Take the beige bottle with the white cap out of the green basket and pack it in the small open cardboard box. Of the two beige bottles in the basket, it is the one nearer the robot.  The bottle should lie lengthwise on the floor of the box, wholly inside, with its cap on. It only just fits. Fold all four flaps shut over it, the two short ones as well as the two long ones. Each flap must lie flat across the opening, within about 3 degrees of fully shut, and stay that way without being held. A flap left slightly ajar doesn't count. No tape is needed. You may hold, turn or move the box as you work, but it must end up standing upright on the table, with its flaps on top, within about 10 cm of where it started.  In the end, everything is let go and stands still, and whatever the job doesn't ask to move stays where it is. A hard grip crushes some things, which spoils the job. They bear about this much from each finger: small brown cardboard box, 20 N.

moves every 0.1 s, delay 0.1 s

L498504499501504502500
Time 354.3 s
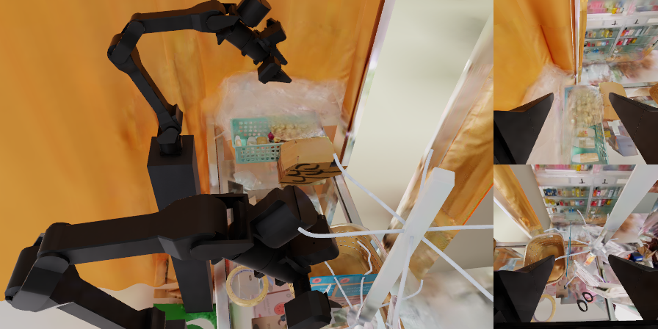C545 R532640323575566504507498400086 L528639476577564503503500400087

L495508499502508504500
L489518496504518509490
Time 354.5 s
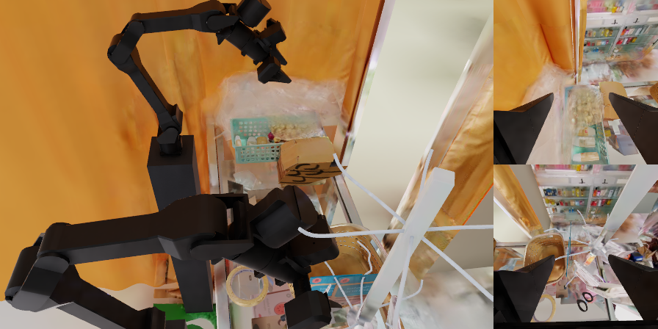C545 R532640323575566504507498400086 L527640476576565501501501400087

L485525495506525512490
L483529494507529514491
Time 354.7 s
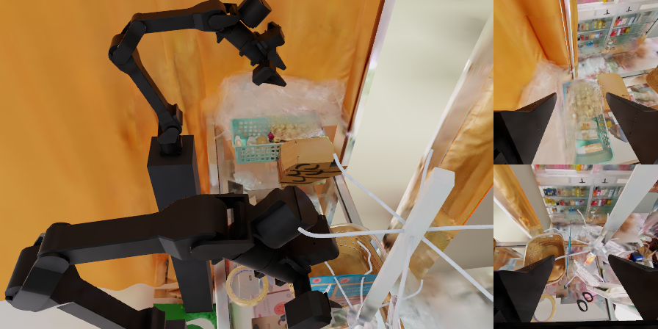C545 R532640323575566504507498400086 L525644475571570493487503401076

L482529493507530514494
L481530494507531515490
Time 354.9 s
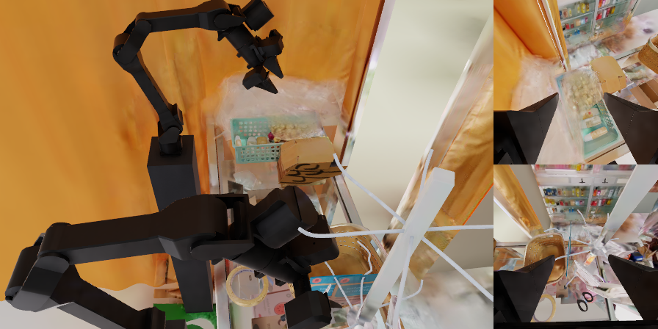C545 R532640323575566504507498400086 L521650474561577483467505406068

L481530494507531515500
L481529494507531515488
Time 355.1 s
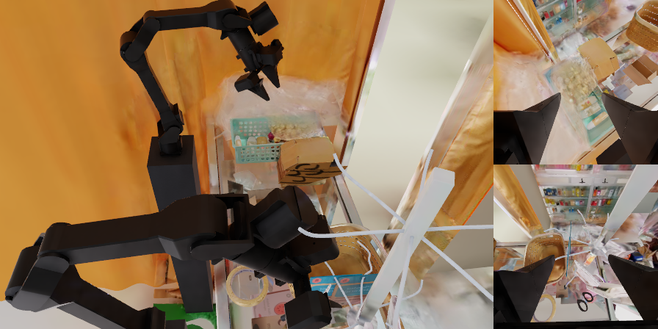C545 R532640323575566504507498400086 L517656473547584474447504415060

L482530495507530515495
L482530496507530515489
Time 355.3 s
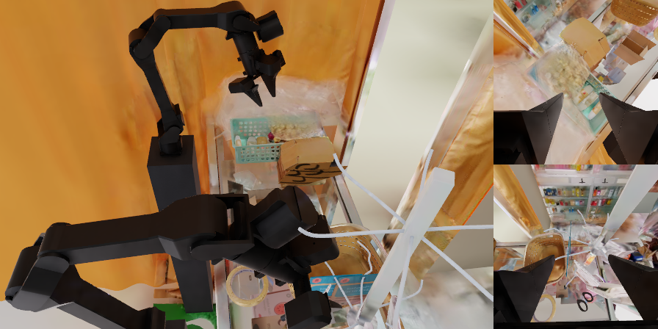C545 R532640323575566504507498400086 L513662472532590470430501429051

L481530496507531514500
L481529496507531514488
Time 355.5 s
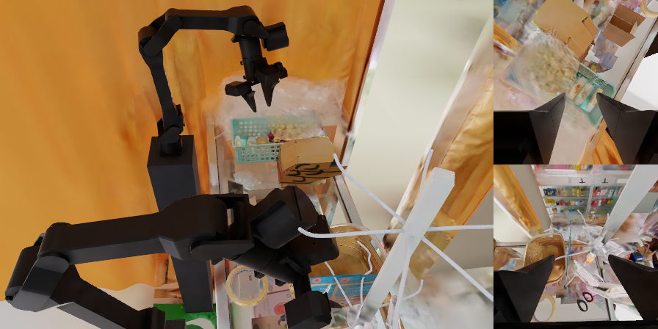C545 R532640323575566504507498400086 L509668471516594468417495445044

L481529496507531515495
L483526497507527514489
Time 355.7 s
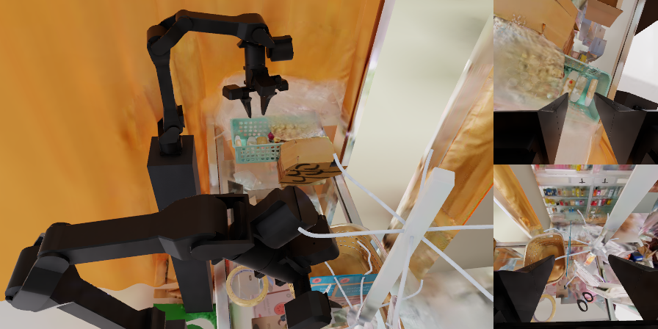C545 R532640323575566504507498400086 L505674470499596471407488464035

L486523497506524511500
L490516498504517507500
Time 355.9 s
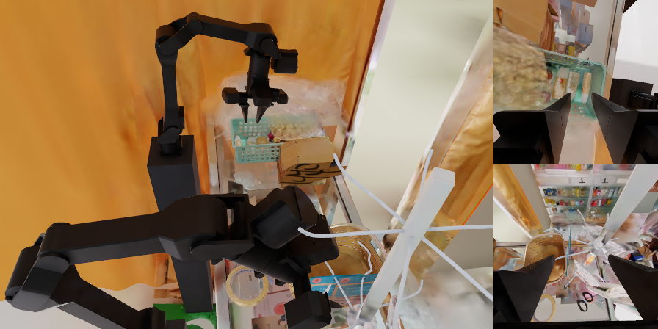C545 R532640323575566504507498400086 L502679470485596477404481481028

L494510499503511505500
L498504500501505502500
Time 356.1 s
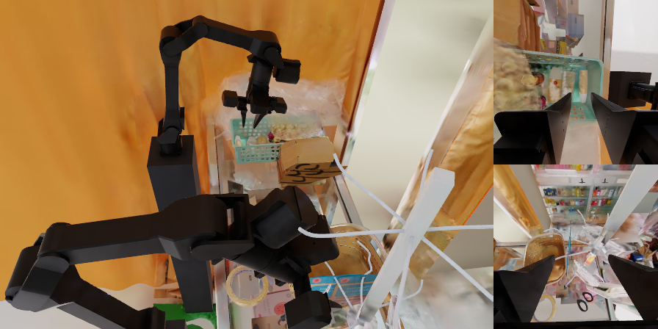C545 R532640323575566504507498400086 L500682469479596481403477491029

hold
hold
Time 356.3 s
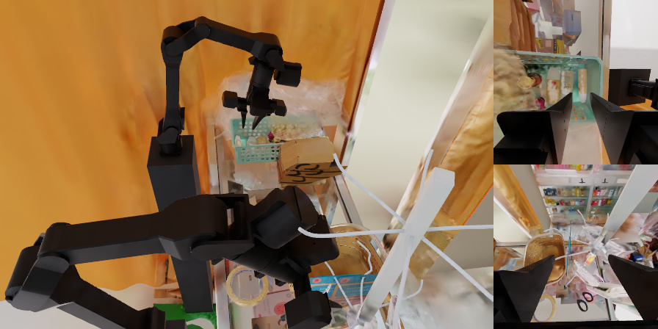C545 R532640323575566504507498400086 L500682469477596482403475493027

hold
hold
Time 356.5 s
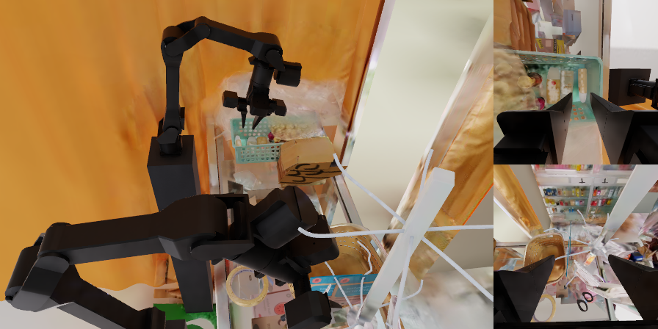C545 R532640323575566504507498400086 L500682469477596482403475493027

L497506498
L493514497
L488525496500499500500
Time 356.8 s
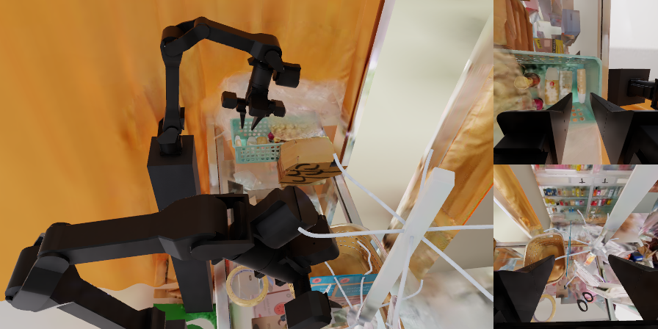C545 R532640323575566504507498400086 L499684469476595482403475494027

L488532496
L489532497
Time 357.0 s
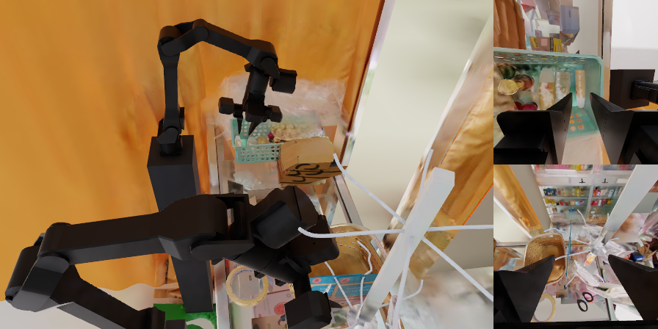C545 R532640323575566504507498400086 L496689468477596482403475493027

L492529499
L494523500
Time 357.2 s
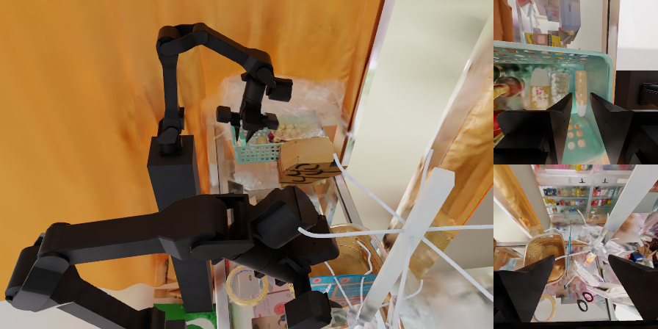C545 R532640323575566504507498400086 L495696468478596482403476493027

L494518499
L496512499
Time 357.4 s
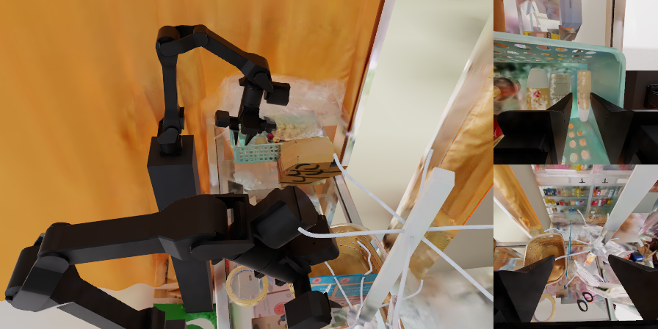C545 R532640323575566504507498400086 L494698468479596482403478493027

L496510500
L495508500
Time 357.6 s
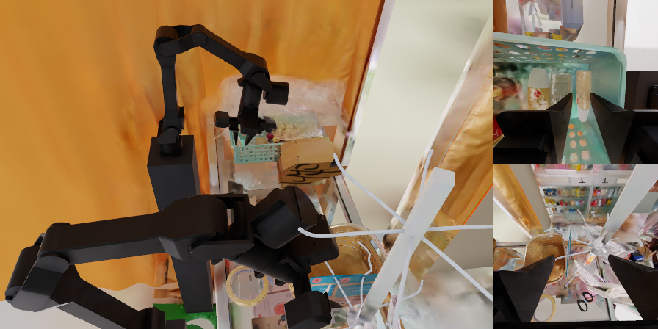C545 R532640323575566504507498400086 L495698468481596482402480493028

L495508499
L495507499
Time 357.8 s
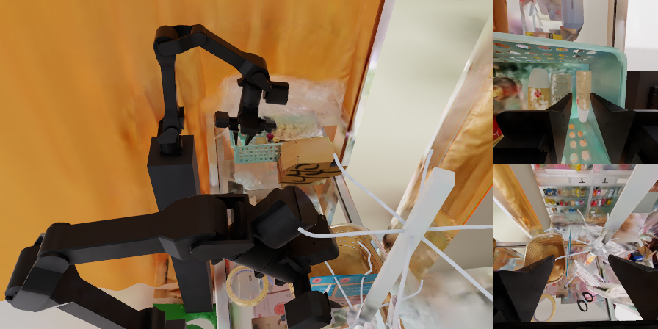C545 R532640323575566504507498400086 L495699467482597481402480492028

L495507500
L497504500
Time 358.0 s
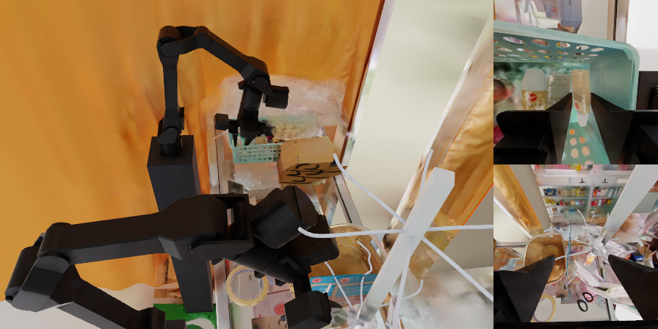C545 R532640323575566504507498400086 L493702467479596482403477493028

hold
hold
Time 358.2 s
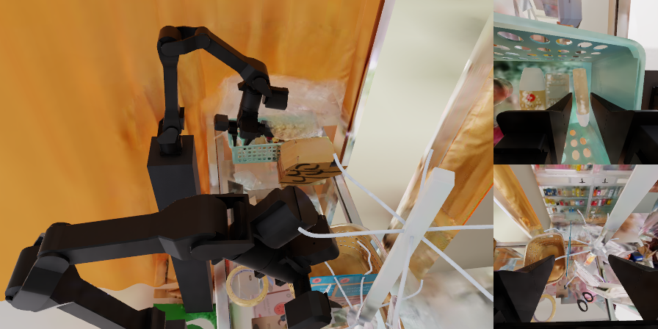C545 R532640323575566504507498400086 L493702468478596482403477493028

hold
L499501500500499501484
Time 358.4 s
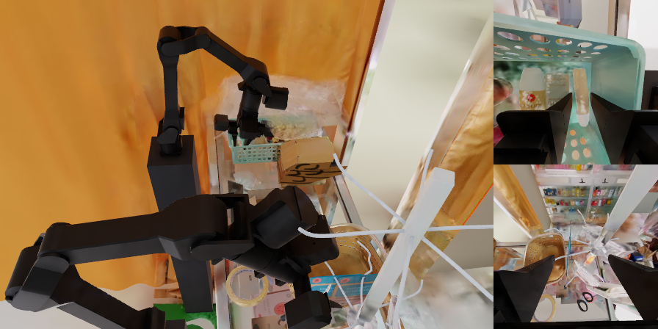C545 R532640323575566504507498400086 L493702468478596482403477493028

L499501500500499501484
L500501499500500500494
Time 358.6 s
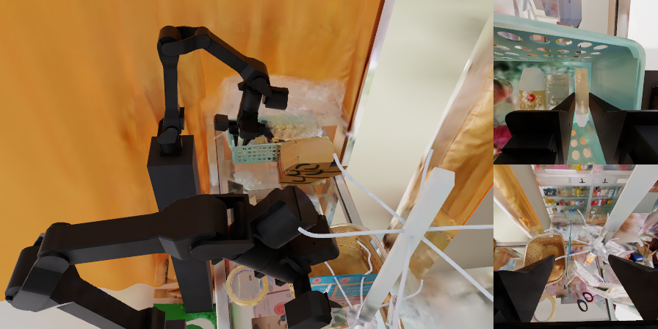C545 R532640323575566504507498400086 L493702468478596482403477493017

L499500500500500501495
L498500500500500501495
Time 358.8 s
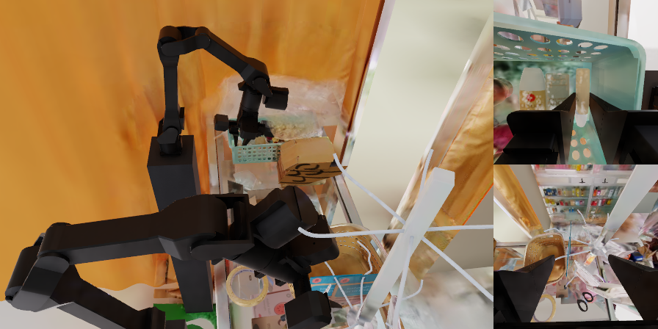C545 R532640323575566504507498400086 L493702468478596482403477493017

L500500500500500500495
L502493500500500500505
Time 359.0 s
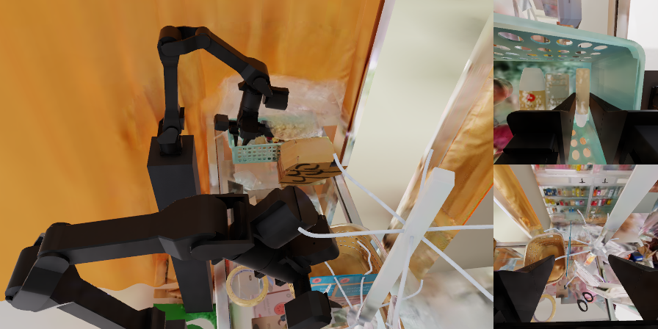C545 R532640323575566504507498400086 L493702468478596482403476493017

L502485500
L506471500500499499500
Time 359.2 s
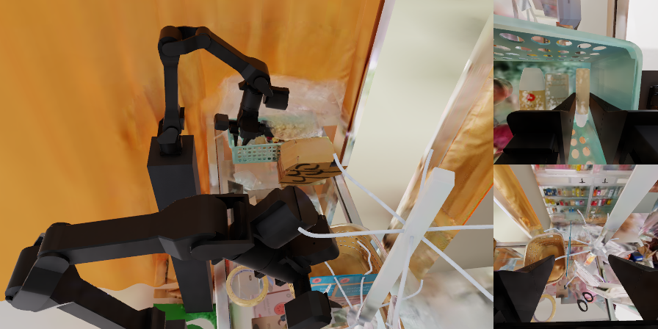C545 R532640323575566504507498400086 L493701468477596482403475493017

L508461500500499498500
L508454498501497493500
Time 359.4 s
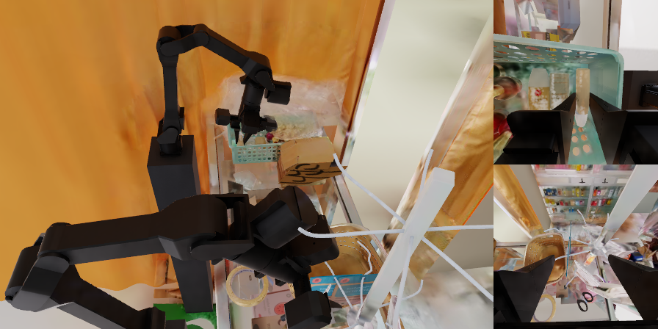C545 R532640323575566504507498400086 L495695468477596482403476492017

L505451495501495489500
L507463479501486490500
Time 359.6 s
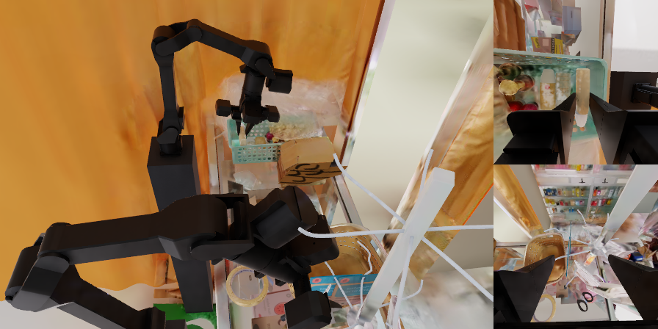C545 R532640323575566504507498400086 L496685467482597482402481490017

L510476465501478492500
L512488453501471495500
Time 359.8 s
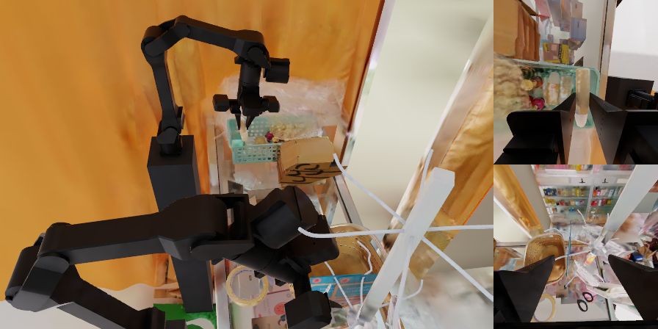C545 R532640323575566504507498400086 L497679462490598482403486480017

L514493448501467495500
L514496445501466496500
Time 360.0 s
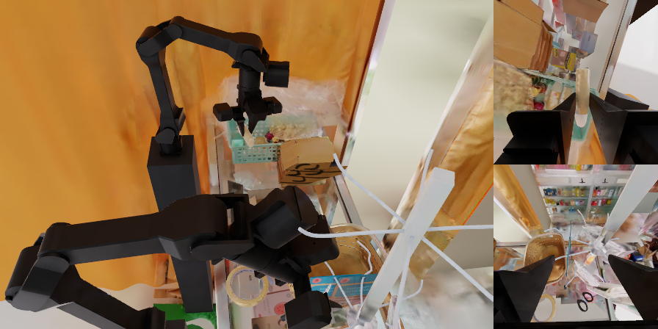C545 R532640323575566504507498400086 L499677452497598482409490460017

L514496445501466496500
L515496446501466496500
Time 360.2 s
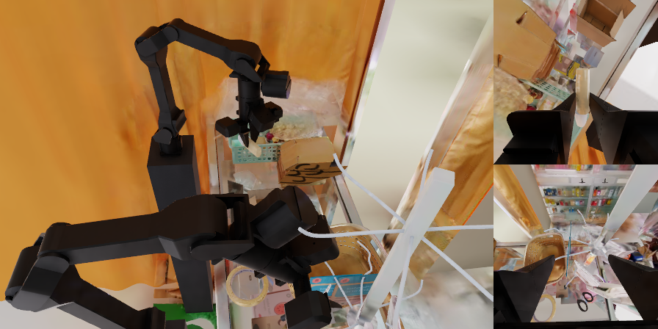C545 R532640323575566504507498400086 L502677441504599484421493439017

L515496446501465496500
L514496447500466496500
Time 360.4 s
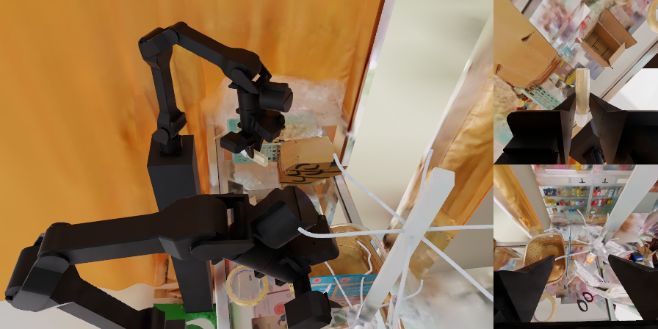C545 R532640323575566504507498400086 L505676430510599487437496422017

L514496448500467495500
L512496456500473496500
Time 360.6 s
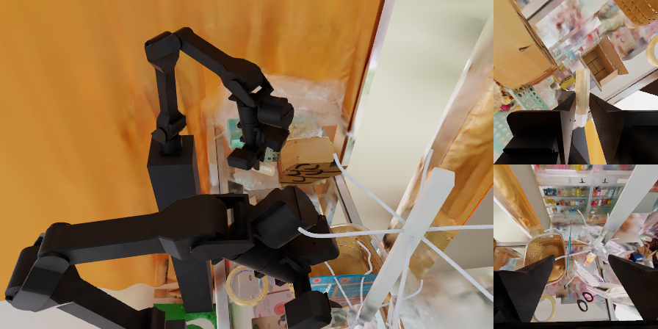C545 R532640323575566504507498400086 L507676419516598492457499409017

L510496464500477497500
L507497477501485498500
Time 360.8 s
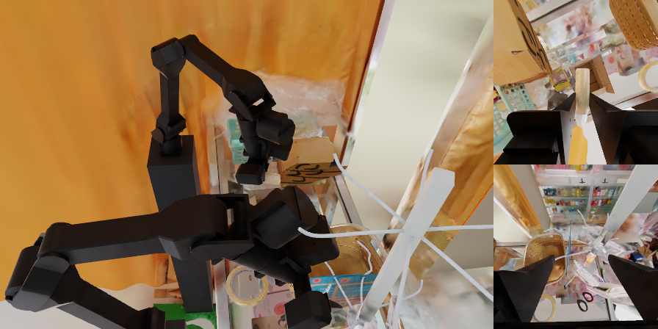C545 R532640322575566504507498400086 L510676411520598496475501403017

L504497486500490498500
L502498494500496499500
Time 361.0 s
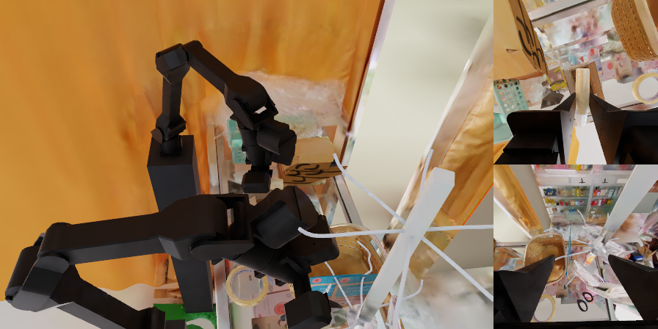C545 R532640322575566504507498400086 L510676407521598499484502401017

L501498498
hold
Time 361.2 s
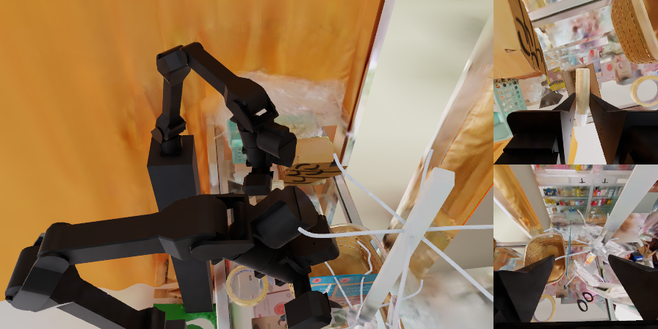C545 R532640322575566504507498400086 L511676406521598499486502401017

hold
L502498500
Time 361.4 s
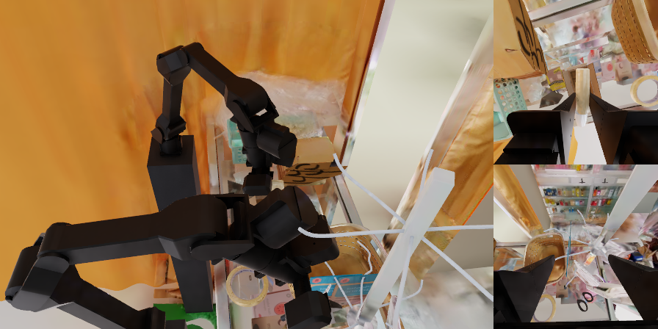C545 R532640322575566504507498400086 L511676406521598499486502401017

hold
hold
hold
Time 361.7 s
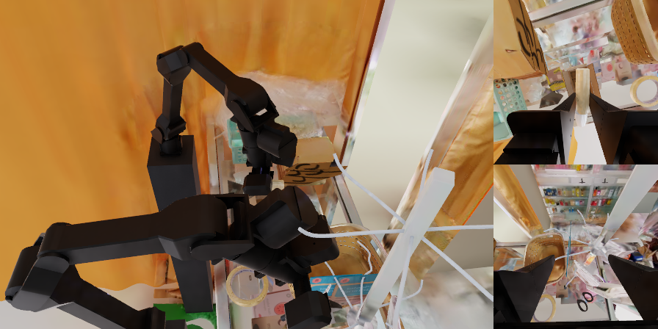C545 R532640322575566504507498400086 L511676406522598499486502401017

hold
L502500499498500496500
L505501499495500492500
L511503496491500483500
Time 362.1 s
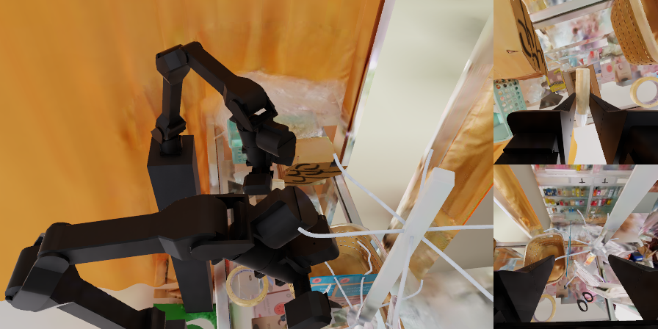C545 R532640322575566504507498400086 L511676406525597498486501401017

L514505494488500477500
L514507493488500476500
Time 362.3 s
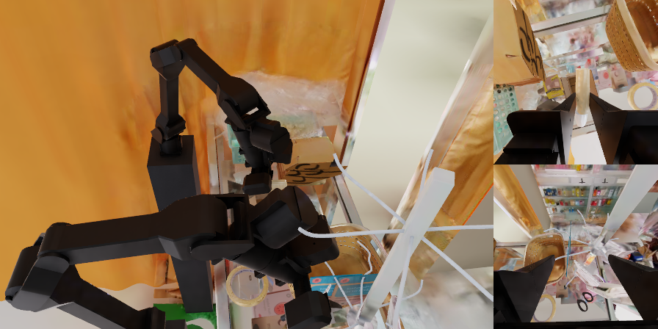C545 R532640322575566504507498400086 L514677405537593491486496401017

L513508494488501477500
L507514497492502485500
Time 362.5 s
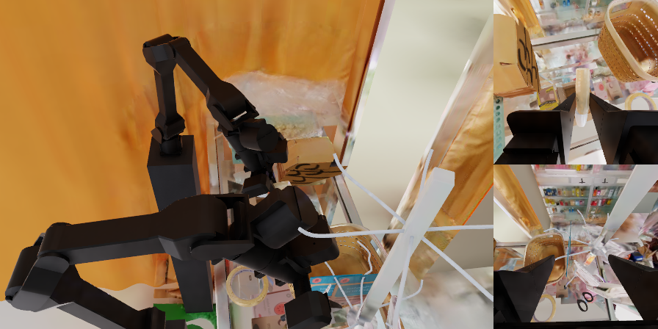C545 R532640322575566504507498400086 L516678403552584483484490402017

L501519498496503491500
L499518498498502496500
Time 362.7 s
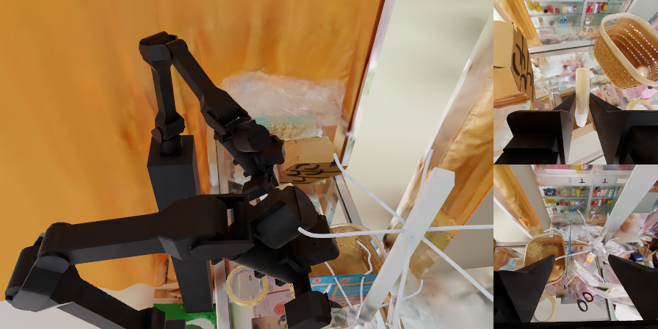C545 R532640322575566504507498400086 L518681403559577478482486403017

L499517500
L500510499
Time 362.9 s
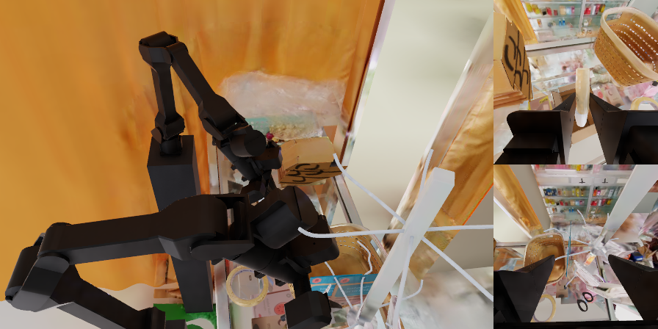C545 R532640322575566504507498400086 L517685403561576477480486403017

L499508500
L496503499500499501500
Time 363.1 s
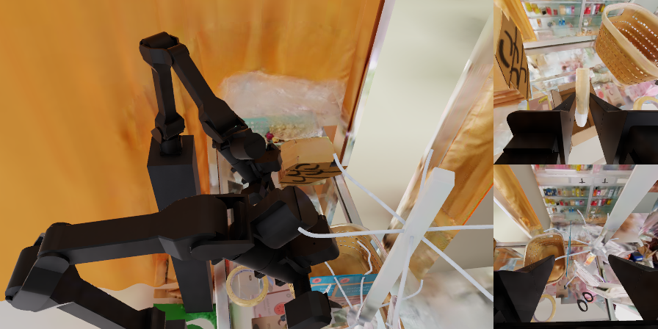C545 R532640322575566504507498400086 L517687403561576477480486403017

L493501499501498502500
L492499500503495507500
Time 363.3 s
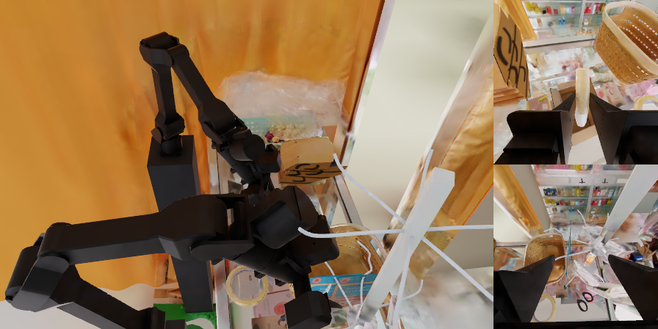C545 R532640322575566504507498400086 L516687403560576477481486403017

L493497501504492510500
L493499502505489515500
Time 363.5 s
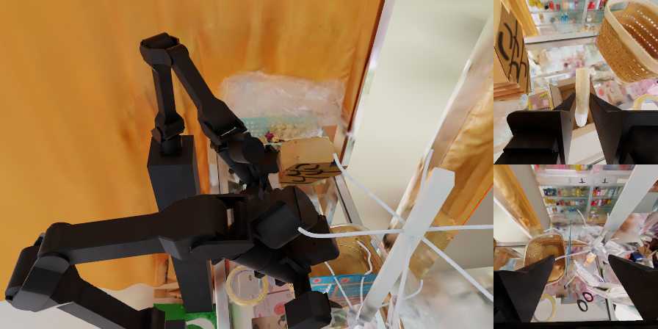C545 R532640322575566504507498400086 L515687403557580482485488402017

L493503503507487518500
L492505503507486520500
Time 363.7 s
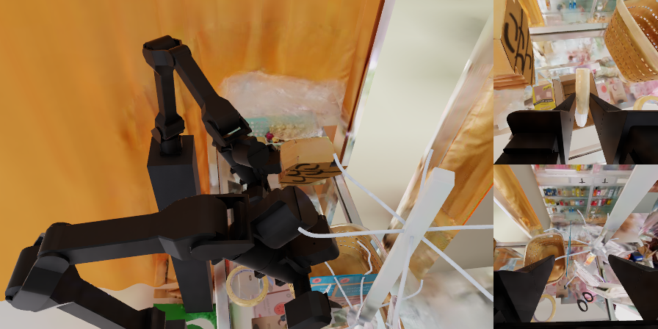C545 R532640322575566504507498400086 L513687403550586490494491401017

L492507504506486521500
L494505501503492515500
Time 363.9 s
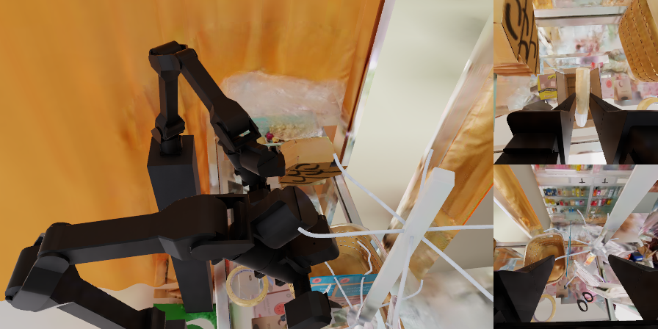C545 R532640322575566504507498400086 L512688404538593499505497400017

L497504500500497510500
L499502499500501504500
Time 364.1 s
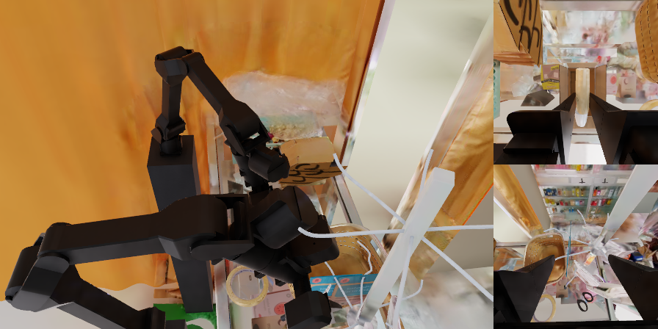C545 R532640322575566504507498400086 L511689404528596503511499401017

hold
hold
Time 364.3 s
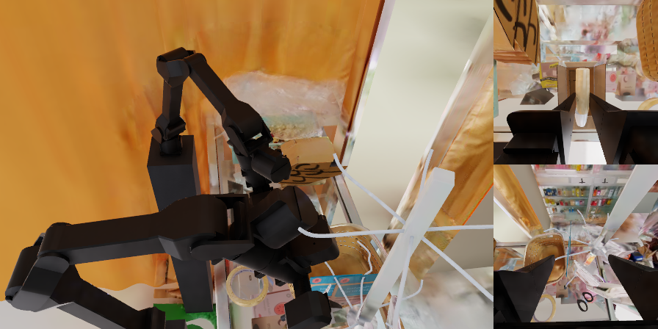C545 R532640322575566504507498400086 L511690404526597502511499401017

hold
hold
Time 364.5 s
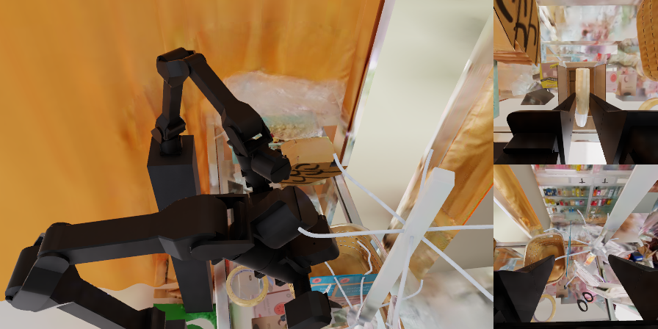C545 R532640322575566504507498400086 L511690404526597502511499401017

L499500499499499503500
L499500500499498505500
L500503500499499510500
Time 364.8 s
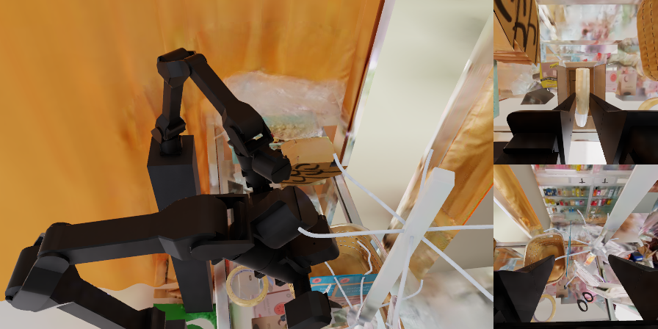C545 R532640322575566504507498400086 L510690404524597502511499401017

L500506501498500514500
L502506501498500514500
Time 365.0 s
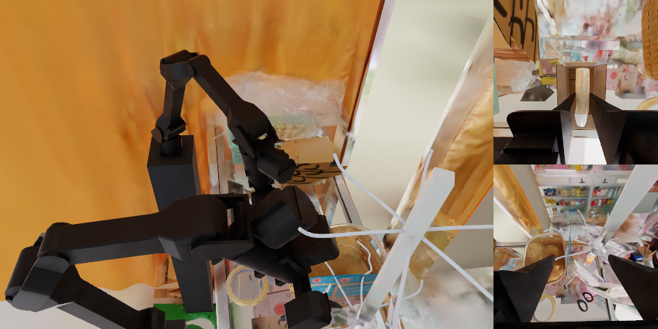C545 R532640322575566504507498400086 L511690404517599501513499401017

L502506500498500512500
L504505500500500506500
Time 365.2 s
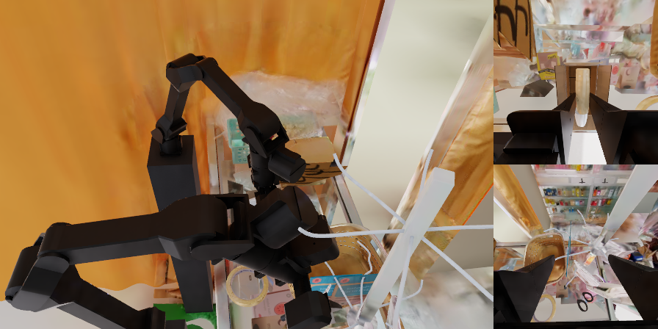C545 R532640322575566504507498400086 L511692404507600500513499401017

L505504500
L504504501500500497500
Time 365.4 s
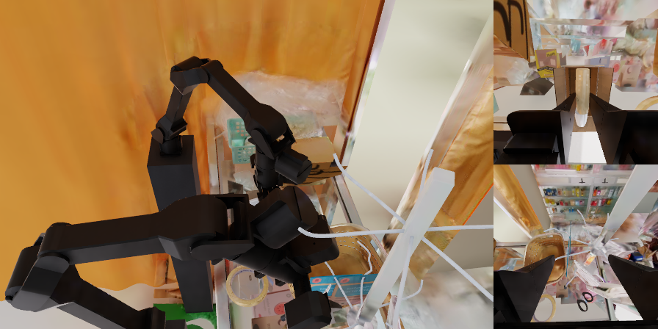C545 R532640322575566504507498400086 L512693404503600500513499401017

L504505501500500494500
L502507500501500494500
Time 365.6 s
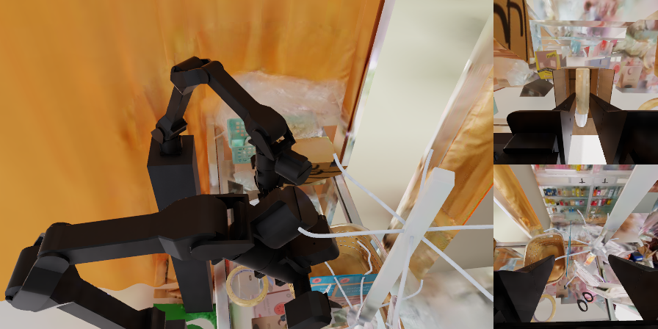C545 R532640322575566504507498400086 L512694404506600500513499401017

L501507500501500495500
L501510501501500496500
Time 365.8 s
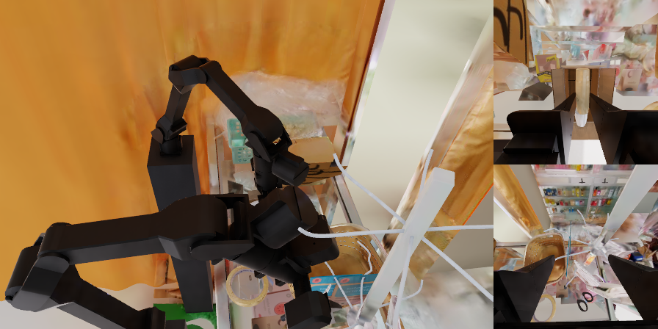C545 R532640322575566504507498400086 L513695404510600500512499401017

L501513500501500496500
L501512500
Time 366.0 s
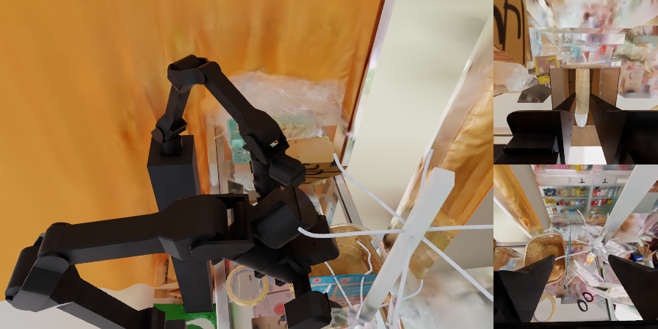C545 R532640322575566504507498400086 L513697405513599501512499401017

L500512500
L500508500
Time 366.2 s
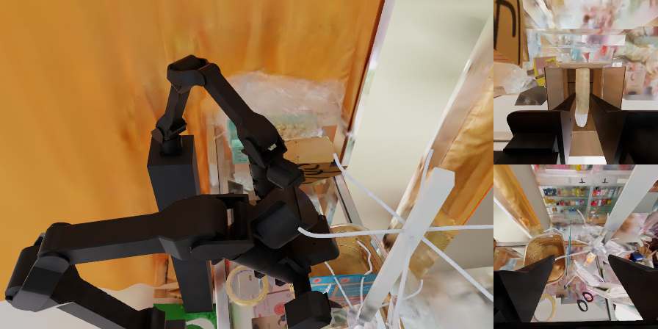C545 R532640322575566504507498400086 L513699404514599501512499401017

L500506500
L500503500
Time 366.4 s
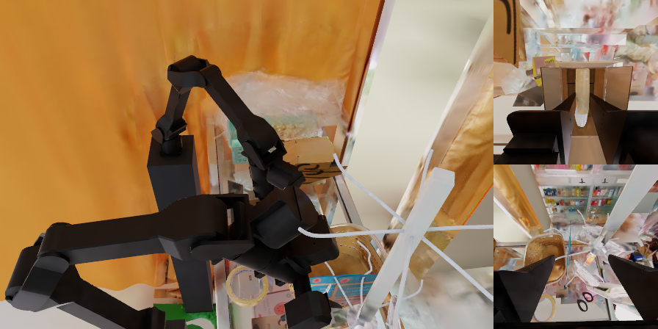C545 R532640322575566504507498400086 L513701404514599501512499401017

hold
hold
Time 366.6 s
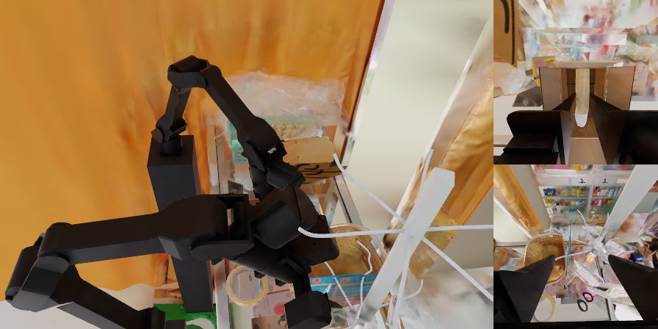C545 R532640322575566504507498400086 L513701404514599501512499401017

hold
L499501500500500501514
L500500500500500500507
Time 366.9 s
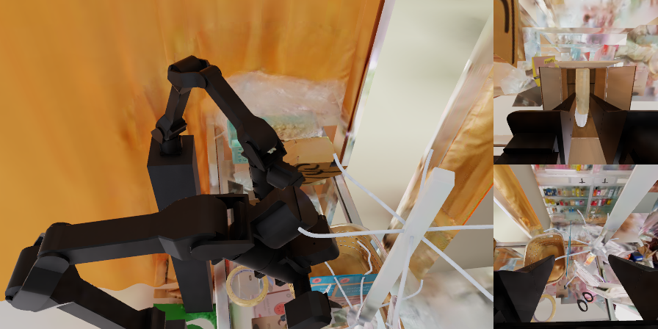C545 R532640322575566504507498400086 L513701404514599501512499401018

hold
hold
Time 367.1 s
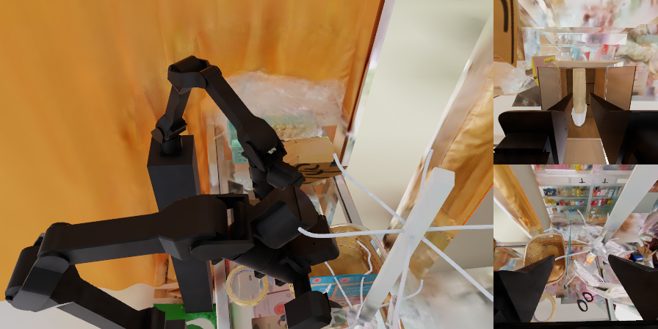C545 R532640322575566504507498400086 L513702404514599501512499401024

hold
hold
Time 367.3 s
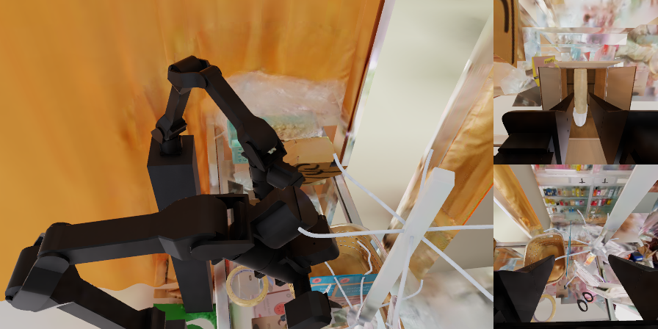C545 R532640322575566504507498400086 L513702404514599501512499401022

hold
L500494500
L500488500
L501477499
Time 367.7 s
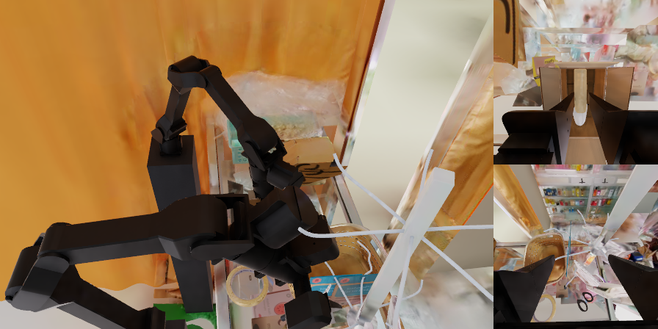C545 R532640322575566504507498400086 L513700404514599501512500401022

L501470500
L503467500501500500500
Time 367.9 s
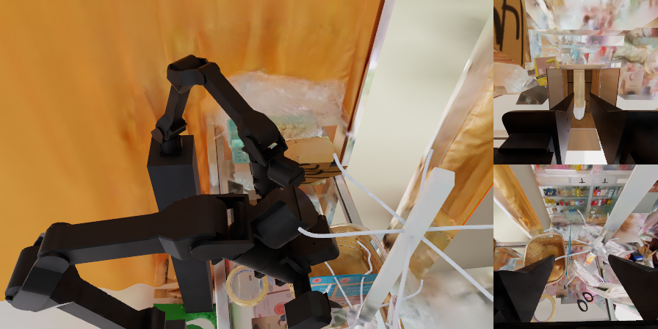C545 R532640322575566504507498400086 L513696404514599501512499401022

L505468502503500499500
L504478500
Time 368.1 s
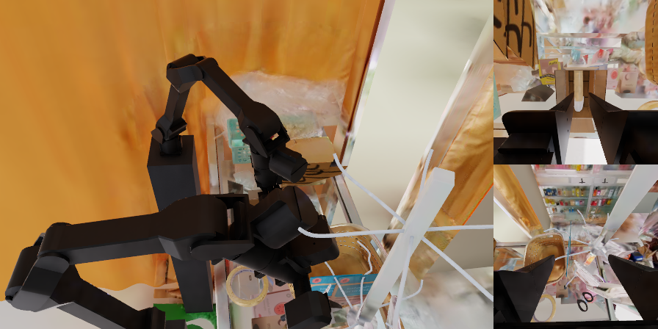C545 R532640322575566504507498400086 L514689404514599502512500401022

L502489500
L501497500
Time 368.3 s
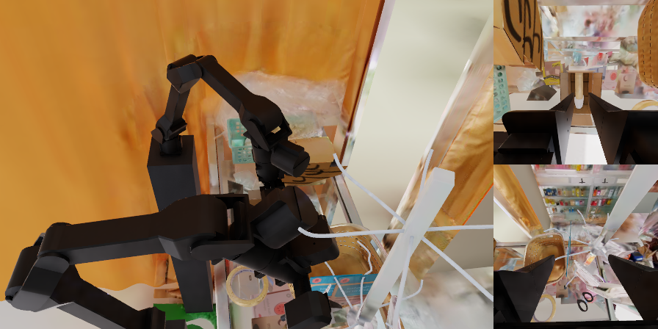C545 R532640322575566504507498400086 L515685404515599504512502401022

hold
hold
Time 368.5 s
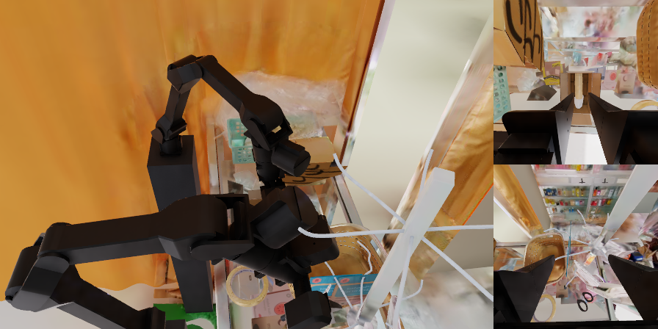C545 R532640322575566504507498400086 L515685404515599504512502401022

hold
L517502502
L534505504501501500500
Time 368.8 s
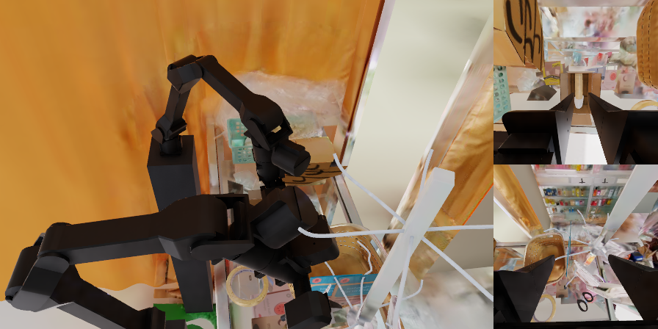C545 R532640322575566504507498400086 L516685404515599504512502401022

L534505505
L523505504
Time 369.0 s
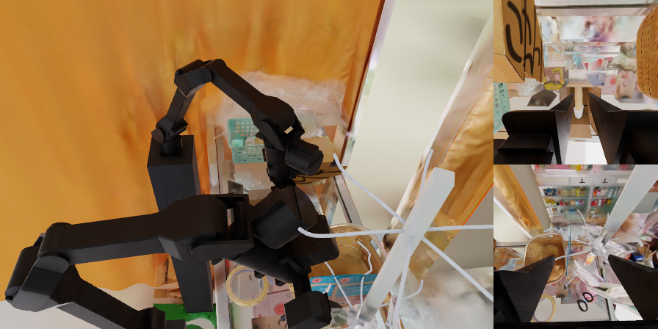C545 R532640322575566504507498400086 L523686406515599504512502401022

L510510501
L504515501
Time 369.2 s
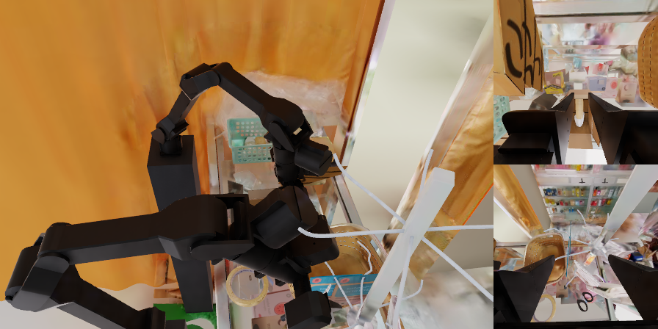C545 R532640322575566504507498400086 L527687406515599504512503401022

L495512500
L488506499
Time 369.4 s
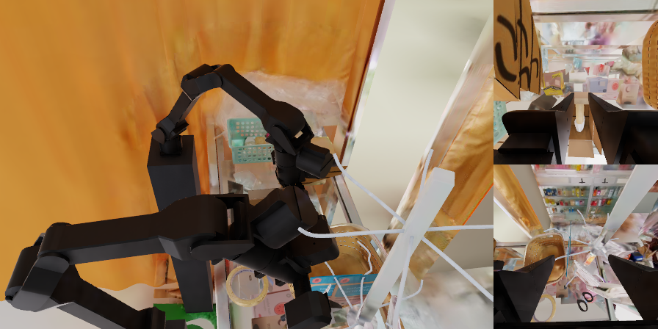C545 R532640322575566504507498400086 L527690406515599504512503401022

L485502498
L487501498
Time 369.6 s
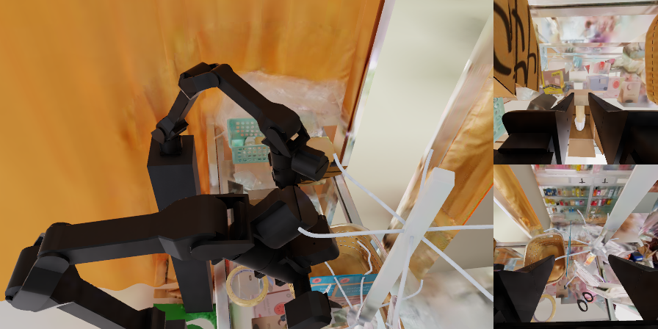C545 R532640322575566504507498400086 L524691406515599504511503401022

L488504499
L490508499
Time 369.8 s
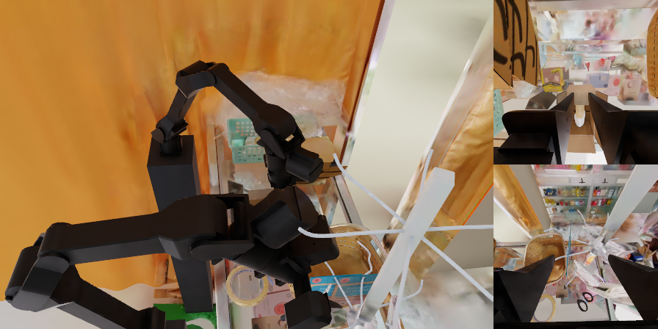C545 R532640322575566504507498400086 L522692406515599504511503401022

L493511500
L496511500
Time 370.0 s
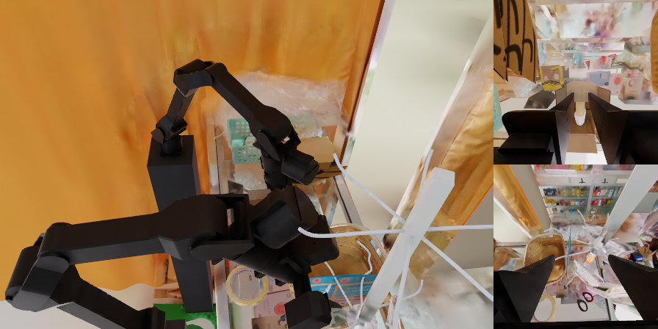C545 R532640322575566504507498400086 L520693405515599504511503401022

L499506500
L500504500
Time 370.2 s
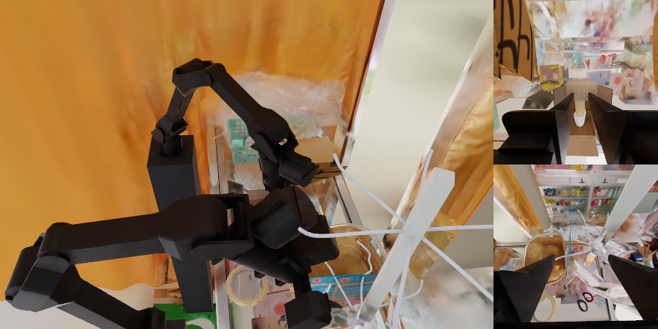C545 R532640322575566504507498400086 L519694405516599504511502401022

L499497501
L499489501
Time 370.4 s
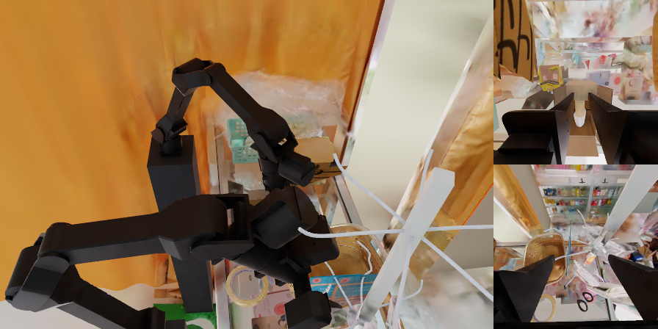C545 R532640322575566504507498400086 L519694405516599504511502401022

L490484499
L481481497
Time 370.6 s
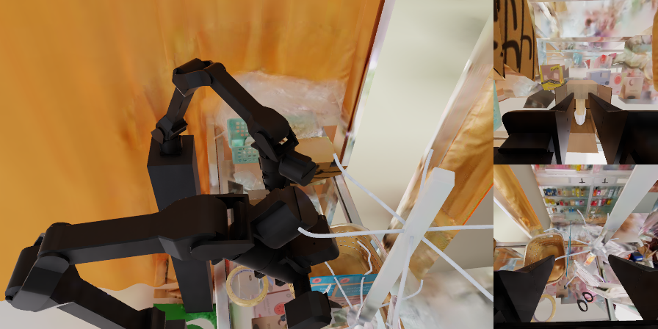C545 R532640322575566504507498400086 L519693405515599504511503401022

L469484496
L462486496
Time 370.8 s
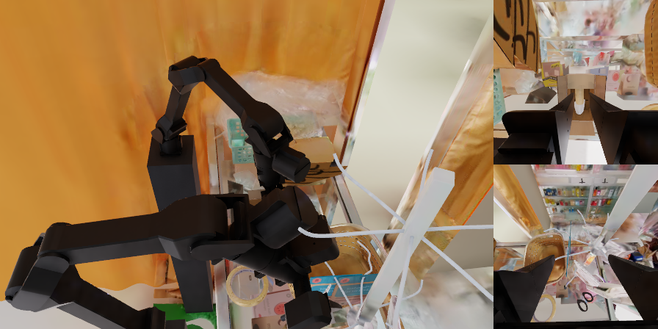C545 R532640322575566504507498400086 L514689405515599504511503401022

L461492496
L463496496
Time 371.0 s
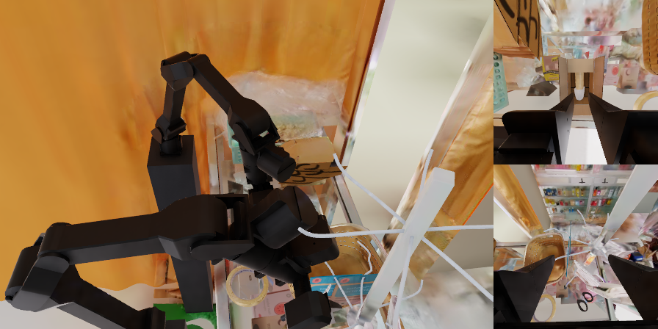C545 R532640322575566504507498400086 L506686404515599504511503401022

L471501497
L478503497
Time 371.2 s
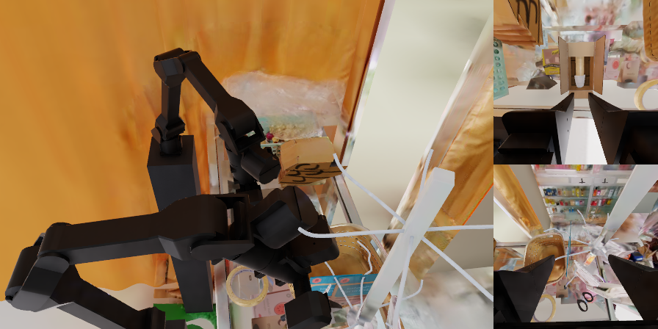C545 R532640322575566504507498400086 L499686403515599505511503401022

L489510499
L497515500
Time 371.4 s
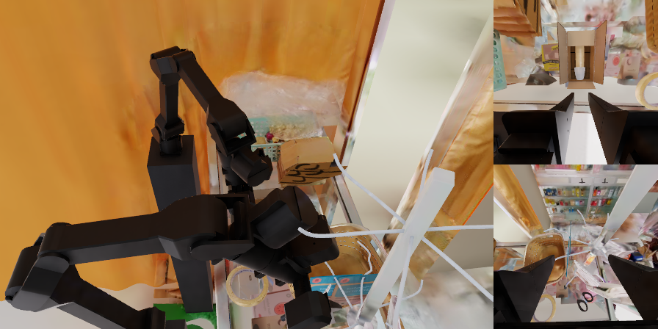C545 R532640322575566504507498400086 L495687402516599505511503401022

L508511501
L515504502
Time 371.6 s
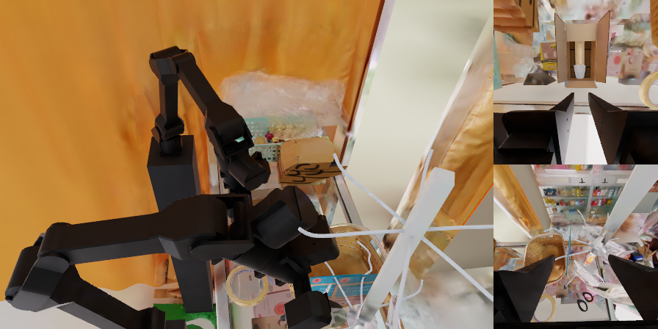C545 R532640322575566504507498400086 L495689402516599504512503401022

L516501502
L514502501
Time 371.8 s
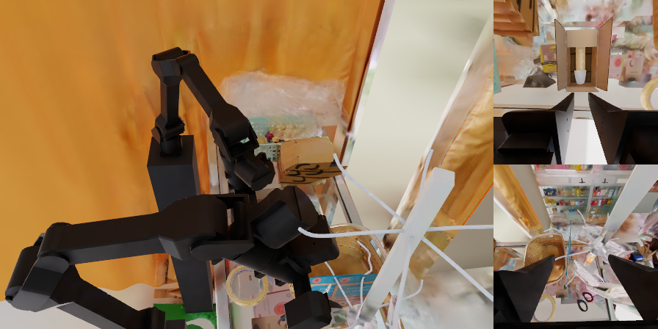C545 R532640322575566504507498400086 L499690403516599505512503401022

L512505501
L511508501
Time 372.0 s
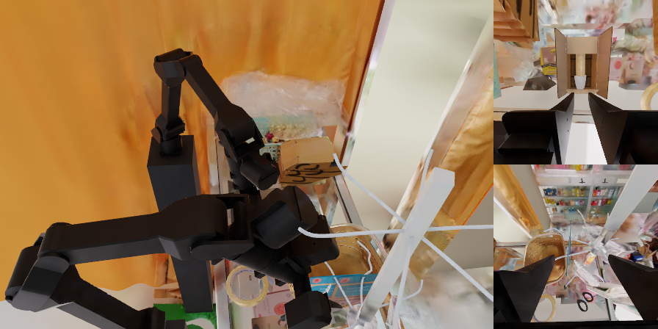C545 R532640322575566504507498400086 L501691403516599505512503401022

L508510501
L504512501
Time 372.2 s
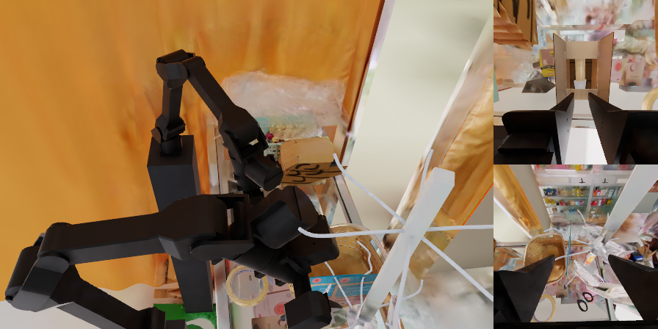C545 R532640322575566504507498400086 L503693404516599505512503401022

L501508500
L500504500
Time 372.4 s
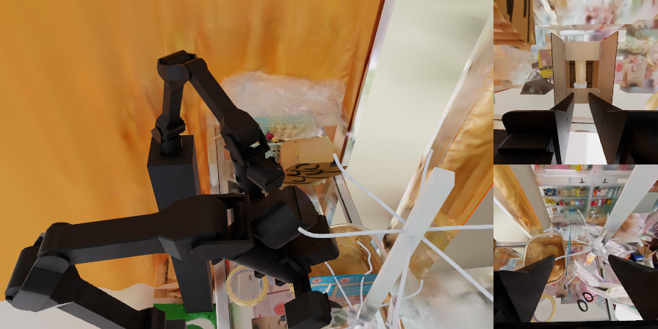C545 R532640322575566504507498400086 L504694404516599504512502401022

L500496501
L500488501
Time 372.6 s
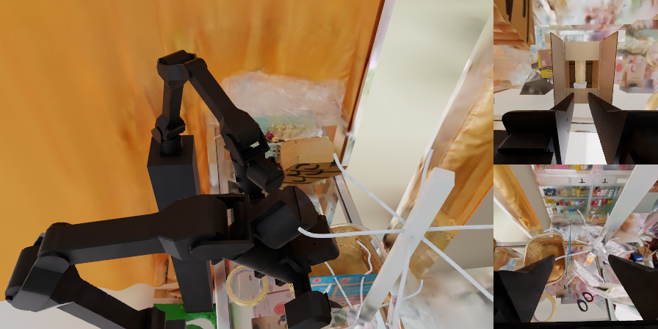C545 R532640322575566504507498400086 L504694404516599504512502401022

L506482501500500500528
L512478501499500500528
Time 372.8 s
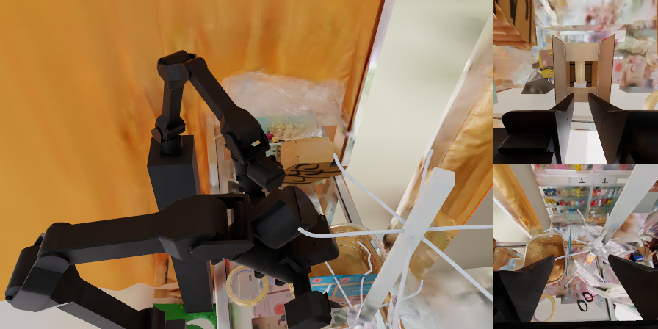C545 R532640322575566504507498400086 L504692404516599505512503401028

L515481502500500500540
L515485502500500500534
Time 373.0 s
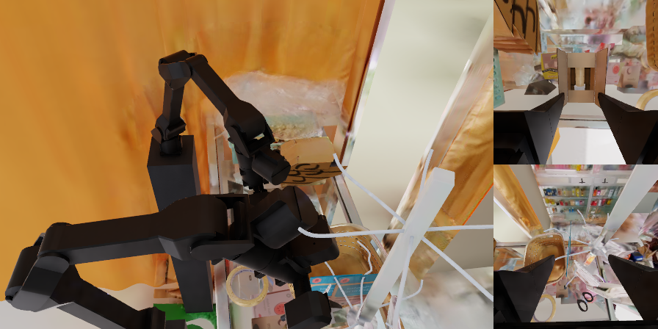C545 R532640322575566504507498400086 L507688404516599504512502401058

L511492501500500500524
L508496501
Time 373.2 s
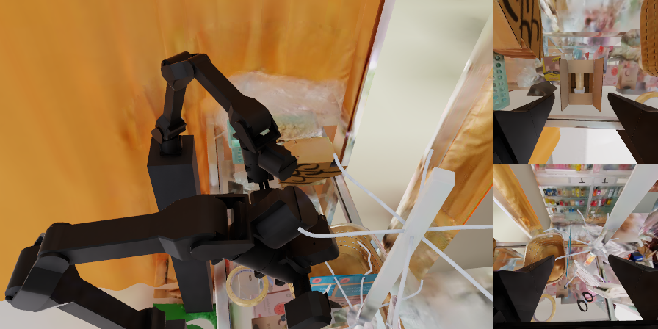C545 R532640322575566504507498400086 L509685404515599504512502401086

L504499501
hold
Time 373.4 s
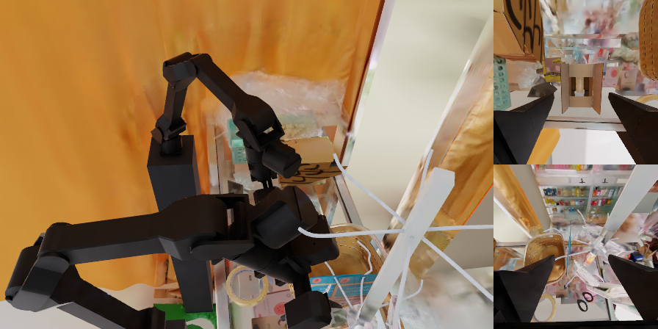C545 R532640322575566504507498400086 L511685404515599504512502401086

hold
hold
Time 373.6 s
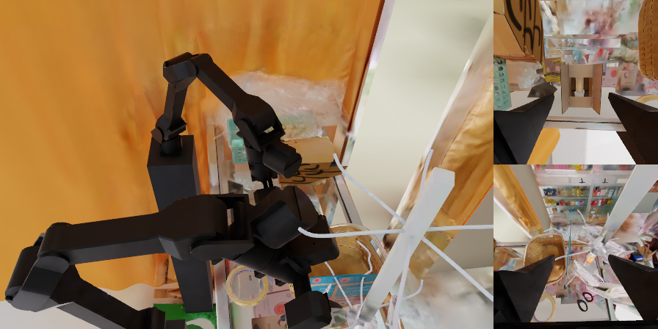C545 R532640322575566504507498400086 L511685404515599504512502401086

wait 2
L501506500
L502513500500501500500
L502516501
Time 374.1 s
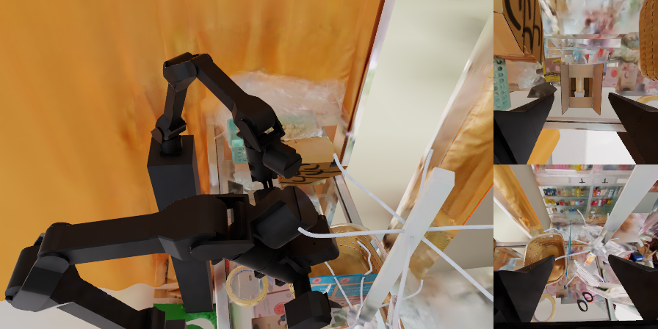C545 R532640322575566504507498400086 L511686404515599504512502401086

L501515500
L500509500500501500460
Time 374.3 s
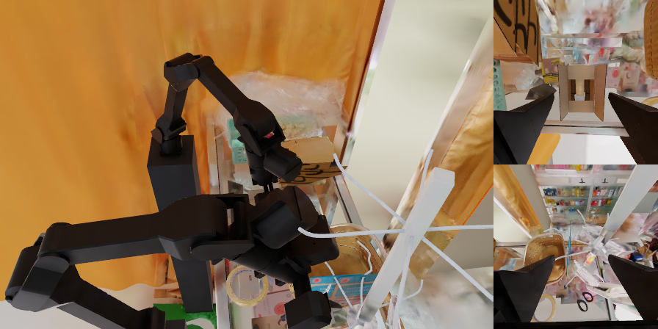C545 R532640322575566504507498400086 L512689405515599504511502401086

L500504500500500500460
L500501500500500500460
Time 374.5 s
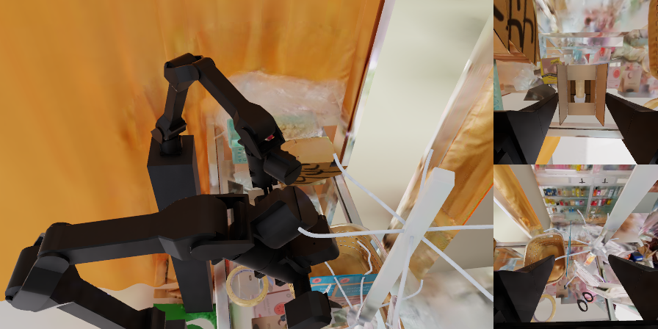C545 R532640322575566504507498400086 L512691405515599504511502401060

L500500500500500500465
L500500499500500500487
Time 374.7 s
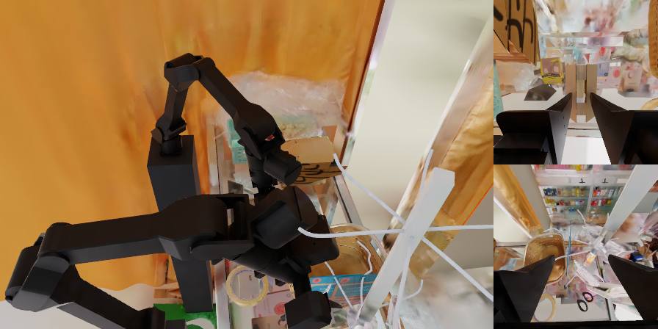C545 R532640322575566504507498400086 L512691405515599504511502401024

L500502500500500500495
L500502500500500500506
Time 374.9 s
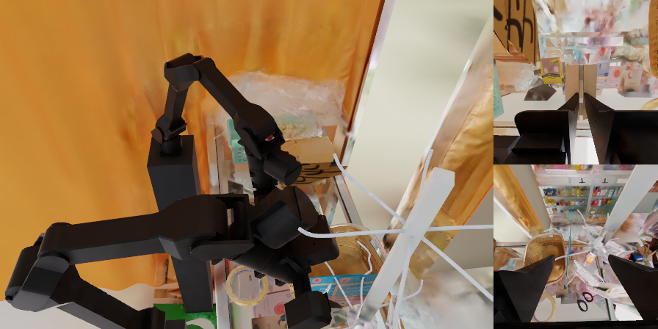C545 R532640322575566504507498400086 L512691405515599504511502401012

hold
L500502500
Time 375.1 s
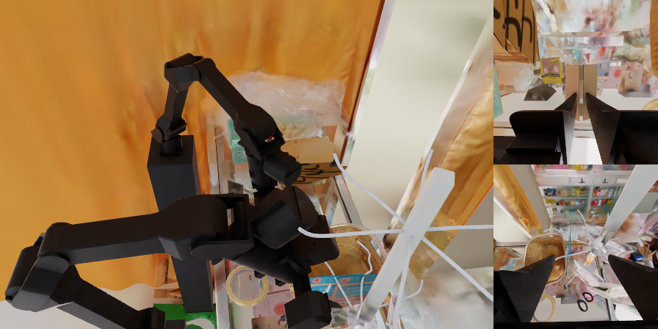C545 R532640322575566504507498400086 L511691405515599504511502401014

L500503500
L500506500
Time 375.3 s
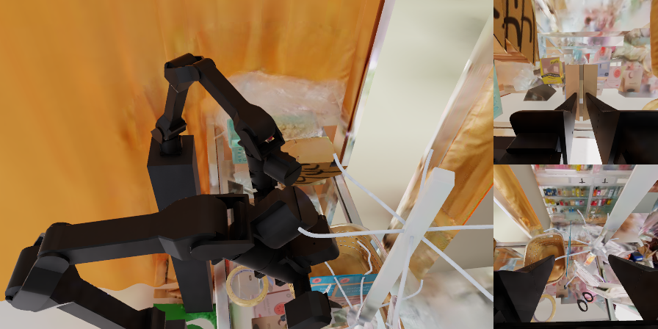C545 R532640322575566504507498400086 L512692405515599504511502401013

L500507500
L500507500
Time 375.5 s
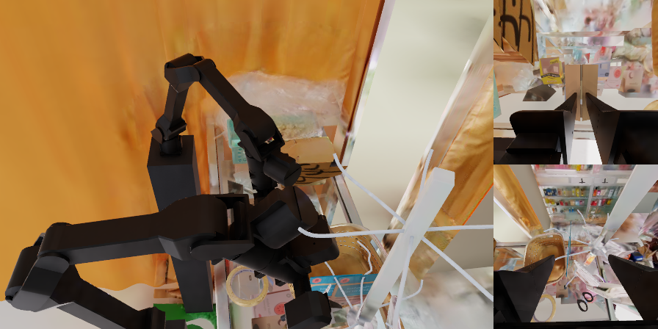C545 R532640322575566504507498400086 L512693405515599504511502401013

L499506500
L500504500
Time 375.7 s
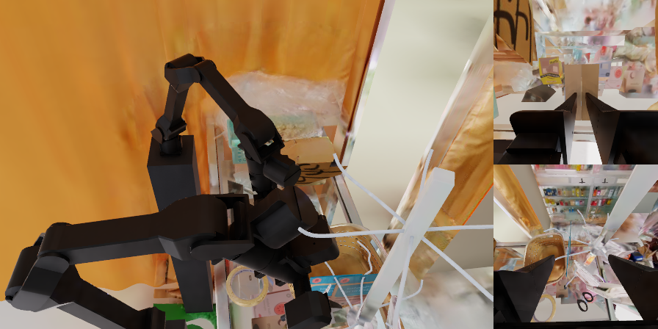C545 R532640322575566504507498400086 L511694405515599504511502401013

L499504500
L500504501
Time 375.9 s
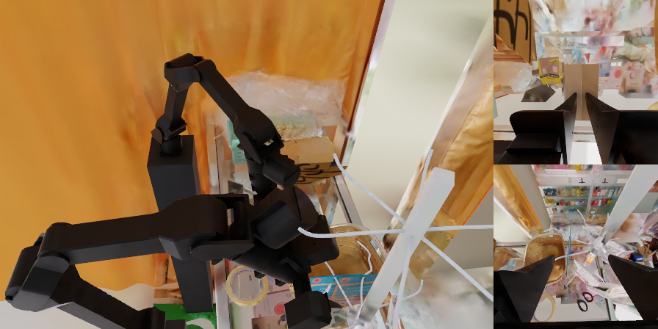C545 R532640322575566504507498400086 L511694405516599503511502401013

L500503500
L499503501
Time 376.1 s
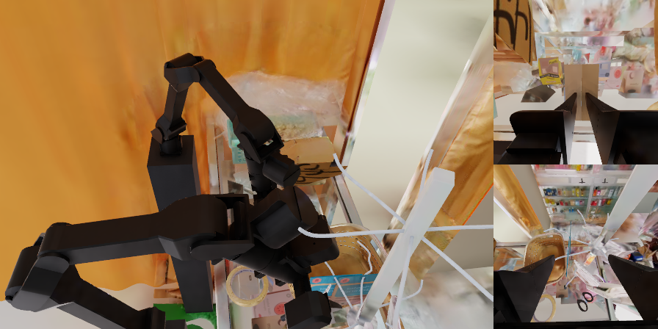C545 R532640322575566504507498400086 L511694404516599503511502401013

L500503500
L500503500
L499502500
L500503501
L500503500
L500503500
L499502500
L500502500
L500503500
L500503500
L499503501
L499503500
L499493500
L499483500
L494471499500500500524
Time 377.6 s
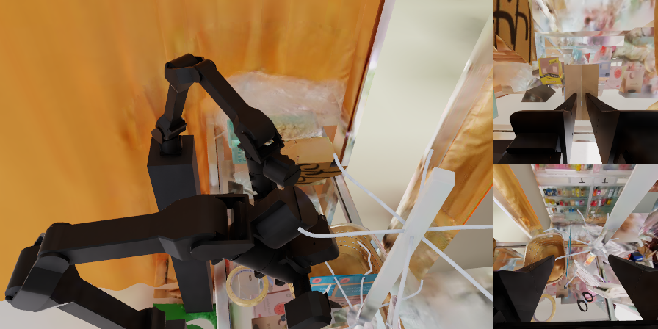C545 R532640322575566504507498400086 L512693404515599504511502401014

L488462498500500500524
L487462498500500500534
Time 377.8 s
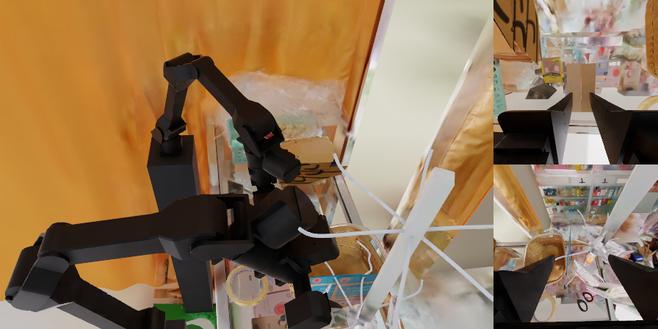C545 R532640322575566504507498400086 L510687404515599504510502401033

L488467499500500500520
L492478500500500499511
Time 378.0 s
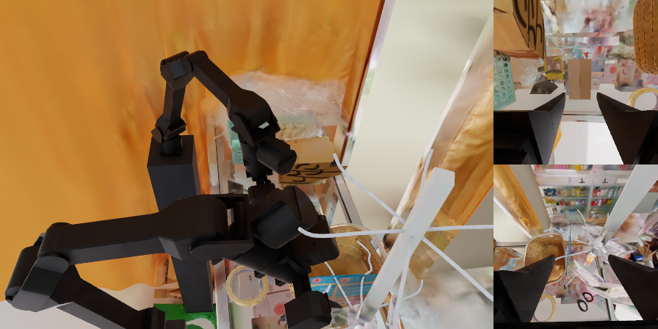C545 R532640322575566504507498400086 L507679404515599504510503401056

L494488499
L498496499
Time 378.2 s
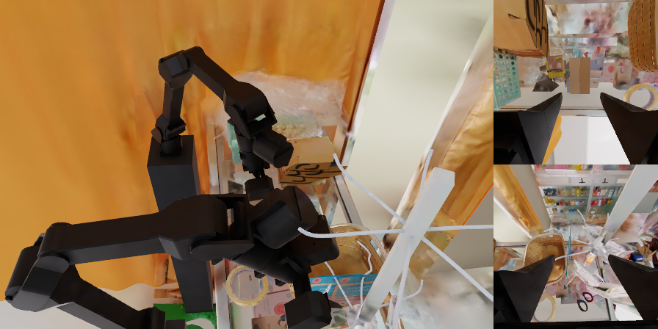C545 R532640322575566504507498400086 L506675404515599504510503401059

L500498499
hold
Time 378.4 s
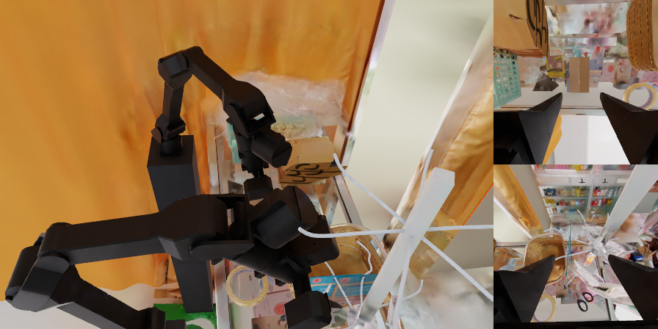C545 R532640322575566504507498400086 L506675403516599504510503401059

hold
hold
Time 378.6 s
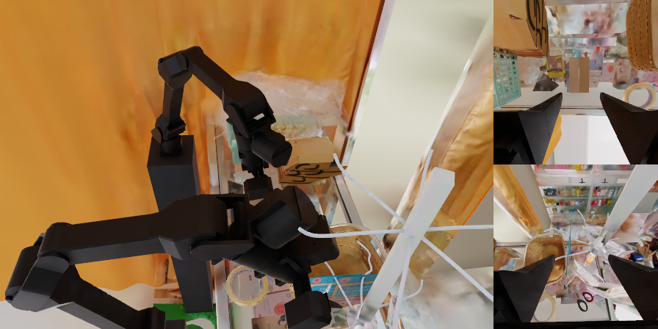C545 R532640322575566504507498400086 L506675403516599504510503401059

hold
hold
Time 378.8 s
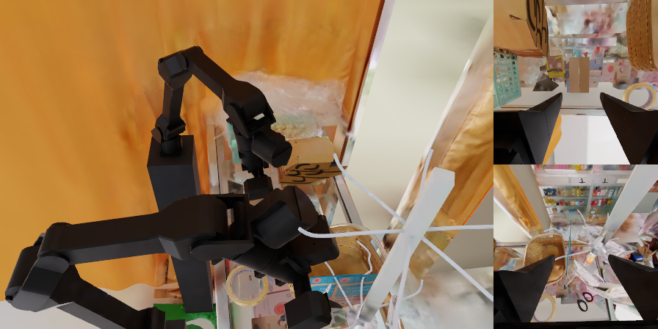C545 R532640322575566504507498400086 L506675403516599504510503401059

hold
hold
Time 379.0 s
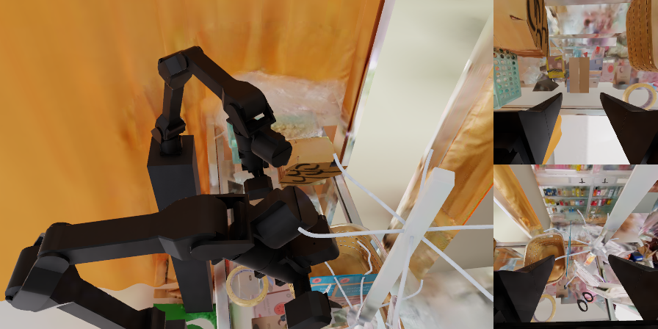C545 R532640322575566504507498400086 L506675403516599504510503401059

hold
hold
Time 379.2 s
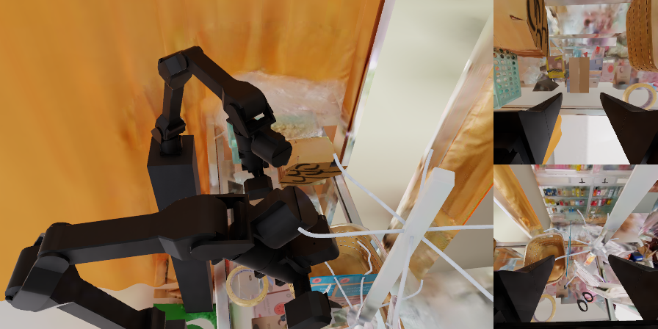C545 R532640322575566504507498400086 L506675403516599504510503401059

hold
hold
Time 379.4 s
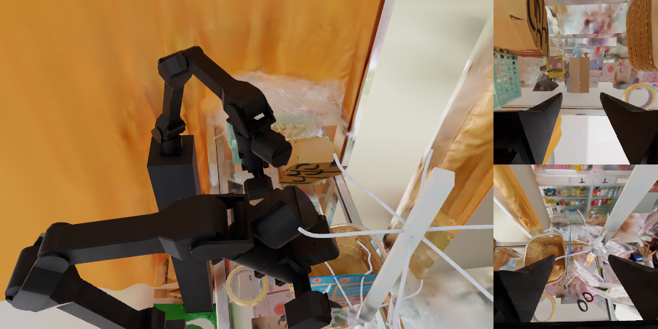C545 R532640322575566504507498400086 L506675403516599504510503401059

hold
hold
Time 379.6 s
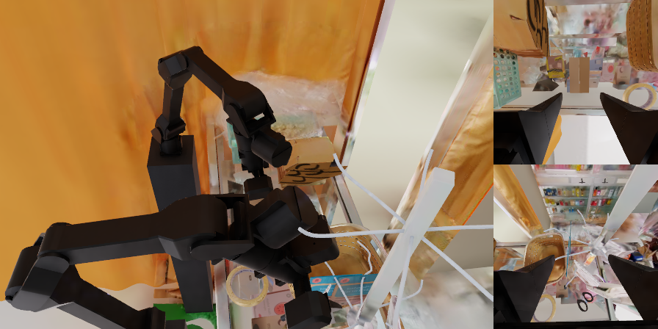C545 R532640322575566504507498400086 L506675403516599504510503401059

done
